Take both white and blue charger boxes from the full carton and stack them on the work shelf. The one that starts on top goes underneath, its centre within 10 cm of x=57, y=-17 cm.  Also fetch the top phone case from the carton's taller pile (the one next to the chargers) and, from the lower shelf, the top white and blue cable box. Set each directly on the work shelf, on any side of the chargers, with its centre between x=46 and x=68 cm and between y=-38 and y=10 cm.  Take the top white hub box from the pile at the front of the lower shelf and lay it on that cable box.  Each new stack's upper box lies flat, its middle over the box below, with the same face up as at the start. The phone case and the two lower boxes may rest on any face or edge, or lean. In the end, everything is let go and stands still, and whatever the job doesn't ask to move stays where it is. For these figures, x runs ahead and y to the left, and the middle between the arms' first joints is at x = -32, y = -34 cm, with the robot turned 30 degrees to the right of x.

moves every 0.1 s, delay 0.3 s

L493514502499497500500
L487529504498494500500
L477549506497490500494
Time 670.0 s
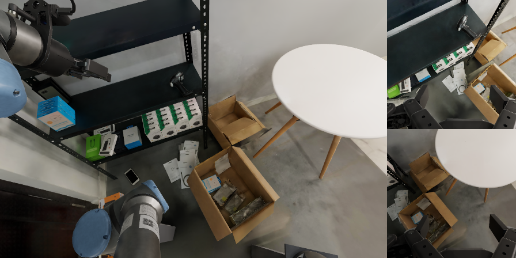C558 R610583307509587548598500482088 L422580346511587549598500478088

L473559507497489500494
L469566508496488499490
L470566508496488499500
L469565509496487499492
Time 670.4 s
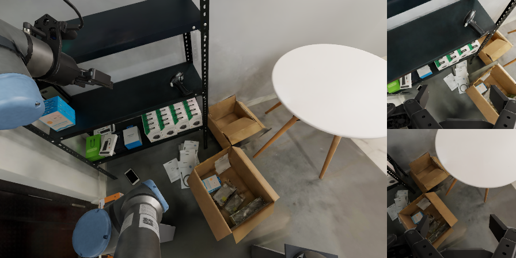C558 R610583307509587548598500482088 L417592347507588548599500486085

L470566508496487500500
L469566508496487500493
L470566508496487500500
L470566508496487500492
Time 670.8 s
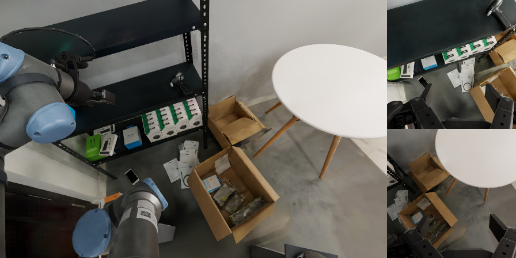C558 R610583307509587548598500482088 L406615350500590544600499501076

L471566508496488499495
L473567507497489500492
L474567507498490500500
L477569506500492500495
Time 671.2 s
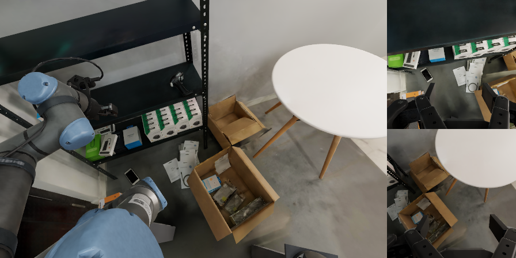C558 R610583307509587548598500482088 L395639354493592539598500518068

L478569506501494500500
L482571505502496501500
L484571504502497501500
L486572503503499501500
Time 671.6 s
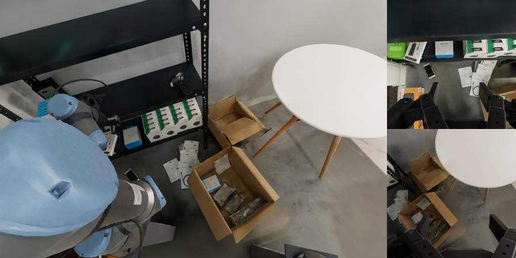C558 R610583307509587548598500482088 L386664356489592537596500529061

L487571504504500501500
L488572504505500501500
L488572504505500501500
L487571507505500502500
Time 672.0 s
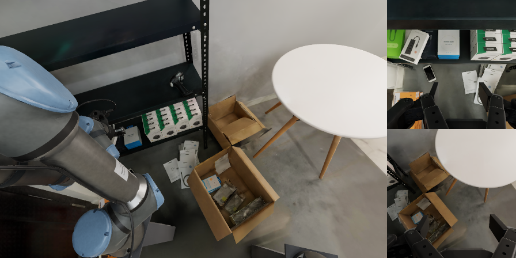C558 R610583307509587548598500482088 L380689358486591540595500532061

L485569511506500502500
L483564524508500503500
L481560533510500503500
L479549548512501504500
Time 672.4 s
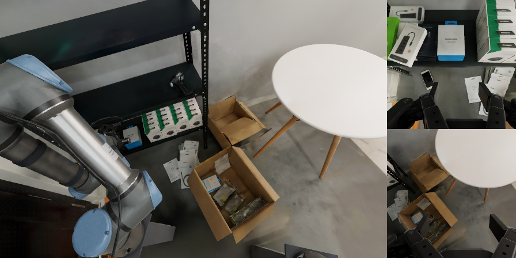C558 R610583307509587548598500482088 L375715361485588546595500532061

L479542553513501504500
L478535559514501505500
L479534559514501505500
L482529551513501504500
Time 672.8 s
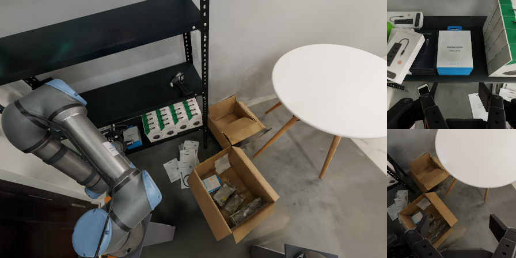C558 R610583307509587548598500482088 L368735374481580557595500531061

L485524543510501503500
L493514522506500501500
L498506510
L502501499
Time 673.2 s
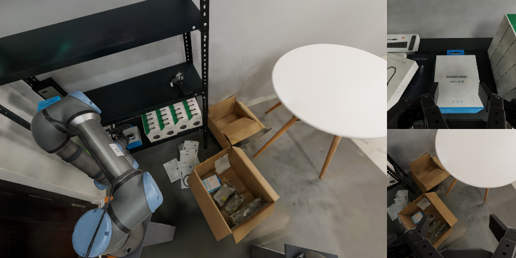C558 R610583307509587548598500482088 L360746394478568570595500530061

hold
hold
L495506517
L489511533
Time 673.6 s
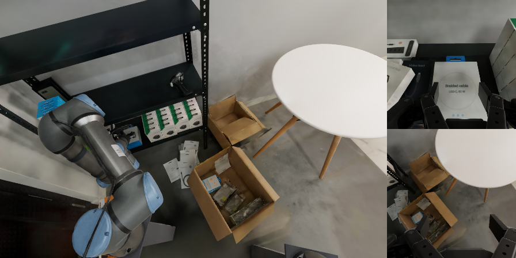C558 R610583307509587548598500482088 L359748398477565572595500530061

L485515546
L486515545
L486515546
L486515546
L488517540
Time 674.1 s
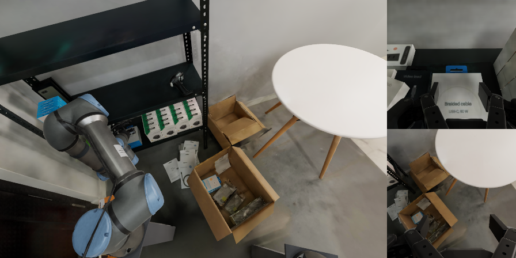C558 R610583307509587548598500482088 L355752409477565572595500530061

L490518535
L494521520
L498522509
L502516496
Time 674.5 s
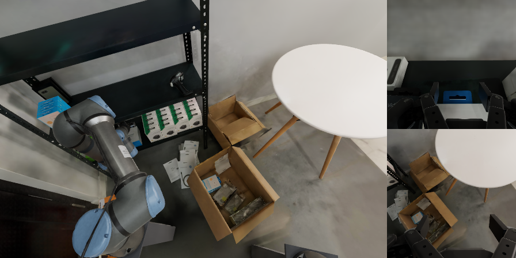C558 R610583307509587548598500482088 L350757425477565572595500530061

L503507492
L505501486
L505499483
L505498481
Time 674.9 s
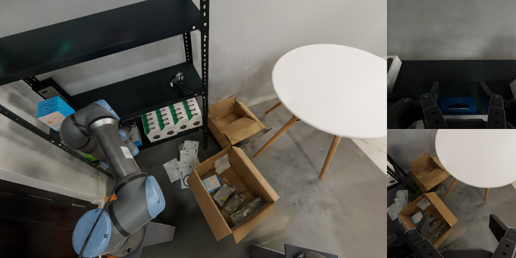C558 R610583307509587548598500482088 L350764428477565572595500530061

L504497481
L504498482
L505497482
L503491489
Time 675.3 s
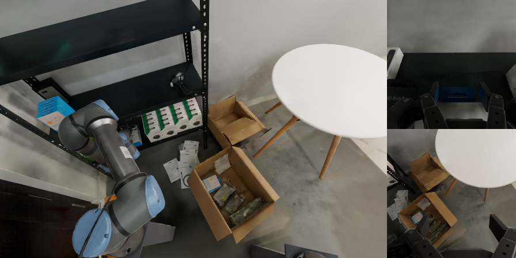C558 R610583307509587548598500482088 L352764422477566572595500530061

L500485496
L501479493499505507500
L504478483497509514500
L509480469496515522500
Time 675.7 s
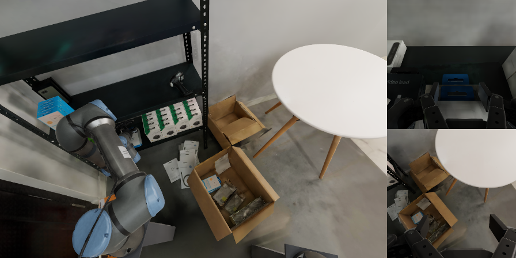C558 R610583307509587548598500482088 L354762416477566572595500530061

L510484463495517526500
L512488458495520528500
L513491458495520528500
L513492457495520528500
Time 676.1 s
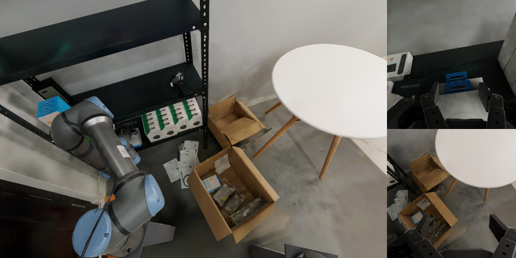C558 R610583307509587548598500482088 L356755409475564573597518518061

L514492457495519528500
L514492457495519528505
L514492458495519528505
L511498464495519528506
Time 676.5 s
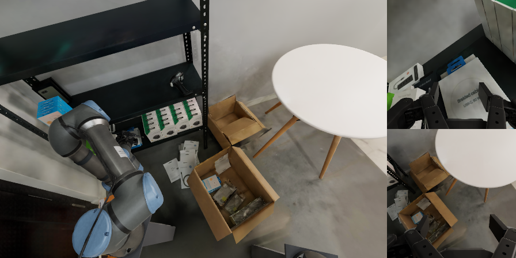C558 R610583307509587548598500482088 L360751394471558576585552493061

L510503469494519528500
L506516481494519528500
L504524489494520528500
L500528498496517524500
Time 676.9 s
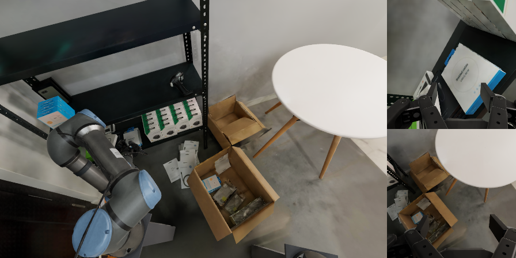C558 R610583307509587548598500482088 L365749380470552580558576471066

L500525500497514519500
L500515501498507510500
L500507500499503505500
hold
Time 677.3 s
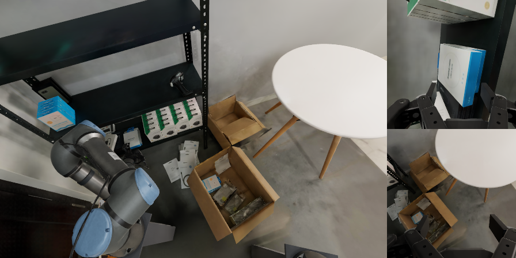C558 R610583307509587548598500482088 L366757376473548583522587457067

hold
hold
hold
L497505508
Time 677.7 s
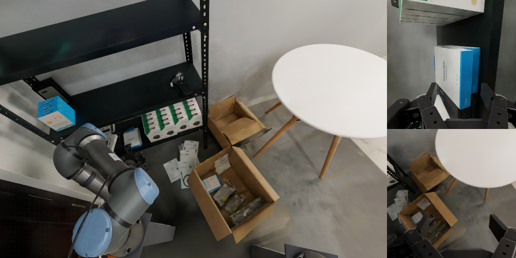C558 R610583307509587548598500482088 L366760376473547584514588455067

L494510516
L493512520
L494511518
L495509516
L495508516
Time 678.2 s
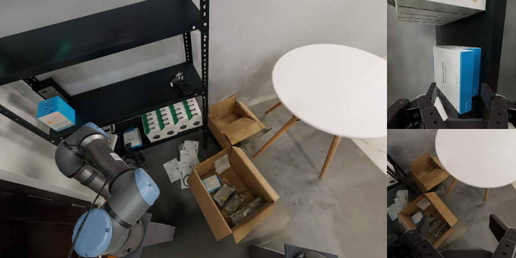C558 R610583307509587548598500482088 L365762380473547584514588455067

L496508515
L495508514
L497497510500500499495
L498486505500500499495
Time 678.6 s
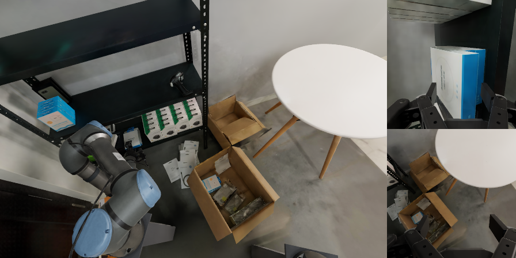C558 R610583307509587548598500482088 L363765386473547584514588455067

L499476503500500500487
L498474504500500500491
L498473505500500500479
L498472506501500500486
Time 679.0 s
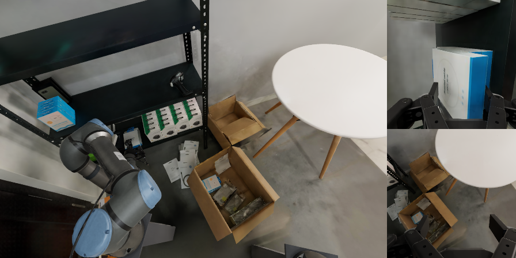C558 R610583307509587548598500482088 L362764389474548584515588455062

L498480504501500500460
L499488503501500500460
L500491498500500500461
L500488495500500500476
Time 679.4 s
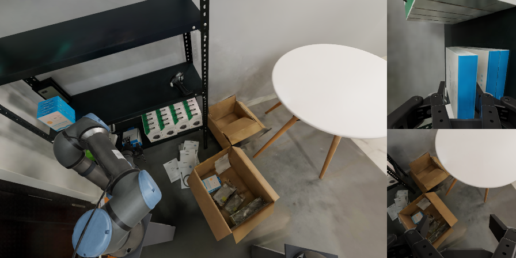C558 R610583307509587548598500482088 L361755390474547584514588455041

L501486493500500501476
L501486493500500501476
L500490496
L499494498
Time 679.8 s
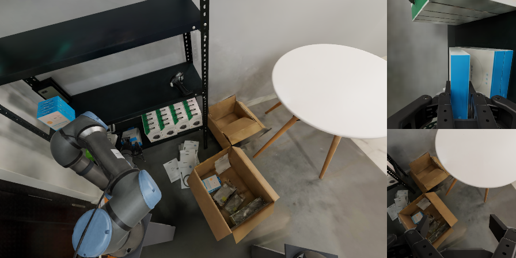C558 R610583307509587548598500482088 L362751389474548584515588455024

L498498501
L499498501
L499498501
L499498501
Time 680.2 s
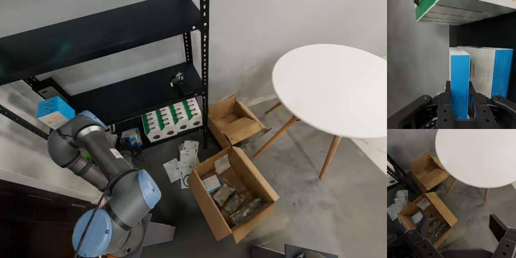C558 R610583307509587548598500482088 L362749388473547584514588455024

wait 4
R494514505 L504493486497500498490
R489529510 L509486472493500497490
R480550518 L515474453487500496490
R477559521 L518468446484499495490
R473567524 L516456446480499494490
R474567524 L513449452479499493490
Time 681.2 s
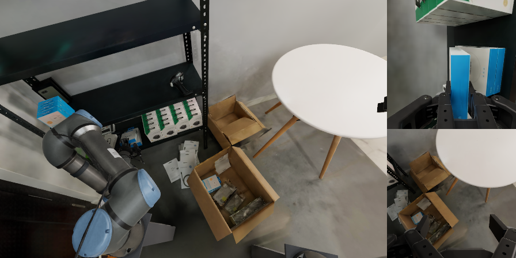C558 R607590309509587548598500482088 L364745381475553581516585450024

R474567524 L508438463478500493490
R474567524 L505435468478499492490
R474567523500499500500 L501430478480500494490
R474567522500498500500 L500429481483500495490
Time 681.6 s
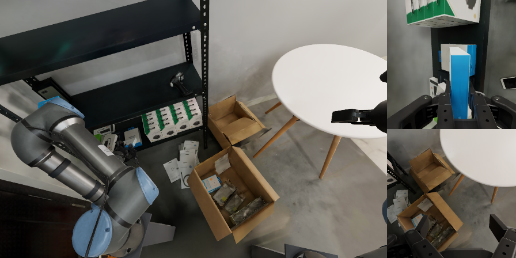C558 R598613318509587548598500482088 L370729363479573565523569431024

R474568520500495500500 L498427487489500497490
R473569518499493499500 L498426489492500497490
R473570514499489499500 L496427493496500499490
R472570512499486499500 L494426495
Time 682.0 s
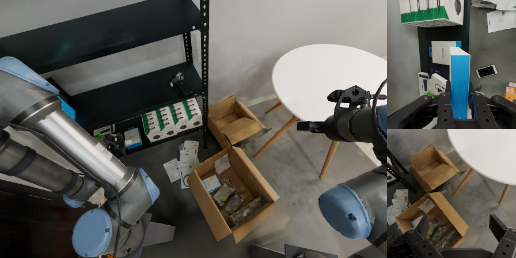C558 R589637326508587549599500484088 L370704354485588546528548417024

R472570509500482500500 L493427497
R472570507500480499500 L493426497502500500490
R473570503499477499500 L492427501503500501490
R473570501499474499500 L490427504504500501490
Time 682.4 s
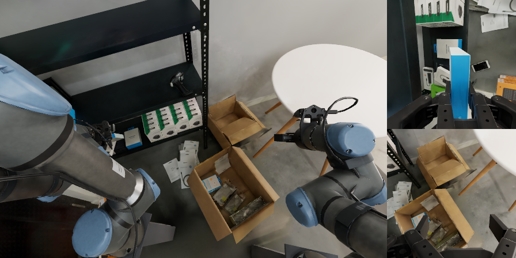C558 R579662332502587549600499498088 L369678352486590541529543414024

R474567499499473499500 L485445524510500504490
R476563497499473499500 L480462540516500505490
R477557496499473499500 L478493554519500506490
R479554494499472499500 L479510556519500506490
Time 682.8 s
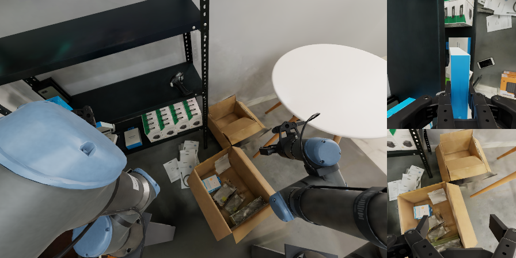C558 R569687333488588547596498527088 L366651353485588545528547416024

R480551493500472499500 L481525557519500506490
R481549492500472499500 L482527556519500506490
R482547492500473499500 L482527556518500506490
R483546491499473499500 L482527556518500506490
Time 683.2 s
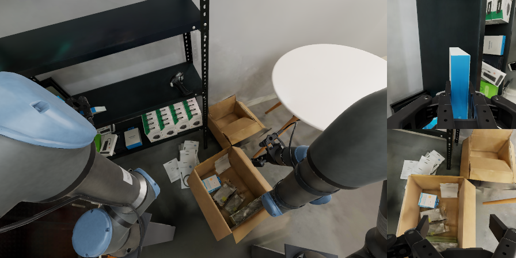C558 R560708332474588539581498558088 L358648371478574564523567430024

R483545491499473499500 L485523547516500505490
R483546491499472499500 L487520539513500504490
R483546491500472499500 L492516524507500502490
R483546490500472499500 L495517515
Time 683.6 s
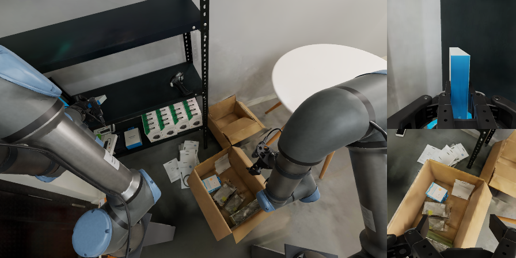C558 R554725329463589528556497583088 L352656391473555579517584448024

R483546490499472499500 L498516508
R482546490499472499500 L498517508
R482546491499472499500 L499512506
R482546490500473499500 L499509502
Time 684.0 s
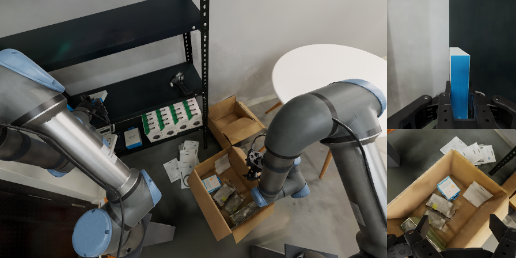C558 R547741326457589513524497597088 L349662400472547584515588456024

R482546490500473499500 L500505500500500500514
R483546490499472499500 L500505500500500500512
R483547490499472499500 L501512497500500500528
R483549490499472499500 L502519493499500500521
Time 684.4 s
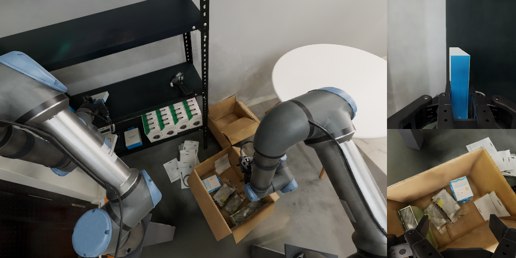C558 R541758323456590497489498599088 L349666402472547584515588456024

R482556489500473499500 L503523489499500499521
R482562489499472499500 L503521488500500500509
R485565489499477499500 L505511483500500500506
R488564491499480499500 L507503478
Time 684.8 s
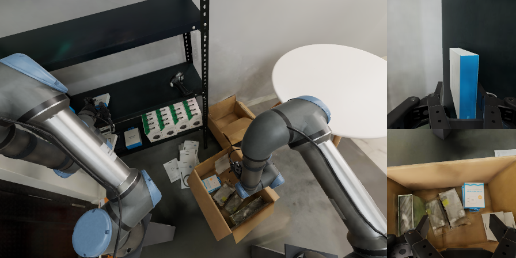C558 R535775319461590482456499590088 L349670400471547584515588456050

R491561492500487499500 L508488469
R492560493500490500500 L507480465
R495559493500495500500 L504473460499500500500
R496560494500497500500 L500474458497500499500
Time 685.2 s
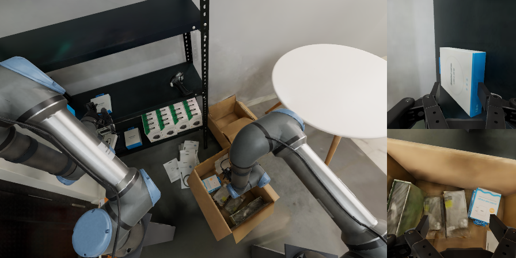C558 R529798316469591471433500574088 L351673394472547584515588455058

R497560494 L489476453491498499509
R497560495 L480480449486496499509
R498560495 L470483447482494499519
R498559495 L466487446480494498511
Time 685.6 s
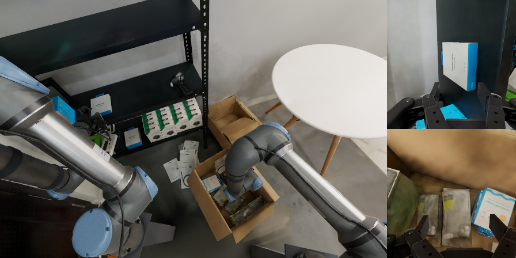C558 R527819314471591470428500569088 L352664379472549582516587453058

R499551495 L463488446478494498520
R499542495 L463488446478494498511
R499523497 L476492466486496499510
R499510497 L489497485494498499500
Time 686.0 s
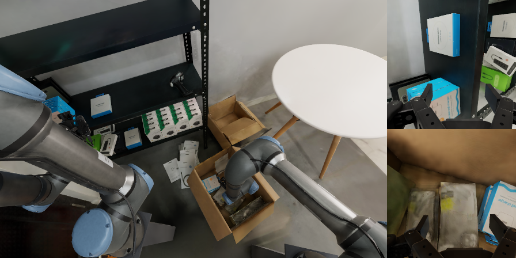C558 R526840313471591470427500569088 L342658360468567567521574436077

R500501498
hold
hold
hold
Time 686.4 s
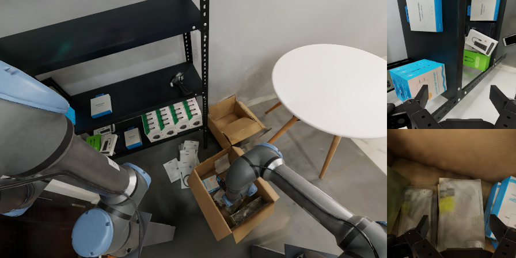C558 R526849312471591470427500569088 L334656349466577554525563426088

R497511499
R494520500
R492525499
R494522499500501500500
R496518498
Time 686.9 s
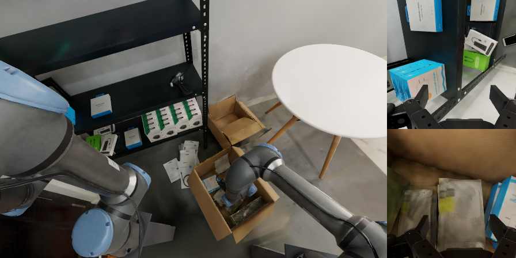C558 R525850312471591469427500569088 L334656349466577554525563426088

R498514498
R498512497
R498512497
R498508498
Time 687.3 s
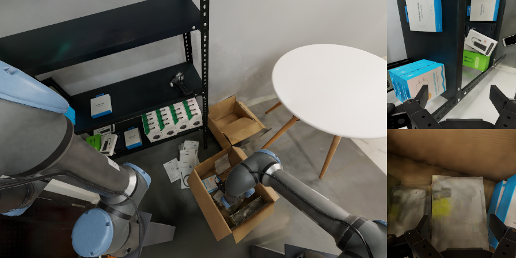C558 R523858312471591470428500569088 L334656349466577554525563426088

R500503499
R501500501499500500460
R502500502500500500460
R501499503500500500460
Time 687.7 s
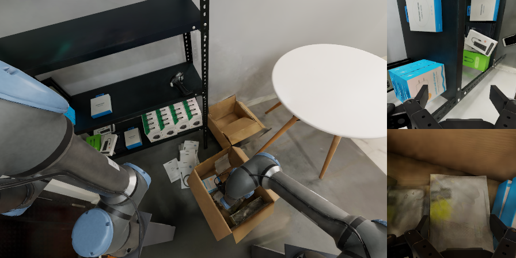C558 R522862311471591470428500569088 L334656349466577554525563426088

R501499501500500500460
R500492500500500500460
R499485501500500500460
R498478502
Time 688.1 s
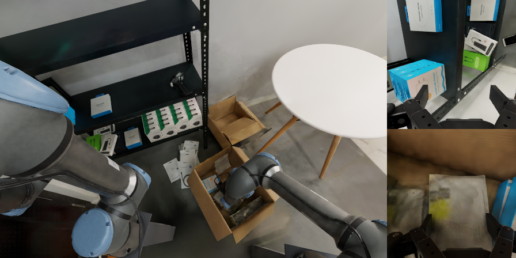C558 R523862311471591469428500569079 L334656349466577554525563426088

R497478502
R498485501
R498493502
R499499502
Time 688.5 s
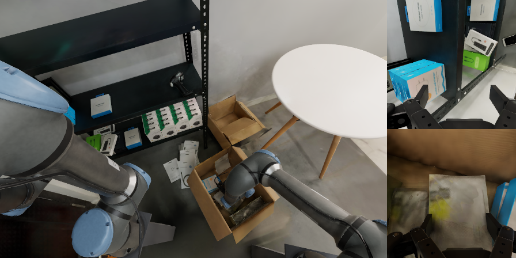C558 R523857311471590469428501569079 L334656349466577554525563426088

R499499502
R499499502
R499499502
R499499502
R499499502
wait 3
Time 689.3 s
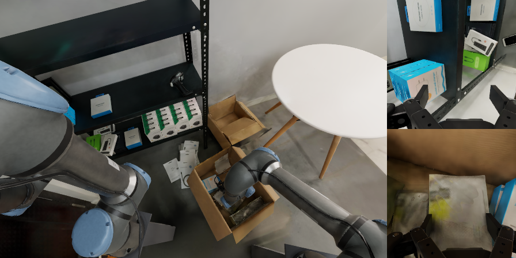C558 R523854311471591469428500569079 L334656349466577554525563426088

hold
R502484500
R503468501
R506444502
R507434503
R508425502
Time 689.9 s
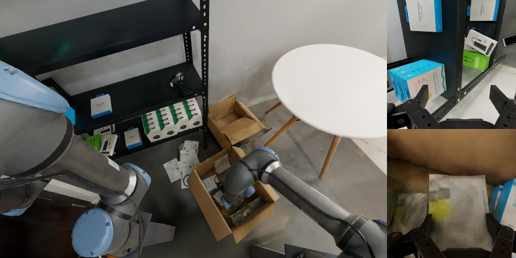C558 R523851311471591469428500569079 L334656349466577554525563426088

R507426503
R506426504500502500490
R504426505500503500490
R500426508500507501490
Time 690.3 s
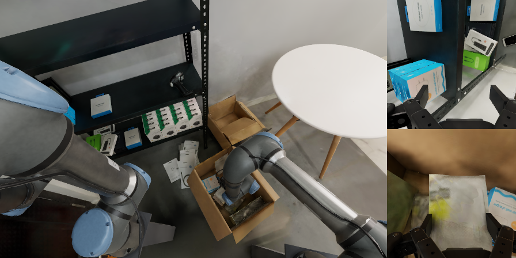C558 R525827312471591469428500569079 L334656349466577554525563426088

R497426510501509501490
R493428514501514501490
R489428516500516501490
R484430521500521502490
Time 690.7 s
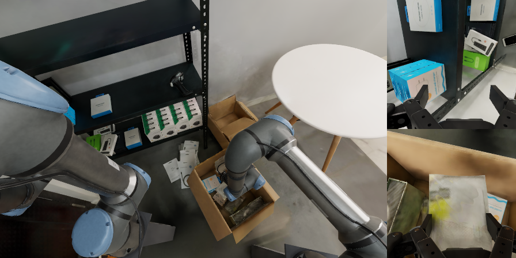C558 R526801314469590471432500573079 L334656349466577554525563426088

R481431522500524503490
R479435524500527503490
R477436524500527503490
R476437525500527503490
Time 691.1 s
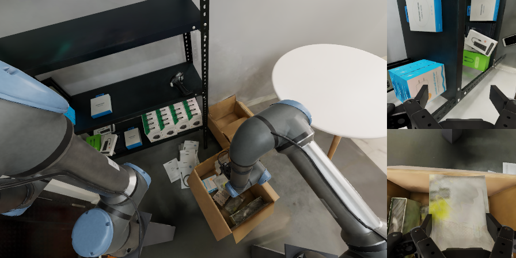C558 R521775321462590479449498586079 L334656349466577554525563426088

R476437525501527503490
R477438525501527503490
R477438524500527502490
R477437525500527502490
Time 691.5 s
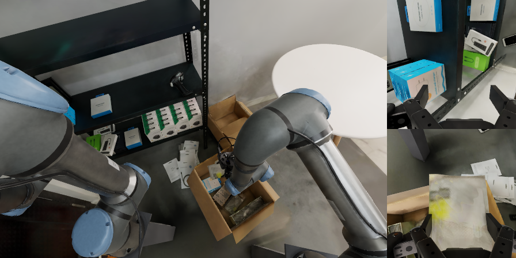C558 R513751330454588494481497598079 L334656349466577554525563426088

R477437525500527503490
R477437525501527503490
R477438524500527503490
R477437525500527502490
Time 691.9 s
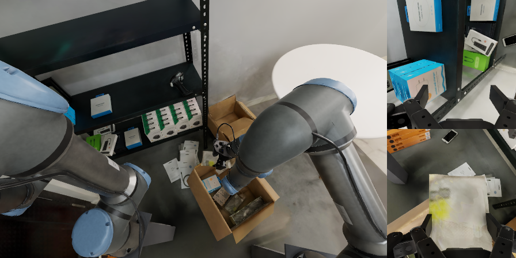C558 R505729339452587511516496599079 L334656349466577554525563426088

R477437525500528503490
R474438528501527503490
R471439530500526503490
R467443534500524502490
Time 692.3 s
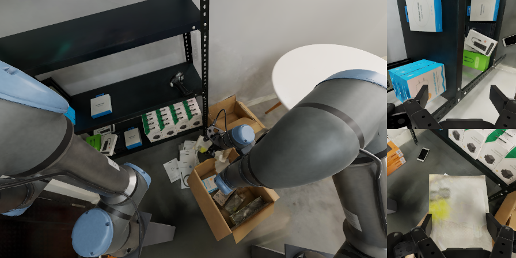C558 R497706349456585528548497588079 L334656349466577554525563426088

R464446536500522502490
R459453540501519502490
R456457542500516502490
R453466545500513501490
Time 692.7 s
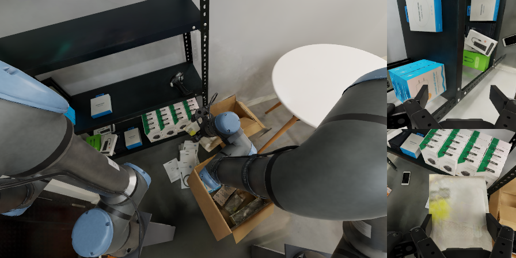C558 R486684360464584541574498568079 L334656349466577554525563426088

R451474546500510501490
R448484548500506500490
R447488549500503500490
R446494549
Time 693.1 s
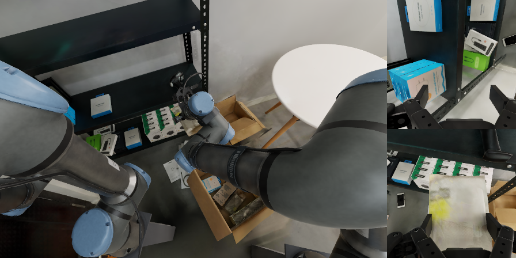C558 R471669376471583548586500552079 L334656349466577554525563426088

R446495549
R446498550
R446498550
R454509549
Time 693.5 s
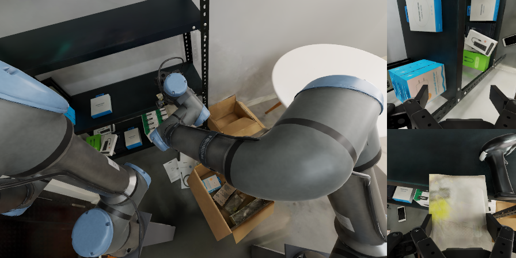C558 R451663394473583549588500548079 L334656349466577554525563426088

R462517548
R474530544
R480535540
R487540536
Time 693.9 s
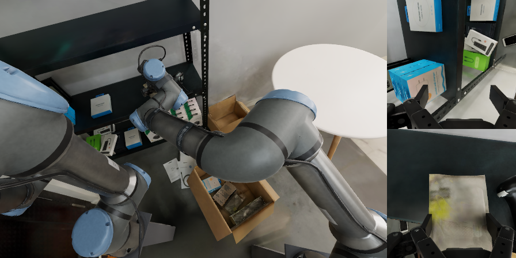C558 R433663413473583549588500548079 L334656349466577554525563426088

R488540534
R493532522
R497524510
R501517501
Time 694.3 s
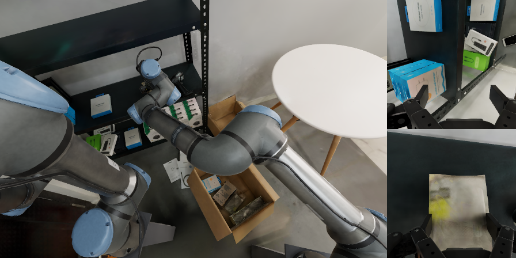C558 R425674427473583549588500548079 L334656349466577554525563426088

R501513501
R501509500
R501506500
R502506500
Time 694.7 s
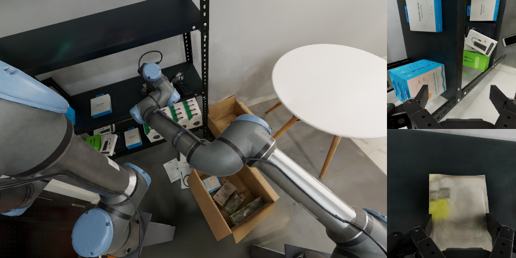C558 R424681431473583549588500548079 L334656349466577554525563426088

R501505500
R501505500
R501505500
R501504500
R501503500
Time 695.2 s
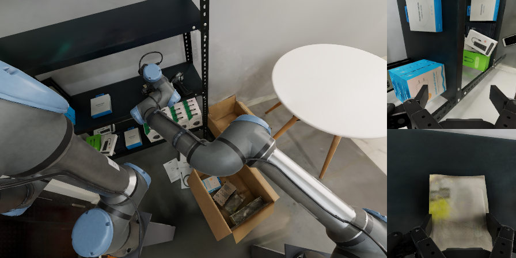C558 R424682431473583549588500548079 L334656349466577554525563426088

R501502500
hold
hold
hold
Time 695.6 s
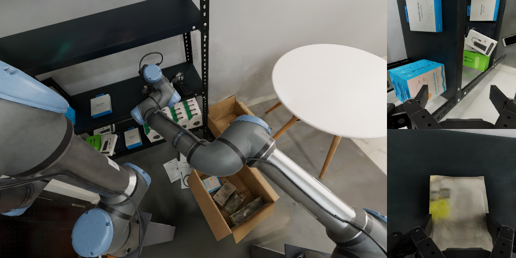C558 R424683431473583549588500548079 L334656349466577554525563426088

hold
R500499499500500500514 L508514502499499498500
R500499498500500500509 L516528503499497495500
R501497498500500500509 L529548505498494490500
R500495498500500501507 L534557505498493487500
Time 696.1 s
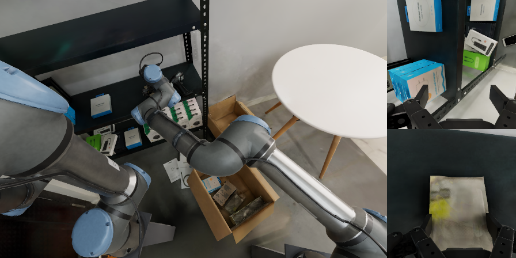C558 R424683431474583549588500548079 L334656349466577554525562426088

R502482494 L539564505497492486500
R505472489 L539564505497492486500
R513466479 L541562505497490486500
R517466473 L542562505498488486500
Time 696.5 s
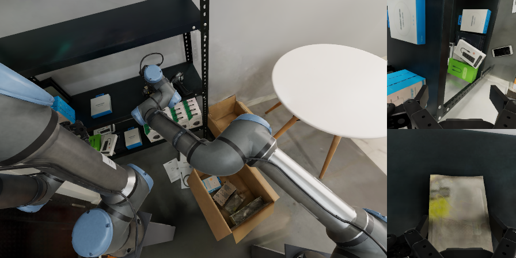C558 R425683430473583549588500548087 L344673351472582550538557427088

R527469461 L545559505498485485500
R532470455 L546558505498482485500
R537474448 L547553505498479485494
R536474449 L546550504498478485494
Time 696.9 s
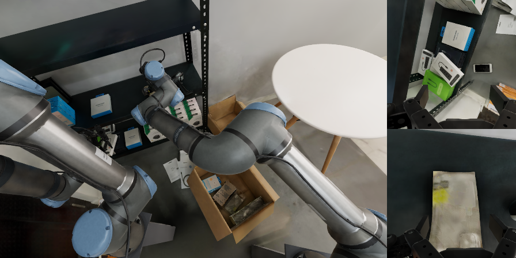C558 R430673423473583549588500548087 L358695352481588544557546432088

R536488458498504501500 L544544504498477486490
R535501467496507501500 L543540504498477486500
R543513468493511502500 L542537504498477487493
R554517462492513503500 L542537503498477487500
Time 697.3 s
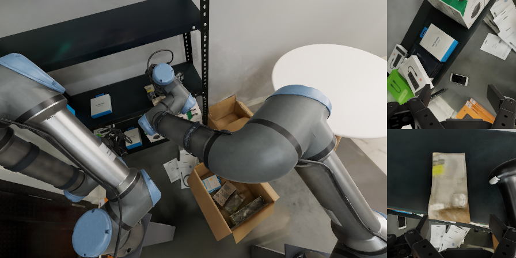C558 R444665405473583549588500548087 L375714354488592537580532449082

R560519457491515504500 L542536503498477488493
R559520457490515504500 L542536503498476487500
R558523458490516504500 L544537503498476487492
R557528460489516505500 L545538503498476488500
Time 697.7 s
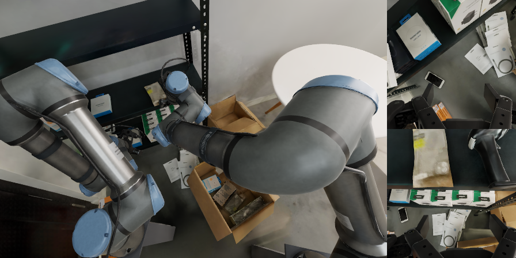C558 R461669392478587545593506535087 L390728355493594532595516474075

R553537462489518505500 L551540501496477489492
R549542464488519505500 L554542500494477490495
R544550466487520504493 L558542497492479492495
R541554469486520505493 L558541495491481494500
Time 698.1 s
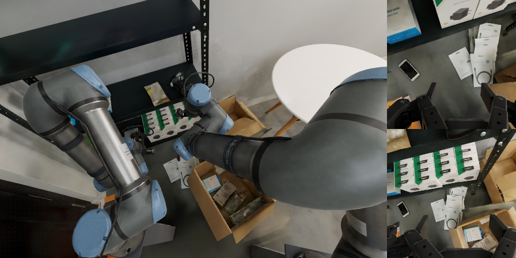C558 R482679376481591537598515514087 L406741356499596528600500504066

R537561472486521505488 L559537492489486496500
R534565474486521505494 L558536491487488498500
R529568476486521505489 L559533490485492500500
R526569478486521505494 L559533489484493502500
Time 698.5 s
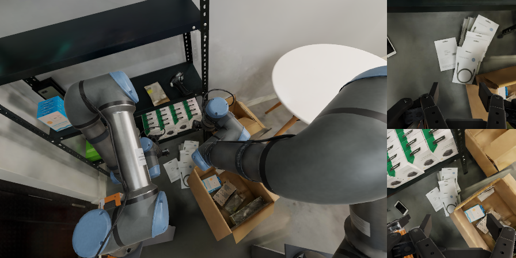C558 R498697364483595526597521487081 L426756355502598518595493530061

R524571480486521505489 L560531487484495502500
R523572480486521505494 L560531487484495503500
R523572481486521505489 L560531486484496503500
R522571481486522505494 L560531487483496503500
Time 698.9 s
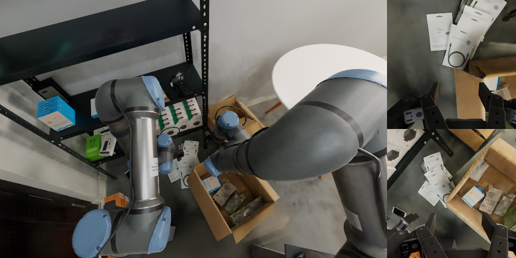C558 R508722355482597514588522458069 L447769351501600500591499541061

R522571482486521505489 L552535485485496502500
R521572482486520505494 L544538485487496502500
R518573485488517504489 L524543484493498501500
R516574486489516503494 L511544485497499501500
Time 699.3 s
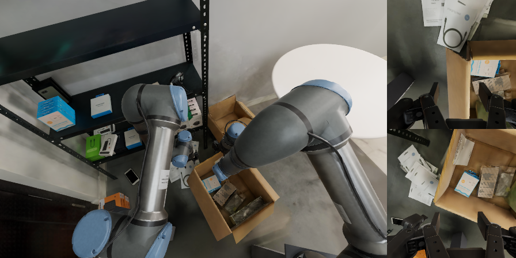C558 R516747348478598502572517433058 L469780346497598480589512545061

R511573490492512502494 L500539487
R508570492493510502500 L500532490
R504567495496507502500 L500517494
R503567496496506502500 L500508497
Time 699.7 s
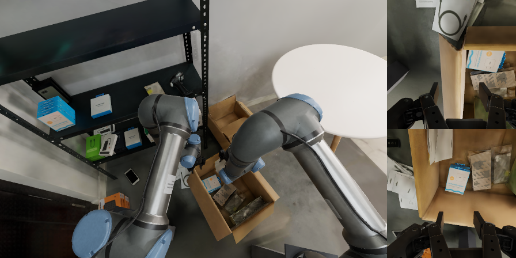C558 R523774343472596492555509417047 L477795341497596471587517546061

R499566499498503501500
R497566501
R496566501
R495567501
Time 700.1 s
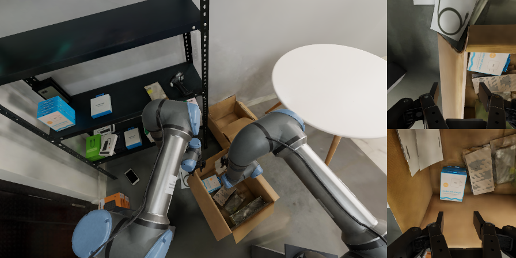C558 R524798341469595490547506412047 L477801339497596471587517546061

R495567501
R495567501
R496557501
R496547500
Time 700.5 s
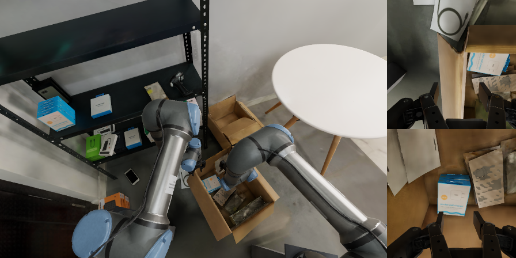C558 R523822342469594489547505412047 L477801339497596471587517546061

R498525499
R499511499
hold
hold
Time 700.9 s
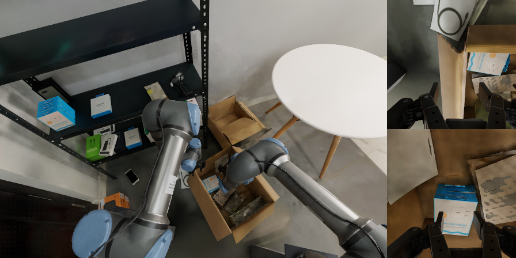C558 R522841342469594489547505412047 L477801339497596471587517546061

hold
R498512507 L501509497
R497524513 L501519495
R497532514 L501526494
R499531509 L500526495
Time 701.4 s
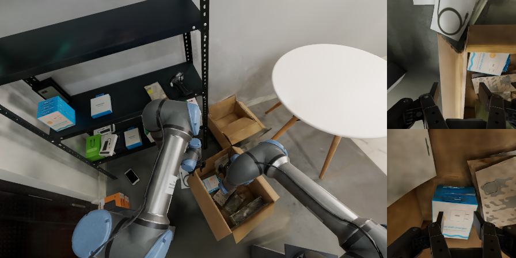C558 R522843342469594489547505412047 L477801339497596471587517546061

R499527504 L500516497
R500525502 L500507499
R500523499 L501499500500501499488
R500522499 L501499500500501499488
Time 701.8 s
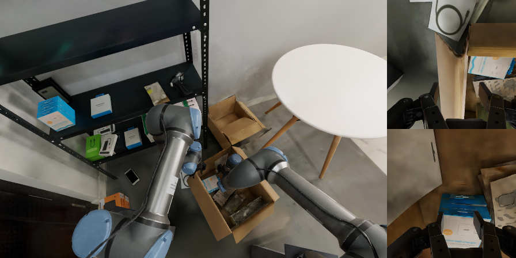C558 R520853347469594489547505412047 L477810337496596471587517546061

R498516497 L500499500500501500472
R497511496 L500498502500500500483
R495505496 L500498502500500500473
R495503496 L501497502500500500487
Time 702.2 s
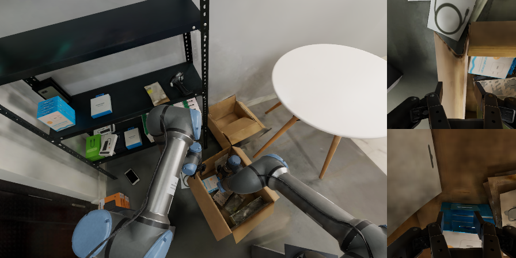C558 R520861347469594489547505412047 L477811336497596471588517545049

R496501497 L500498500500500500469
R498501498 L500498500500500500479
R497501497 L500499500500500500481
R494501495 L500499500500500500481
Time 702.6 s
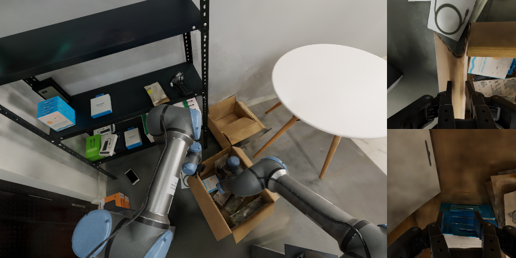C558 R519863346469594489547505412047 L477810337497596471588517545021

R492501494500498500500 L500500500500500500481
R493501495500495500500
R496501497500495500500
R498501498
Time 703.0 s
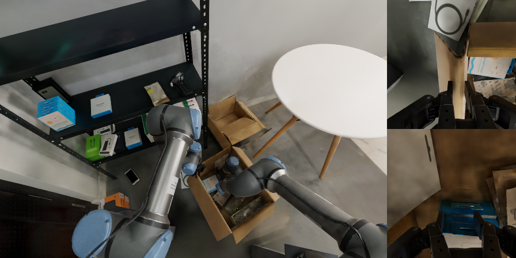C558 R517863346469594489547505412047 L477810337497596471588517545019

hold
hold
R499501498
R498500498
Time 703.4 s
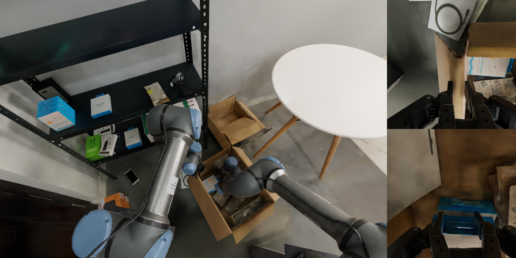C558 R516863345470595488551505414047 L477810337497596471588517545019

R498500498
R498500498
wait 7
R498500499
R499496499501499501500
R499492500503498503500
R499489500505497504500
R498488502506496505500
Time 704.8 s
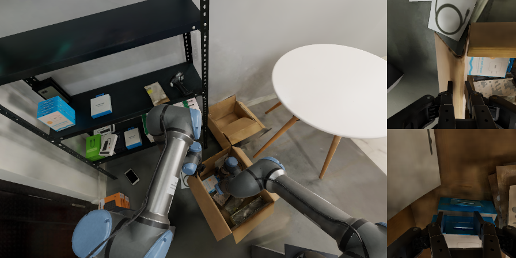C558 R516863345470595488550506414047 L477810337496596471588517545019

R498487502508496505500
R497487501509496505500
R497488500510495506512
R497489498510494506512
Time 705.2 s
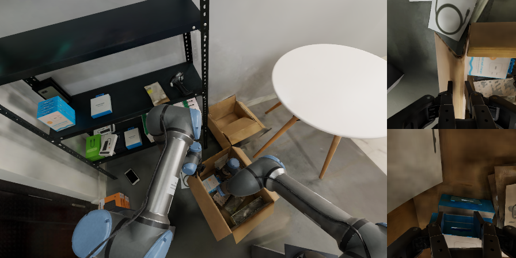C558 R516860344466594493553513416047 L477810337496596471588517545019

R497489497509493505521
R498489494508493503510
R498493496504495502509
R496495500502498501500
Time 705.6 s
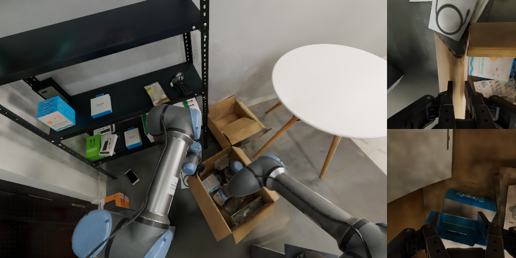C558 R516856345460592502557527422058 L477810337496596471588517545019

R496498501
R498499500
R498498500
R497498501
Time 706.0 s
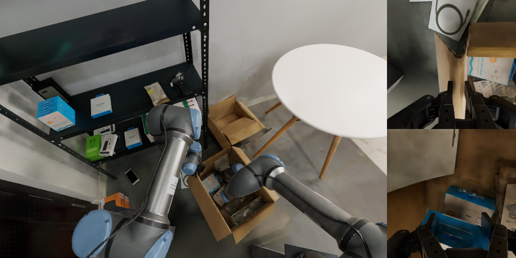C558 R516854343459591505560532426068 L477810337496596471588517545019

R497498500
R497498501
R497498501
R497498501
R496495502505497502500
R494492503511495503500
R493493501513500507500
R493497497510507509500
R495500499501512508500
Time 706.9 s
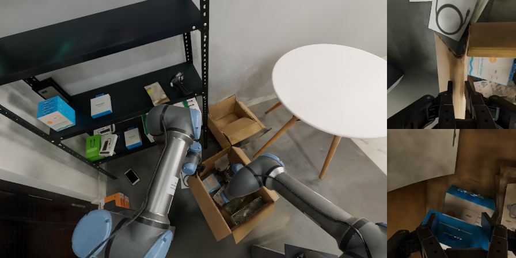C558 R515853344458590508560535428068 L477810337496596471588517545019

R497501502494513504500
R500502506487517503506
R500501510485521504506
R497500515486517505514
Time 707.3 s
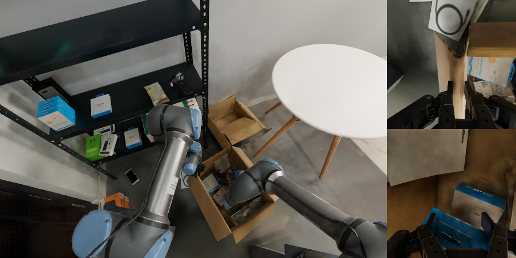C558 R514852344451585519551546427068 L477810337496596471588517545019

R492499516488512505509
R487495512497496503513
R486494504503485502505
R486491499510475501500
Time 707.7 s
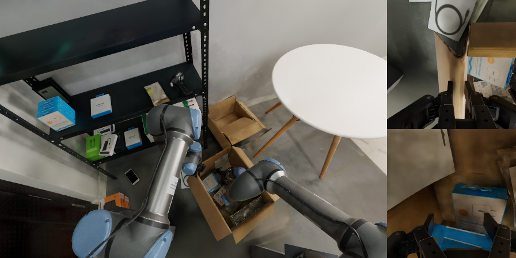C558 R513853347451586515532534411078 L477810337496596471588517545019

R485489500511475502500
R488488496513474502500
R488488493513474502500
R490488491514475502500
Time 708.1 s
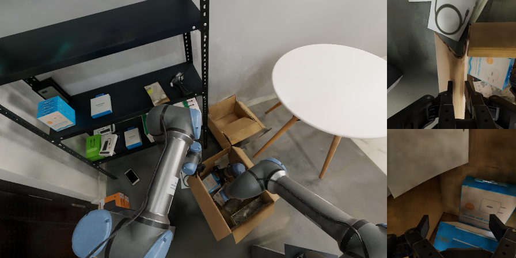C558 R508851348447584509546538420087 L477810337497596471588517545019

R491488490515475503500
R492488489515475503500
R491487489515475503500
R492489489515476502500
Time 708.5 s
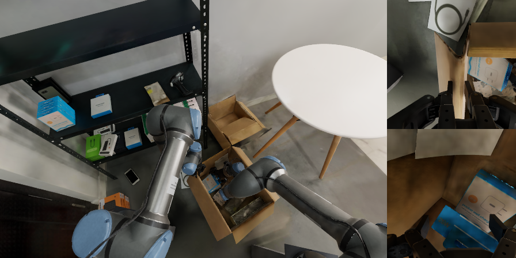C558 R505848344443582504567550446087 L477810337497596471588517545019

R492491488515475503500
R493493486515475502500
R493493486515475502500
R497495486515475502483
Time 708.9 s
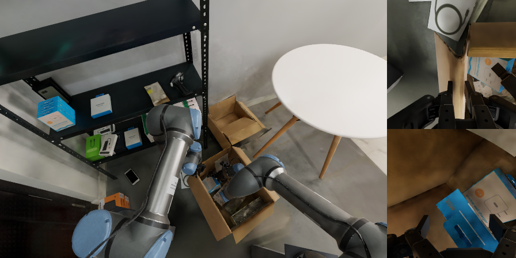C558 R502844340439579501578560479087 L477810337497596471588517545019

R500496488515475502483
R502498491512478502472
R504499494509482501486
R504501499505490501466
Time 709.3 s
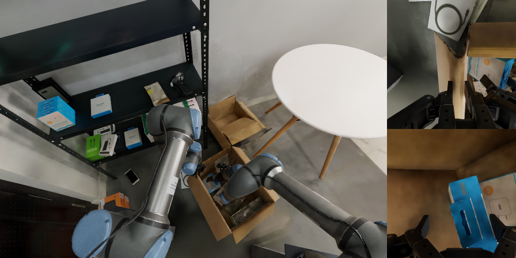C558 R500843334438578495577562516079 L477810337497596471588517545019

R505502503502496500476
R504502505500500500460
R504503502500500500460
R503500501500500500463
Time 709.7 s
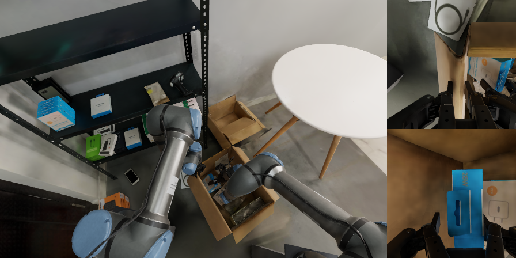C558 R502843331438578491571560537050 L477810337497596471588517545019

R503498502500501500463
R503496502500501500464
R502494504
R503488505
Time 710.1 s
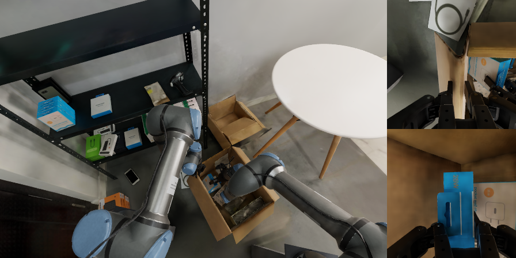C558 R503844332438578491571560537037 L477810337496596471588517545019

R504484505
R505479506
R505478506
R503484505
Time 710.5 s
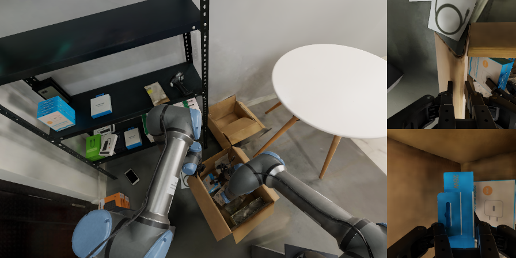C558 R504842332438578491571560536036 L477810337496596471588517545019

R501492504
R499498503
R500498503
R500498503
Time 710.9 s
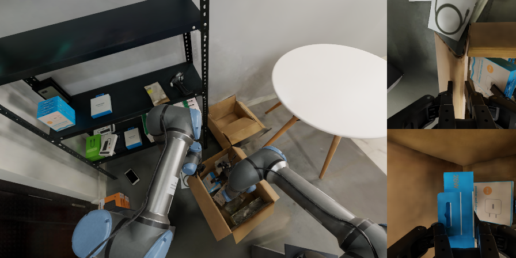C558 R505836333438578491571560536036 L477810337497596471588517545019

R500499502
hold
hold
hold
hold
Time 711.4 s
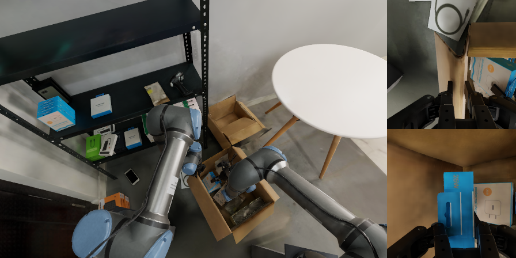C558 R505835333438578492571560537036 L477810337497596471588517545019

R504488501 L500499501500500500522
R507475501 L500499501500500500522
R513457502 L500490503500500500528
R514449502 L500481506500500500518
R517443503 L500467510501500500516
R516443503 L499461513501500500509
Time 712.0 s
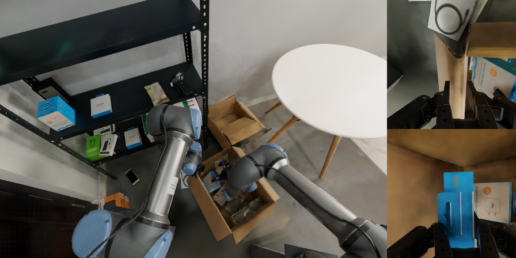C558 R507830334438578491571560536036 L477809337497596471588517545034

R517443503 L486454515504501499514
R516443503 L474453516507502499505
R516438504500502501490 L455454516513504498505
R517433504500504501490 L446457517516504498500
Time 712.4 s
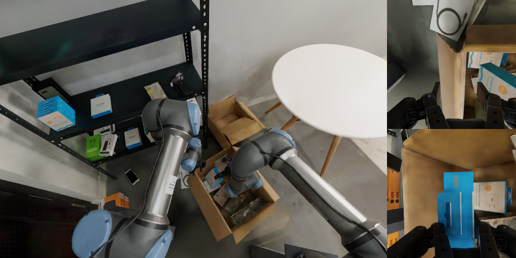C558 R513810334438578492571560536036 L477798340497596472588516545056

R517428505500505502490 L437459516517505498500
R517427505500505502490 L438459516517504498500
R514426507500506502490 L438459515517505498500
R512427507500507502490 L438459515517505497500
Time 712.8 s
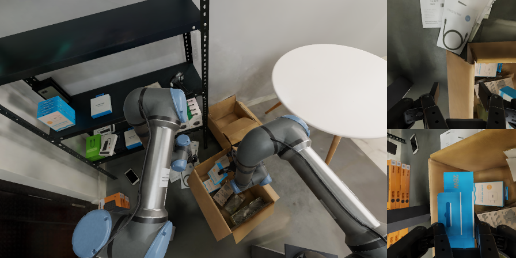C558 R519787335437577493571561534036 L461782346499599487590507543060

R505426511501509503490 L436461514515509500500
R500426512501510504490 L435463512514511502500
R491427516500512504490 L434467509512516506500
R487428518500512505490 L433470506511519509500
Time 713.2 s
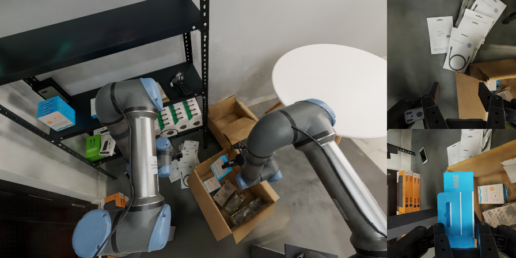C558 R524761338435576498572563529036 L439767352502600509593495538060

R479431521500514505490 L436476503508523512500
R475432522501514505490 L441481501507523514500
R470435523500515505490 L448486500505523515500
R468436524500515506490 L451489499504523515500
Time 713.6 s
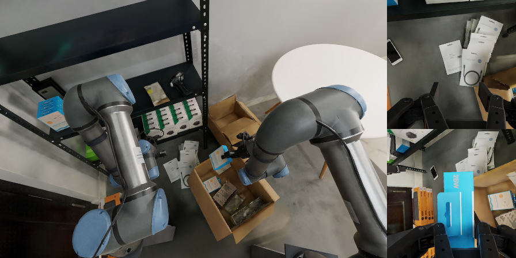C558 R521735344431572509572567518036 L415755355498597524599498517060

R465438525500516506490 L455492496502523516500
R465438525500516506490 L457493496501522516500
R464439526500516506490 L459494495501522516500
R463439526500516506490 L458494495501522516500
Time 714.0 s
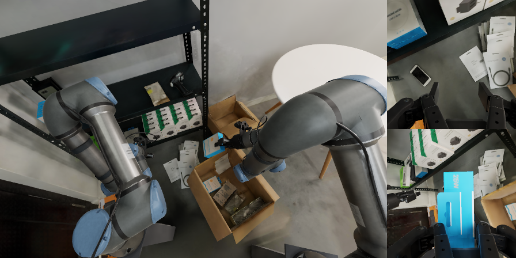C558 R511711352429567522570572505036 L396750356488594533598517488060

R460441527501515505490 L458495495502522516500
R458443527501514505490 L458495496502521517500
R454447528500513505490 L457497497503521517500
R452450529500513505490 L456498498504521518500
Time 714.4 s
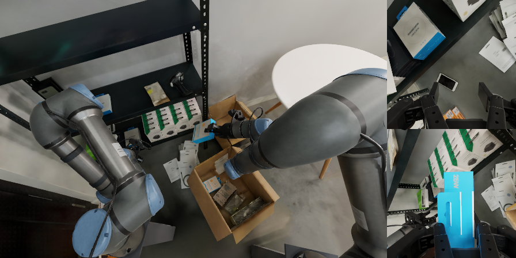C558 R498689362431562537564577491036 L380747355479590539585536463060

R448454530500511504490 L454501499505520518500
R446457530500510503490 L453503500507519519500
R442461531500508503490 L452506502509517519500
R441465531500507503490 L452509503511516519500
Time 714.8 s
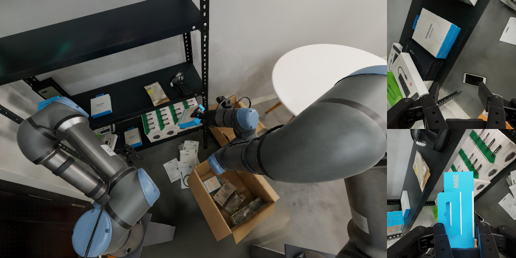C558 R481670373434558548557580481036 L364745354472582550563555445060

R439470531500506502490 L451513505514513519506
R438475530500505501490 L451516506516512519506
R436477530500505501490 L452518507518510518508
R436479531500504502490 L452519508518510518500
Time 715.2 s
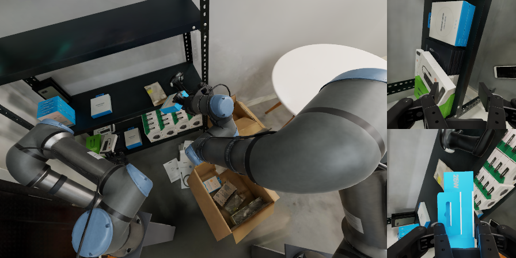C558 R461656384437555555551582476036 L347747355466567566535574442061

R436488529500504502490 L459517506515508515500
R437496527500503501490 L466514505513507512500
R440508523 L483508502507504506500
R444514521 L493505501503501503500
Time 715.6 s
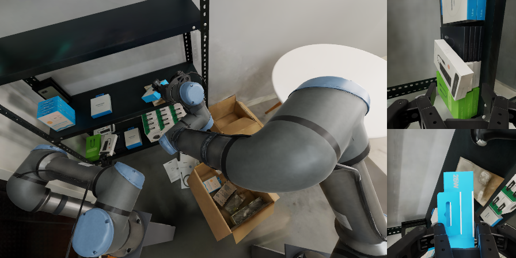C558 R438646396440554559548584473036 L329753358463542583509590458069

R447521518 L501502499
R448523517 L501501500
R448527516
R448526517
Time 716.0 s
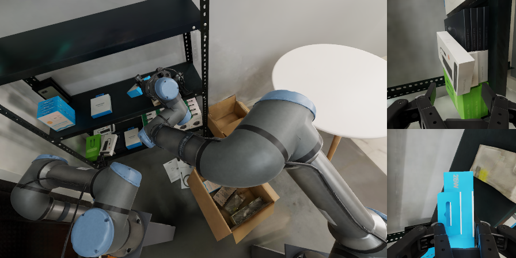C558 R417648405441553560547584472036 L322756359464532588499594466069

R456523514
R463519511
R478518507
R485518505
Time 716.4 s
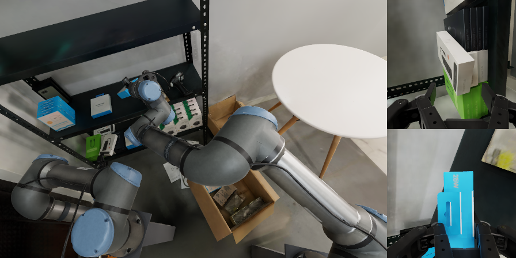C558 R399656411441553560547584472036 L323756359464532588499594466069

R493519503
R492518503
R495514501
R497510500
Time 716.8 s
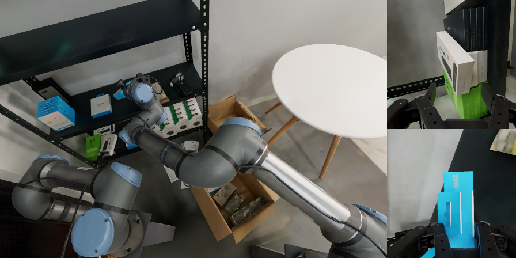C558 R391661414441553560547584472036 L323756359464532588499594466069

R500507499500500500514
R499506499500500500512
R504514496500500500527
R509522492499500499523
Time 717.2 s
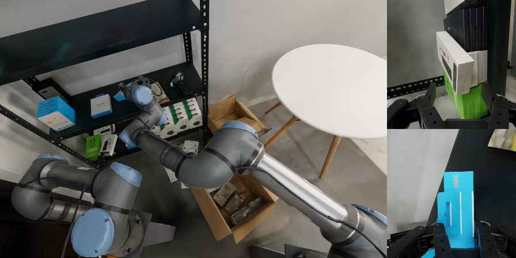C558 R389665415441553560547584472036 L323756359464532588499594466069

R513525488499500500521
R512517488500500500512
R517507487500500500507
R521498486
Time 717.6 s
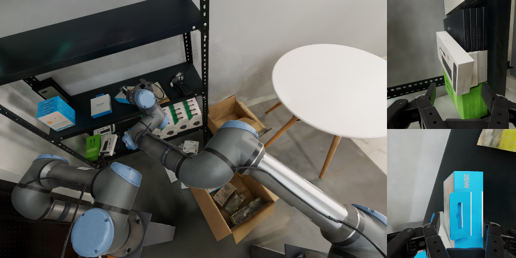C558 R391671414441554560547584472060 L323756359464532588499594466069

R530483481
R537475480
R542469477
R541468478
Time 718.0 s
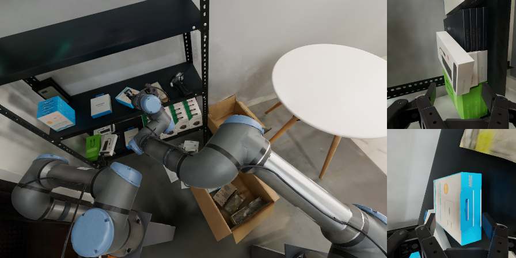C558 R398673408441554560547583471070 L323756359464532588499594466069

R526479486
R511491495
hold
hold
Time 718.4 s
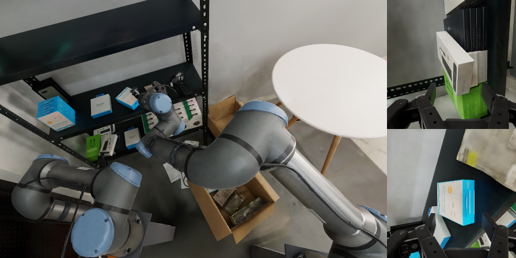C558 R412663401441554560547583471070 L323756359464532588499594466069

R500502500
R500502500
R500502500
hold
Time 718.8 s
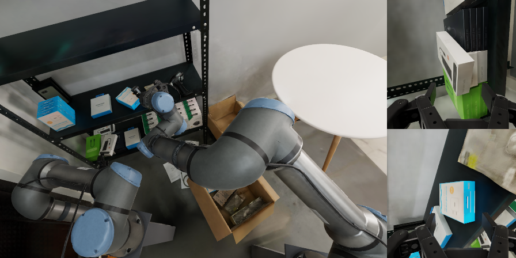C558 R413661400441554560547584472070 L323756359464532588499594466069

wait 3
R515504494499501500500 L499505509500501499500
R530507488497501499500 L498509518
R551511480495501499500 L496511524500502500500
R560510477494501499500 L495510522
R567513473493502499500 L494508519
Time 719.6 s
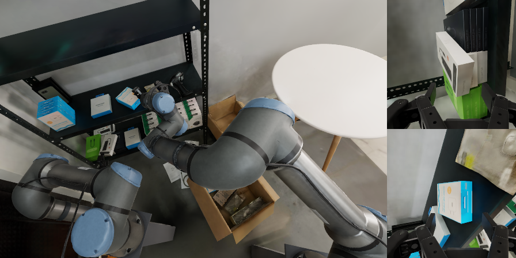C558 R416663399441555560547583470070 L323757361465532588499594466069

R567512473493502498500 L494507517
R567511473493502498500 L494506516
R568512474493502498500 L494506516
R567514474493502499500 L496497512
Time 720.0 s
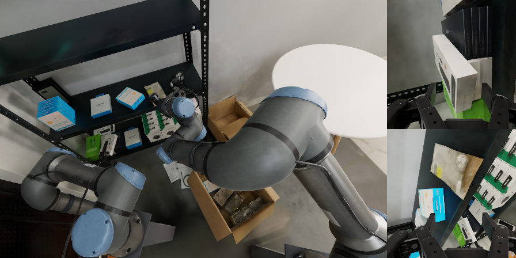C558 R437668390444561556548579463070 L321760369466532588499594466069

R566517473493502499500 L498488507
R564523473492502498500 L499480503500500500493
R562527473491502498500 L498478503500500500493
R558534475490502498500 L498476503500500500478
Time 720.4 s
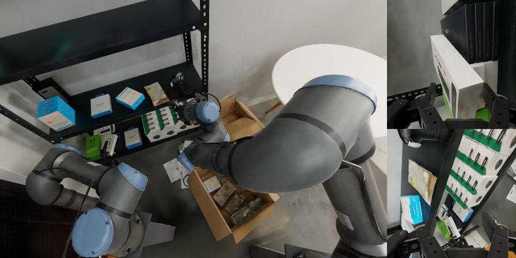C558 R462674380447567552549574455070 L320761374466532588499594466069

R555539474490502498500 L499475502501500500484
R550547476489502497500 L499481501501500501460
R546553476488502496500 L499489501500500501460
R539559478487503496493 L497491498500500501460
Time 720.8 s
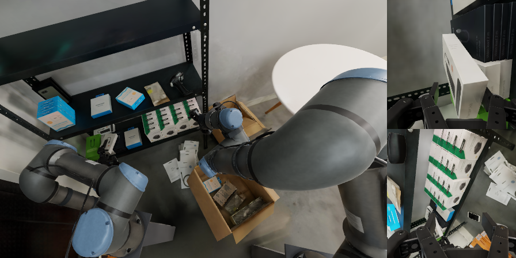C558 R484685370450574545550567445070 L320754374466532588500594465054

R535562478487503496493 L497488495500500500470
R529567480487503497490 L498485492500500500470
R526568481487503497500 L498485491500500500470
R523569483487503497494 L498490495
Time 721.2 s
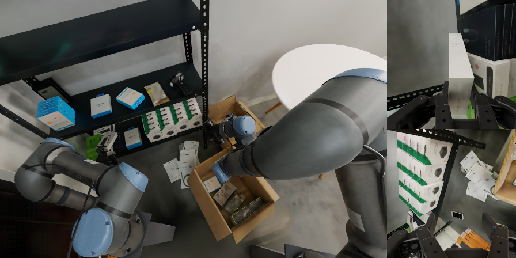C558 R499705362454582534551556435067 L320750374466532588499594466031

R522568483487503496500 L497495498
R522569483487503496495 L497498500
R522569482487503496500 L498498500
R522569483487503497495 L498498500
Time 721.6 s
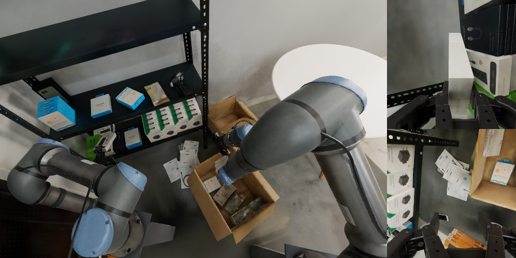C558 R509729355459588522550542425059 L320746372466532588500594466030

R522569483487503497500 L498498500
R520569484488503497494
R519570485488503496500
R516571487490502497494
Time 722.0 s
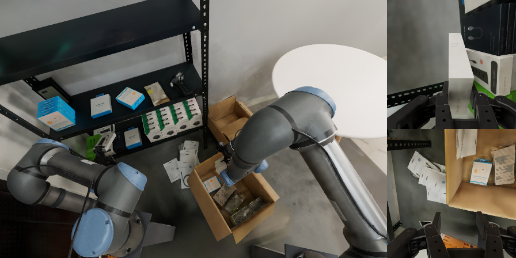C558 R517755349463593508549527417054 L320746372466532588499594466030

R514572489491502497500
R509569491493501498500
R506565494494501499500
R503562496496501499500
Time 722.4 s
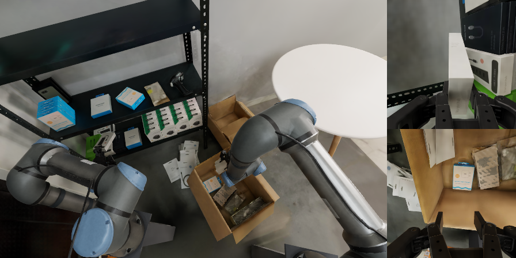C558 R523780344467594496547513413048 L319745372466532588499594466030

R502563497497501499500
R499563499
R497564501
R495563501
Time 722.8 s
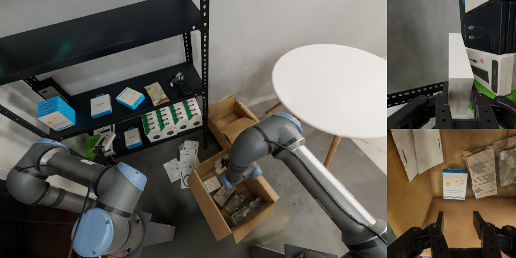C558 R525804342469594490546506412046 L319745372466532588499594466030

R495563501
R495563501
R495563501
R496554500
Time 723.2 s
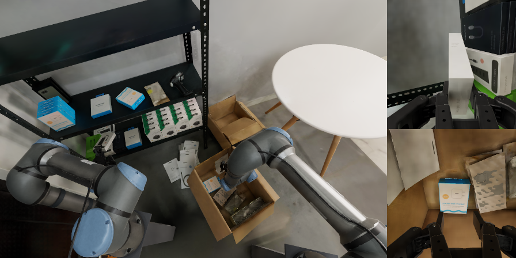C558 R524827342469595489546505411046 L319745372466532588499594466030

R496544500
R498524500
R498510499
hold
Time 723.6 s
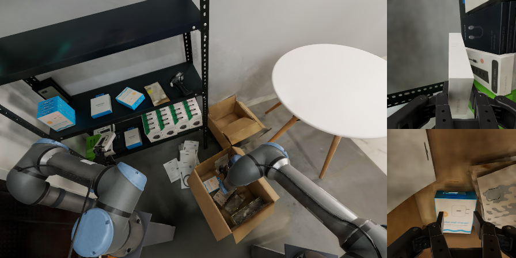C558 R523848343469595489546505411046 L319745372466532588499594466030

hold
R498499502
R498499502
R499499502
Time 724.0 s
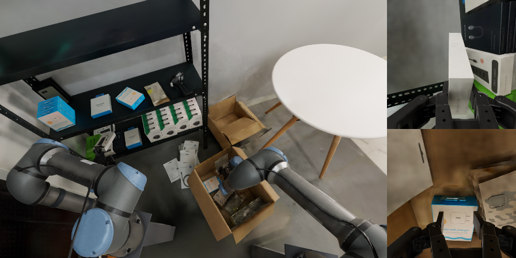C558 R523853342469595489546505411046 L319745372466532588499594466030

hold
hold
hold
hold
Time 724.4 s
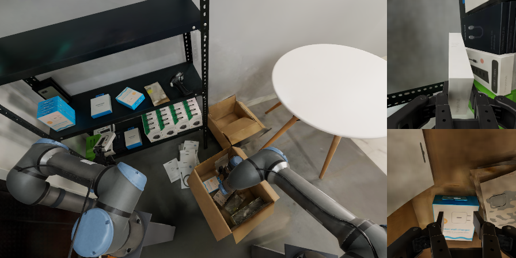C558 R523853343469595489546505411046 L319745372466532588499594466030

L511496489496500498490
L521491478492500496490
L535482462486499493490
L541477454483499492490
L541466454479498489490
L535459459477498488490
L526449469476498488490
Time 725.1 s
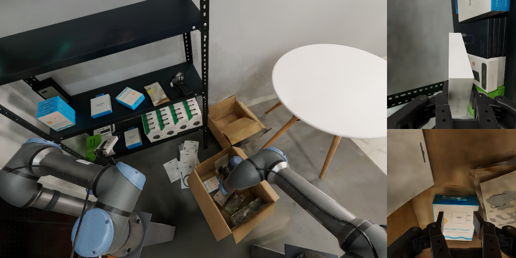C558 R522853343469595489546505411046 L328741363468544584505589455030

L522446474476499488490
L518439482477499489490
L517434485478499489490
L518430491483499492490
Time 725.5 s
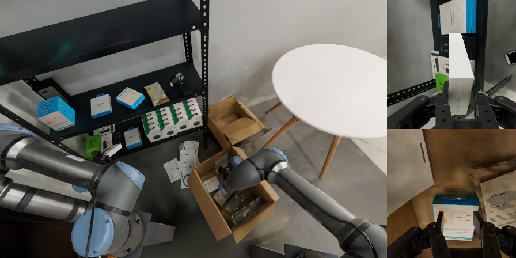C558 R522853343469595489546505411046 L340726348475570567519571432030

L518428494487499494490
L520429499493499496490
L520428502496500498490
L521429505
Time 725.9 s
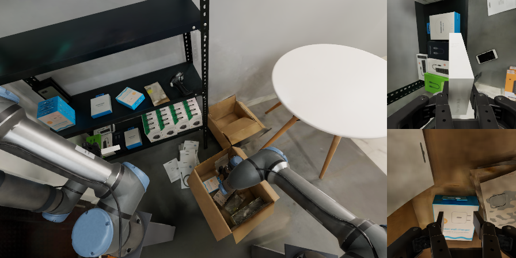C558 R523853343469595489546505411046 L346702343484587546527549417030

L521429507
L521429508
L521429508501500500490
L521430512504499502490
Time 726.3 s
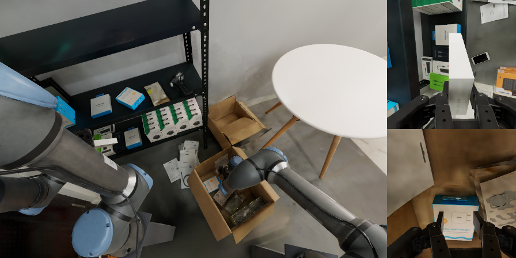C558 R523853343469595489546505411046 L354677343486590541528543415030

L519431517506498504490
L511452532512495509490
L502471543516492513490
L494500551520490515490
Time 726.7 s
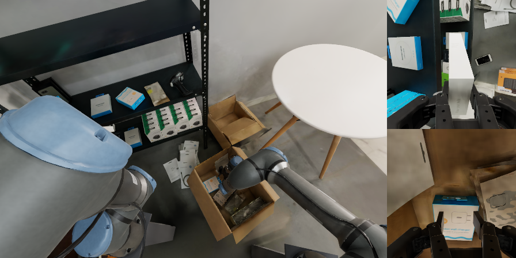C558 R523853343469595489546505411046 L361651347485589544528546416030

L489513550520490515490
L486525549519490515490
L486525548519490515490
L486526548519490515490
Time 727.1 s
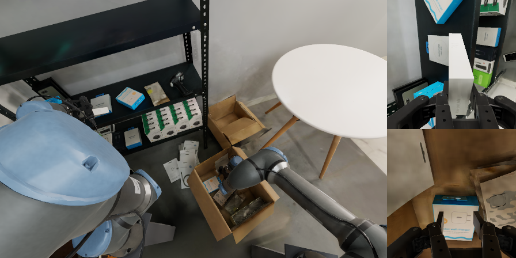C558 R523853343469595489546505411046 L362641362467574558527567431030

L486526548520491515490
L488523542517492513490
L490520534514493511490
L495511518507496506490
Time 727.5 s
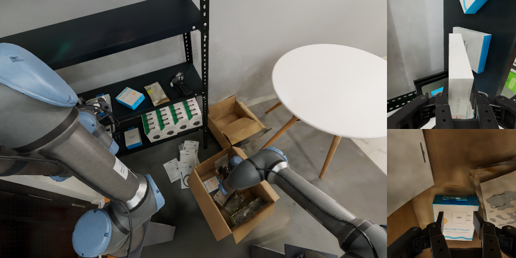C558 R523853343469595489546505411046 L356650380446549568519586453030

L499506508503499502490
hold
hold
hold
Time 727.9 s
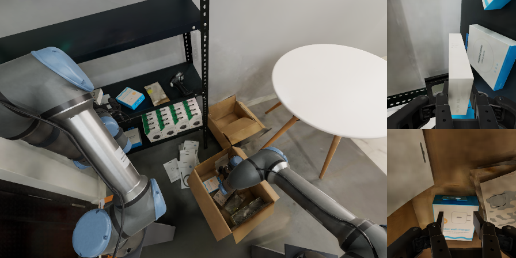C558 R523853343469595489546505411046 L353656390436532570511594468030

hold
L497503501
L494507503
L491510504
L491511504
L492511504
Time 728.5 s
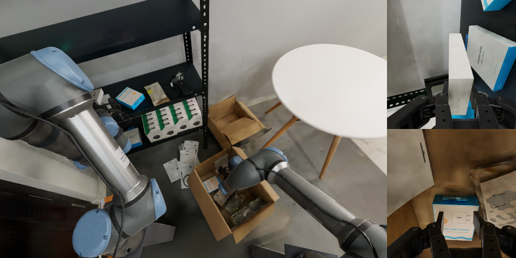C558 R523853343469595489546505411046 L353656391437532571511594468030

L492511505
L495509503
L498507501
L500505500499501500514
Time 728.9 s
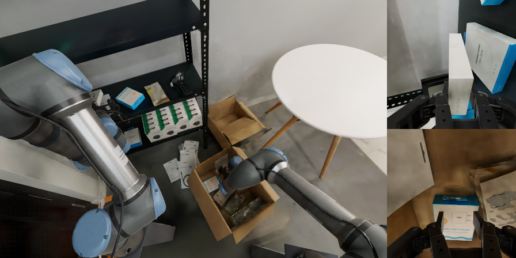C558 R523853343469595489546505411046 L350659392437532571511594468030

L500505500499501500512
L501512498500501500528
L503520496500500500523
L505525493500500500521
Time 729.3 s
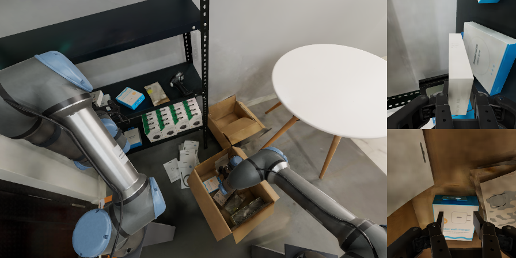C558 R523853343469595489546505411046 L349661393437532571511594468033

L506523493499500500510
L509512484500500500506
L511502477
L516492464
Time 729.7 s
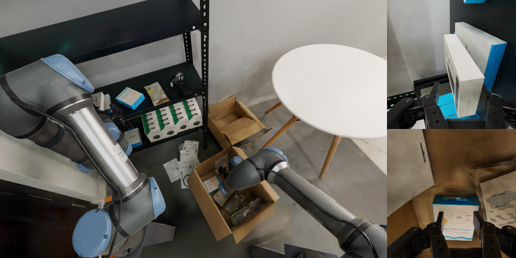C558 R523853343469595489546505411046 L350667391437532571511594468061

L519486459
L522483454
L523483455
L515500468496501495500
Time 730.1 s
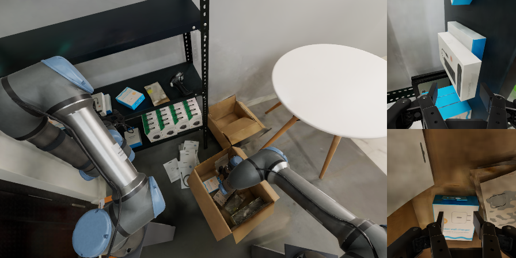C558 R523853343469595489546505411046 L354668382437532571511594468064

L507516480493501490500
L500535487488502483500
L502542485487502479500
L502547483485502477500
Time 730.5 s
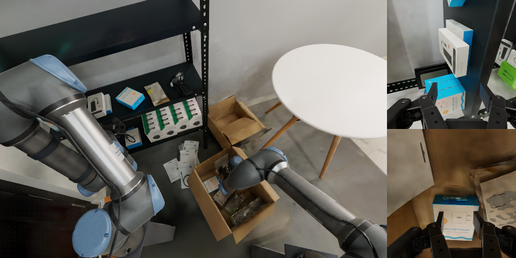C558 R523853343469595489546505411046 L361665367438536570514593465064

L503546483485501477500
L505548483485500477500
L507548484486499476500
L514550486488495476500
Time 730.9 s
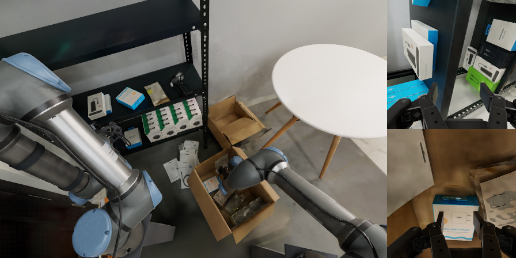C558 R523853343469595489546505411046 L361680362453561563535579450064

L518550488489492476500
L526550492491487477500
L531550494492485478500
L537546498495481481500
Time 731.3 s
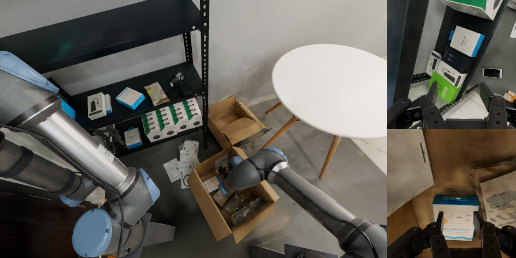C558 R523853343469595489546505411046 L364697356473582549558555440064

L540545499496479483500
L542541502497477485500
L543540502498476486500
L543538503498476487500
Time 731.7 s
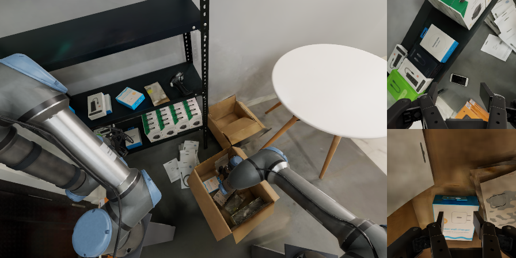C558 R523853343469595489546505411046 L376715354487592538581532450064

L544539503498476487500
L544539503498476486500
L546540503498475486500
L550542501496475487500
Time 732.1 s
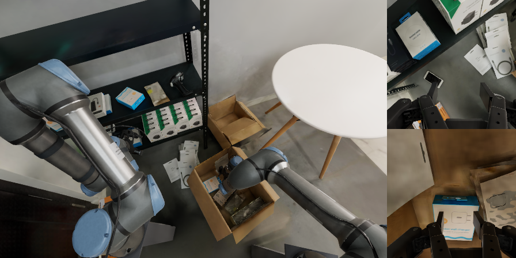C558 R523853343469595489546505411046 L391729355493594532596515476064

L555543501495476489500
L559544497492478491500
L560544496491480492500
L561541493489483495500
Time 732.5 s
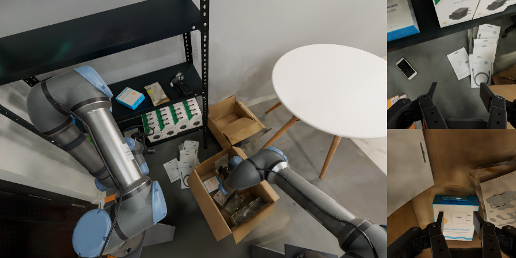C558 R523853343469595489546505411046 L408743356499596527600499507064

L561540492488486497500
L562536489485490500500
L562535488484493501500
L562533486483495502500
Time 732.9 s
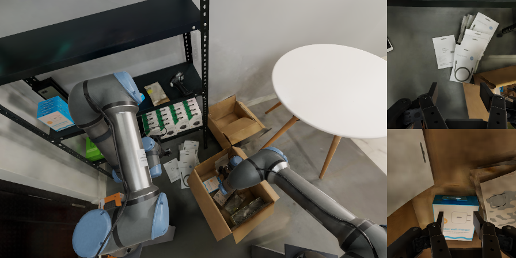C558 R523853343469595489546505411046 L429758355502599516594493532064

L562534487483495503500
L562533486483495503500
L562533486483495503500
L555536485485496502500
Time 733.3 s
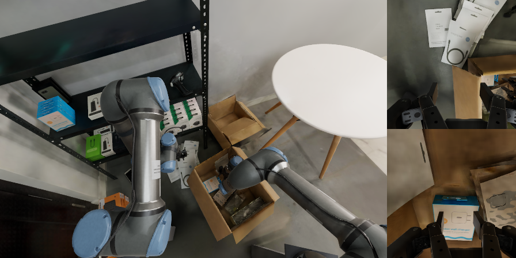C558 R523853343469595489546505411046 L451770351500600497591501542064

L549540484486497502500
L528545483491498501500
L512547483496499501500
L499542485
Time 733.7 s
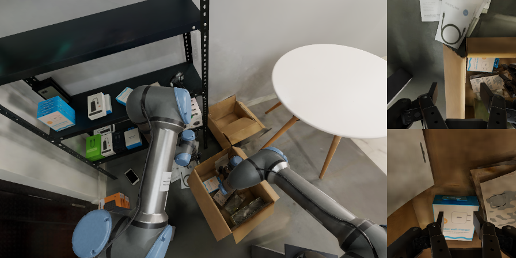C558 R523853343469595489546505411046 L472782346497597477588513545064

L500535488
L500519493
L500509496
L500501498
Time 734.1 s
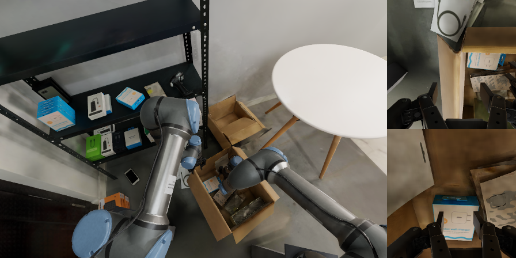C558 R523853343469595489546505411046 L477797341497596472587517546064

L500501498
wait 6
R497512504 L500510497
R495524508 L500519495
R495532507 L500526493
R498531502 L499526493
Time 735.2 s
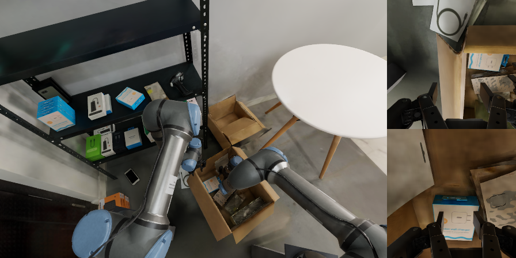C558 R522853343469595489546505411046 L477801339496596472587517546064

R499527499 L499517496500500500492
R499525498 L500507499500500500492
R499523497 L500499501500500500485
R499522497 L500499501500500500492
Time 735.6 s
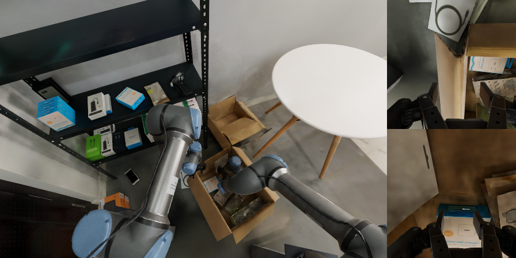C558 R521863346469595490546505411046 L477810337496596471587517546064

R498516496 L500498501500500500477
R497511494 L500498502500500500483
R496506493 L500497502500500500473
R495504494 L500498502500500500487
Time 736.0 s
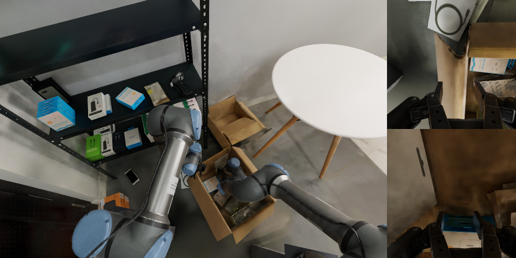C558 R520870346469595490546505411046 L477811337496596471587517545049

R497502495 L500498501500500500468
R499501497 L500499500500500500479
R498501496 L500499501500500500481
R495501495 L500499501500500500481
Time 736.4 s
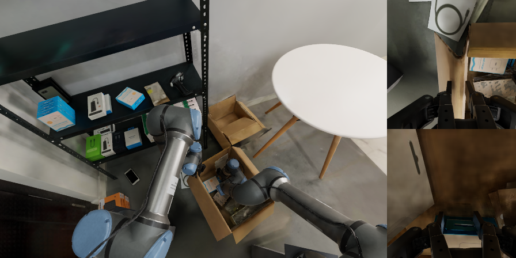C558 R519872345469595490546505411046 L477810337496596471587517545021

R493501496500497500500 L500499501500500500481
R493500497500494500500
R496500498500495500500
R498501496
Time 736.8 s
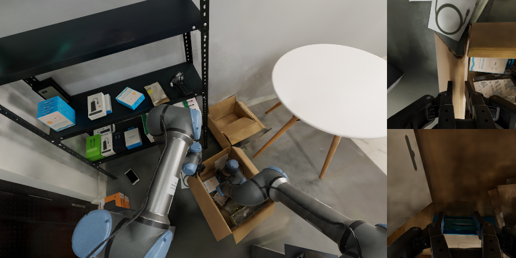C558 R518872344469595489546505411046 L477810337496596471587517545020

hold
hold
hold
R498501499
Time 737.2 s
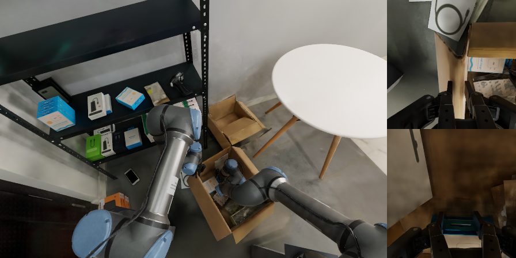C558 R517872344470595488550505414046 L477810337496596471587517545020

R498501498
R498501498
R500501497
hold
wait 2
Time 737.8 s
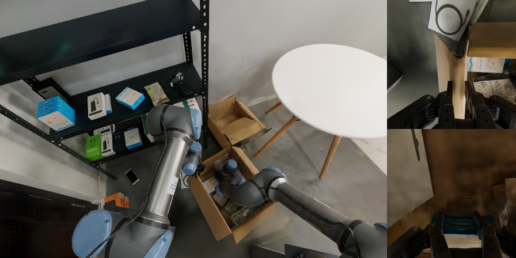C558 R516872344470595488550505414046 L477810337496596471587517545020

hold
R499500498
R498500498
R498497499501498502500
R498492500503497503500
R498489500505496505500
R498488501506497505500
R498488501508496505500
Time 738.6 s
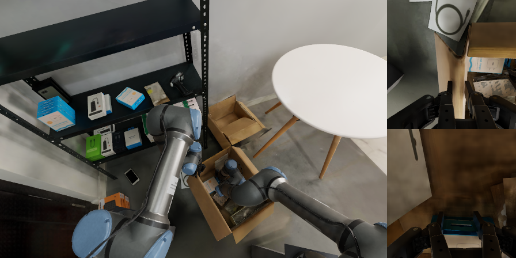C558 R516872343469595489551506414046 L477810337496596471587517545020

R498488500509496505500
R498488498510495505512
R498490497510494506512
R498490495509493505521
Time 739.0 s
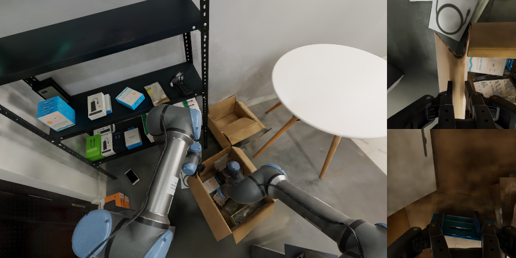C558 R516868343465593495554516417046 L477810337496596471587518545020

R496489496508493504510
R498494494504495502509
R497496499502497501500
R497499500
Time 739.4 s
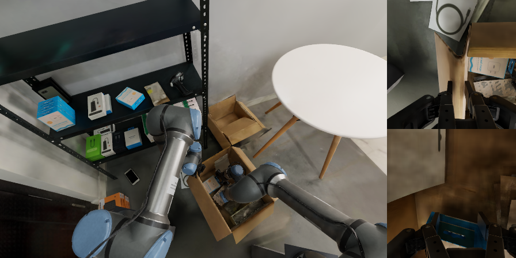C558 R516864343459591504558529424063 L477810337496596471587518545020

R498500498 L502500501
R498500498 L502500501
R498500498 L501500501
R498500498 L501500501
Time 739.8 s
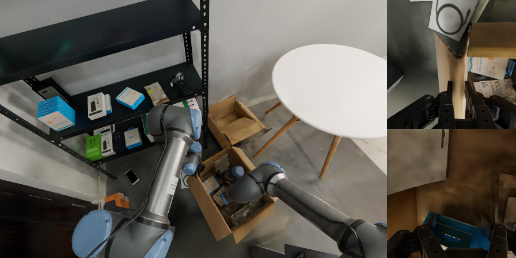C558 R516863342458591506560532427068 L477810336496596471587518545020

R498500498 L501500501
R498498499503498501500 L502500502
R497495500506497502500 L502500502
R495495499508502505500 L502500502
R494498496508508508500 L502500501
R496501498501513508500 L502500501
R498502501495514505500 L502500501
R501503507487519504507
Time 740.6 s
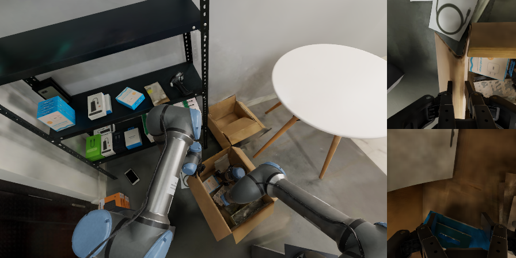C558 R515861343455588513558540429068 L477810336496595471587518545020

R503504510484523505507
R496502512488515505519
R489500512493503504513
R485496505503486502512
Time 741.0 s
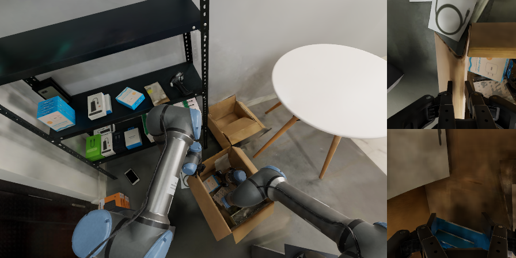C558 R514862344452586516539538416071 L477810337496596471587517545020

R486493499507477501500
R488491493512472501500
R486489495513472501500
R488489491514472502500
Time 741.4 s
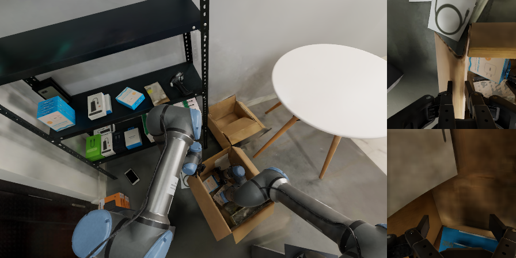C558 R510861348448585511538534414087 L477810337496596471587517545020

R490488488515472503500
R492488486516473504500
R492488486516473504500
R492490486516473503500
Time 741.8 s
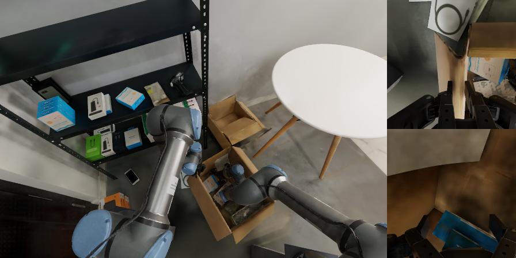C558 R505858345444582505564547439087 L477810337496596471587517545020

R493491485516473502500
R493493484517474502500
R494494483517474502500
R496496484516473502484
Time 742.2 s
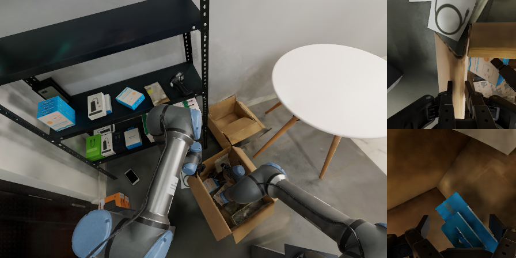C558 R503854339439579501577559475087 L477810337496596471587517545020

R500497485515472501484
R503499489512476501472
R504500491510480501486
R505503497505489501464
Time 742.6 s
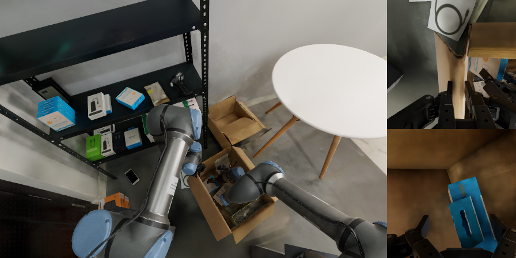C558 R501852333438578496577562514079 L477810337496596471587517545020

R506504501502496500476
R505504504500501500460
R506504500500501500460
R505501500500500500462
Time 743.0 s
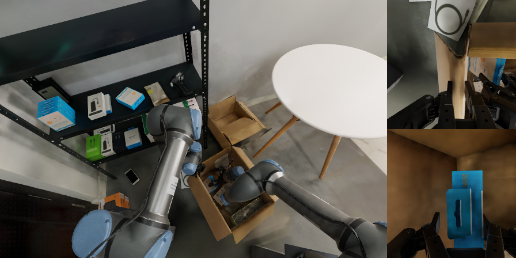C558 R502852331438578491571560537050 L477810337496596471587517545020

R504499500500500500463
R504497500500500500463
R503496502
R504490503
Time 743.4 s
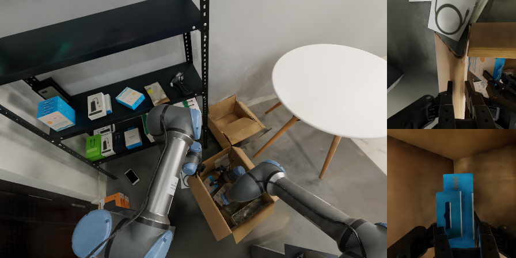C558 R503853331438578491571560537037 L477810337496596471587517545020

R504485504
R505480504
R505479505
R504486503
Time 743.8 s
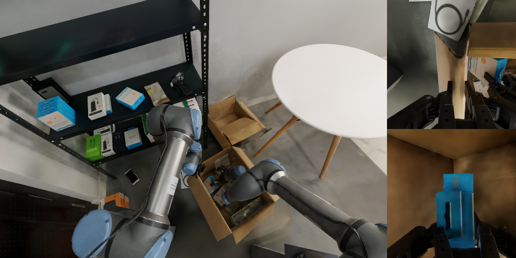C558 R504851331438578491571560537037 L477810337496596471587517545020

R502493503
hold
hold
hold
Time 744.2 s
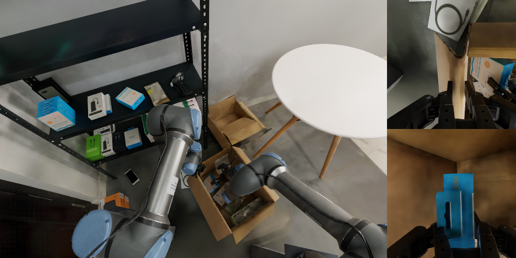C558 R506845332438578491571560537037 L477810337496596471587517545020

R505488501 L499500500500500500521
R508475502 L499500500500500500521
R513457502 L500491503500500500527
R515448503 L500482506500500500518
R517442503 L500468511500500500515
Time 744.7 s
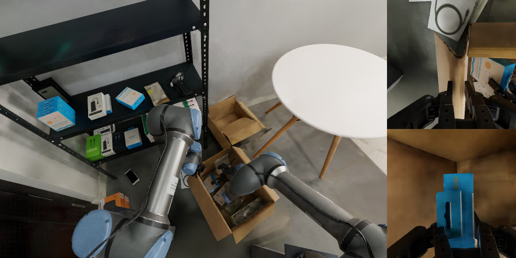C558 R507843332438578491571560537037 L477810337496596471587517545024

R517442504 L499461513501500500509
R516442504 L488455515504501499514
R516442504500501500490 L477454516507502499506
R515436505500502501490 L459455517511503498505
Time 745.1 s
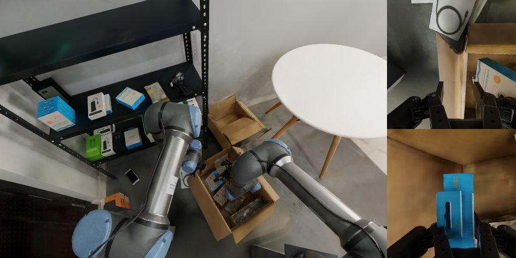C558 R512824333438578491571560537037 L477803339496596471588517545051

R516430505500503501490 L449457517514504498500
R515426506500504502490 L440459516516504497500
R515425507500505502490 L440460516517504498500
R513425508500506502490 L440460516517504498500
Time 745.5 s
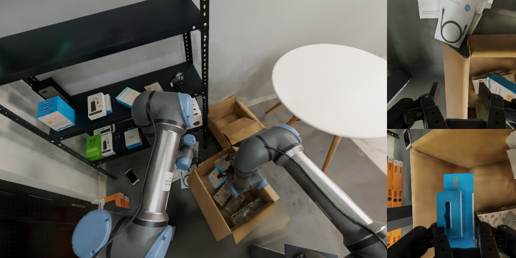C558 R518802334438578492571561535037 L468787344498598480589511544061

R512424508501506502490 L441460516517505498500
R507425510501507502490 L439461515516505498500
R504425511500508503490 L438463513515504498500
R496425514500510503490 L435467510513503499500
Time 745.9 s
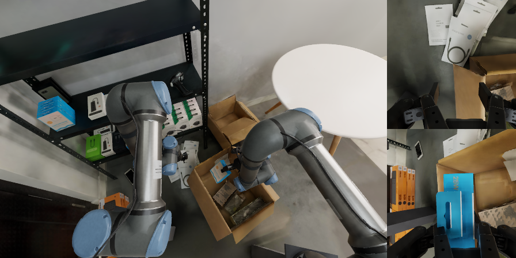C558 R523775336436576496572562531037 L447772350500600501591499540061

R492426516500511504490 L434470508511503500500
R484427520501513504490 L434476505509502502500
R480429521500513505490 L436479502508502503500
R474431523500515505490 L436485499506501504500
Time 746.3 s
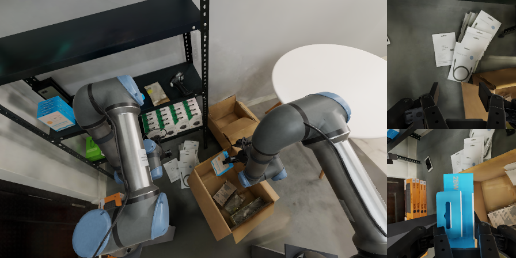C558 R524748340433574503573565523037 L424760354503598519593490535061

R472433524500515506490 L435487497504501505500
R467435525501516506490 L434491496502500505500
R465437526501516506490 L435492494502500505500
R463438526500517506490 L435493493501499505500
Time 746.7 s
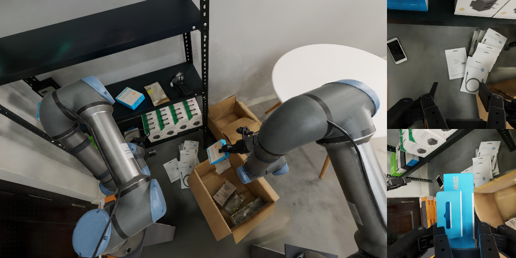C558 R517722348430570515571569511037 L401753355500596528594490532061

R464437527500517506490 L435493493502499506500
R462438527500516506490 L443494495501500506500
R460439528501515505490 L453495496501500505500
R457443528500514505490 L474497498
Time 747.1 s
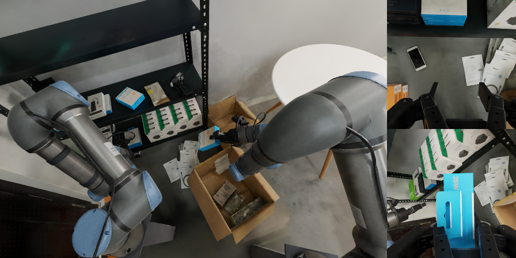C558 R504700357430565530567574497037 L378750353494595530595496532061

R455444529500514505490 L488498499
R451448530500512505490
R448450530500511504490
R445455531501509503490
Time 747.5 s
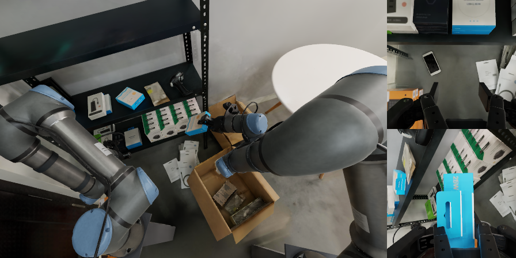C558 R490678368433560544560578485037 L363749351489594531595500532061

R444457530500509503490
R442462531500507502490
R440464531500506502490
R438467531501505502490
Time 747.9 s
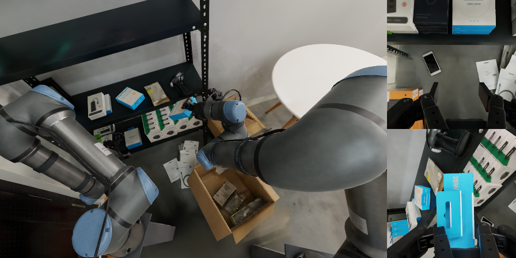C558 R471661379437557553554581477037 L363749351489594531595500532061

R438470531500505502490
R436476531500505502490
R435480531500504501490
R436492527500503501490
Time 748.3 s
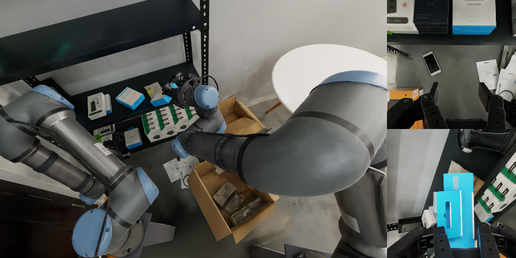C558 R450647390439554558549583474037 L363749351489594531595500532061

R440500524
R444512520
R445517519
R446522517
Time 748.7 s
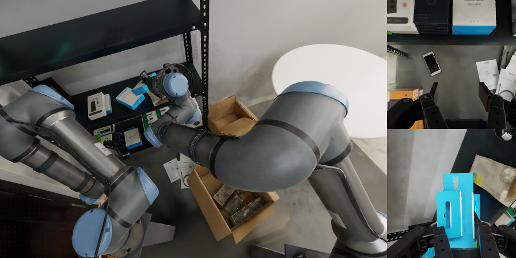C558 R427640401441553561547584472037 L363749351489594531595500532061

R446524517
R454521514
R462518512
R479512506
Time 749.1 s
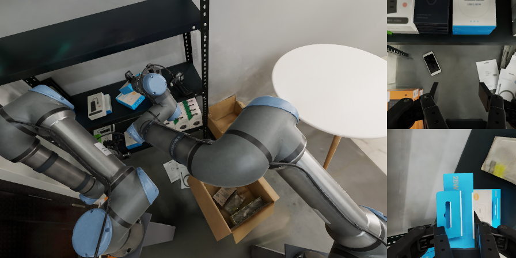C558 R407645409441553561546584471037 L363749351489594531595500532061

R490506502
R499503499
R500502500
R500502500
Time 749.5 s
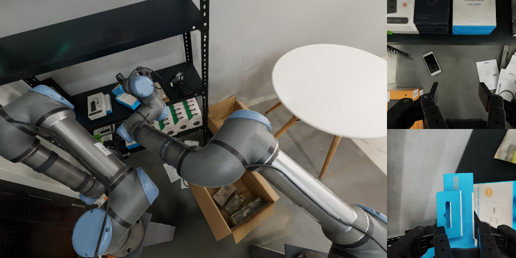C558 R395650413441553561546584471037 L363749351489594531595500532061

R500502500
R500502500
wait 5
R497505501
R494510501
R492514502
R493514502
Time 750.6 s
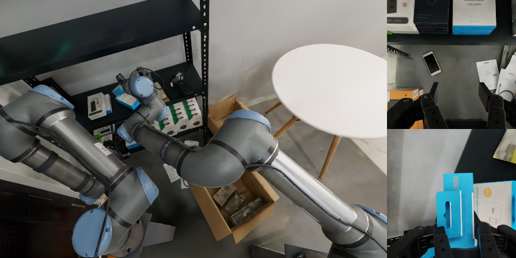C558 R395651413441554561547584471037 L363749351489594531595500532061

R496510502
R498506501
R500503500500501500514
R500502500500501500511
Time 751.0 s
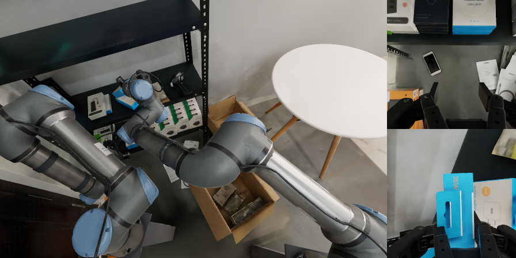C558 R393656413441554561547584471037 L363749351489594531595500532061

R504509497500500500523
R507515495500500500519
R510519492500500500517
R510512494501500501507
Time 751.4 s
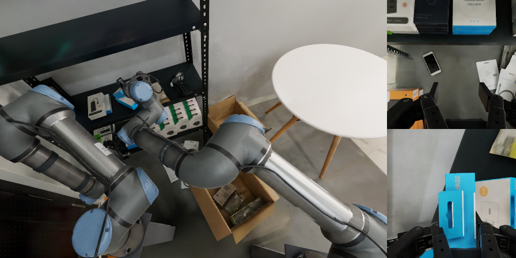C558 R393658413442554561547584471045 L363749351489594531595500532061

R509511493501500501510
R508511493501500501505
R515503490
R520494486
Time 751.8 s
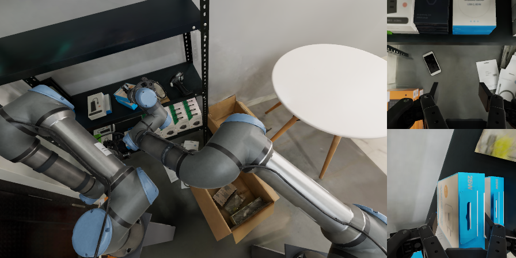C558 R396665411442554561547583471066 L363749351489594531595500532061

R531480482
R536471480
R542465479
R541464479
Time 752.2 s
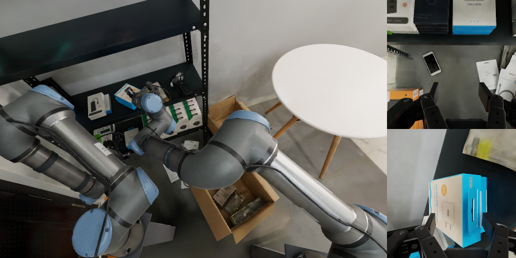C558 R402667406442554561546584471070 L363749351489594531595500532061

R527476487
R512487495
R501496501
R501497501
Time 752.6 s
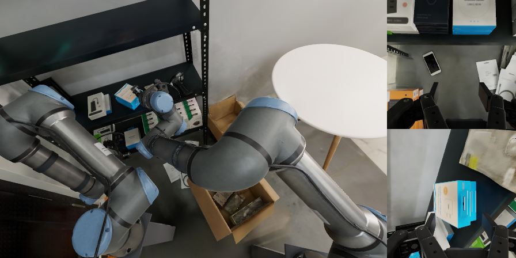C558 R415657398442553561546584471070 L363749351489594531595500532061

R501498501
R501498501
R500498500
hold
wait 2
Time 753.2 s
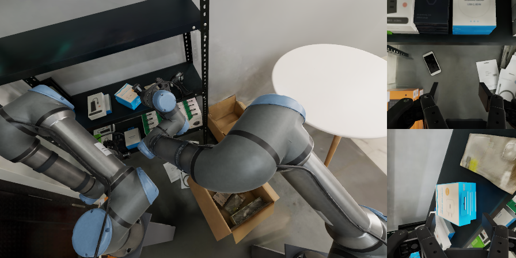C558 R417655398442553562546584471070 L363749351489594531595500532061

hold
hold
hold
hold
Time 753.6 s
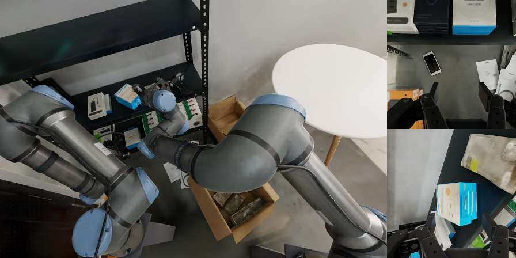C558 R417655398442553562546584471070 L363749351489594531595500532061

hold
hold
hold
hold
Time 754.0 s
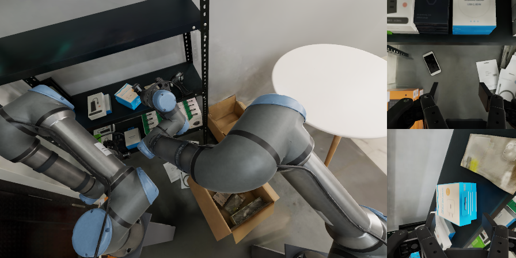C558 R417655398442553562546584471070 L363749351489594531595500532061

hold
hold
hold
hold
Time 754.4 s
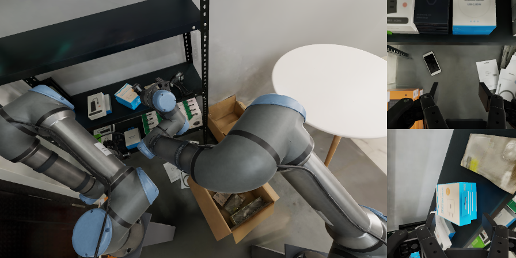C558 R417655398442553562546584471070 L363749351489594531595500532061

done
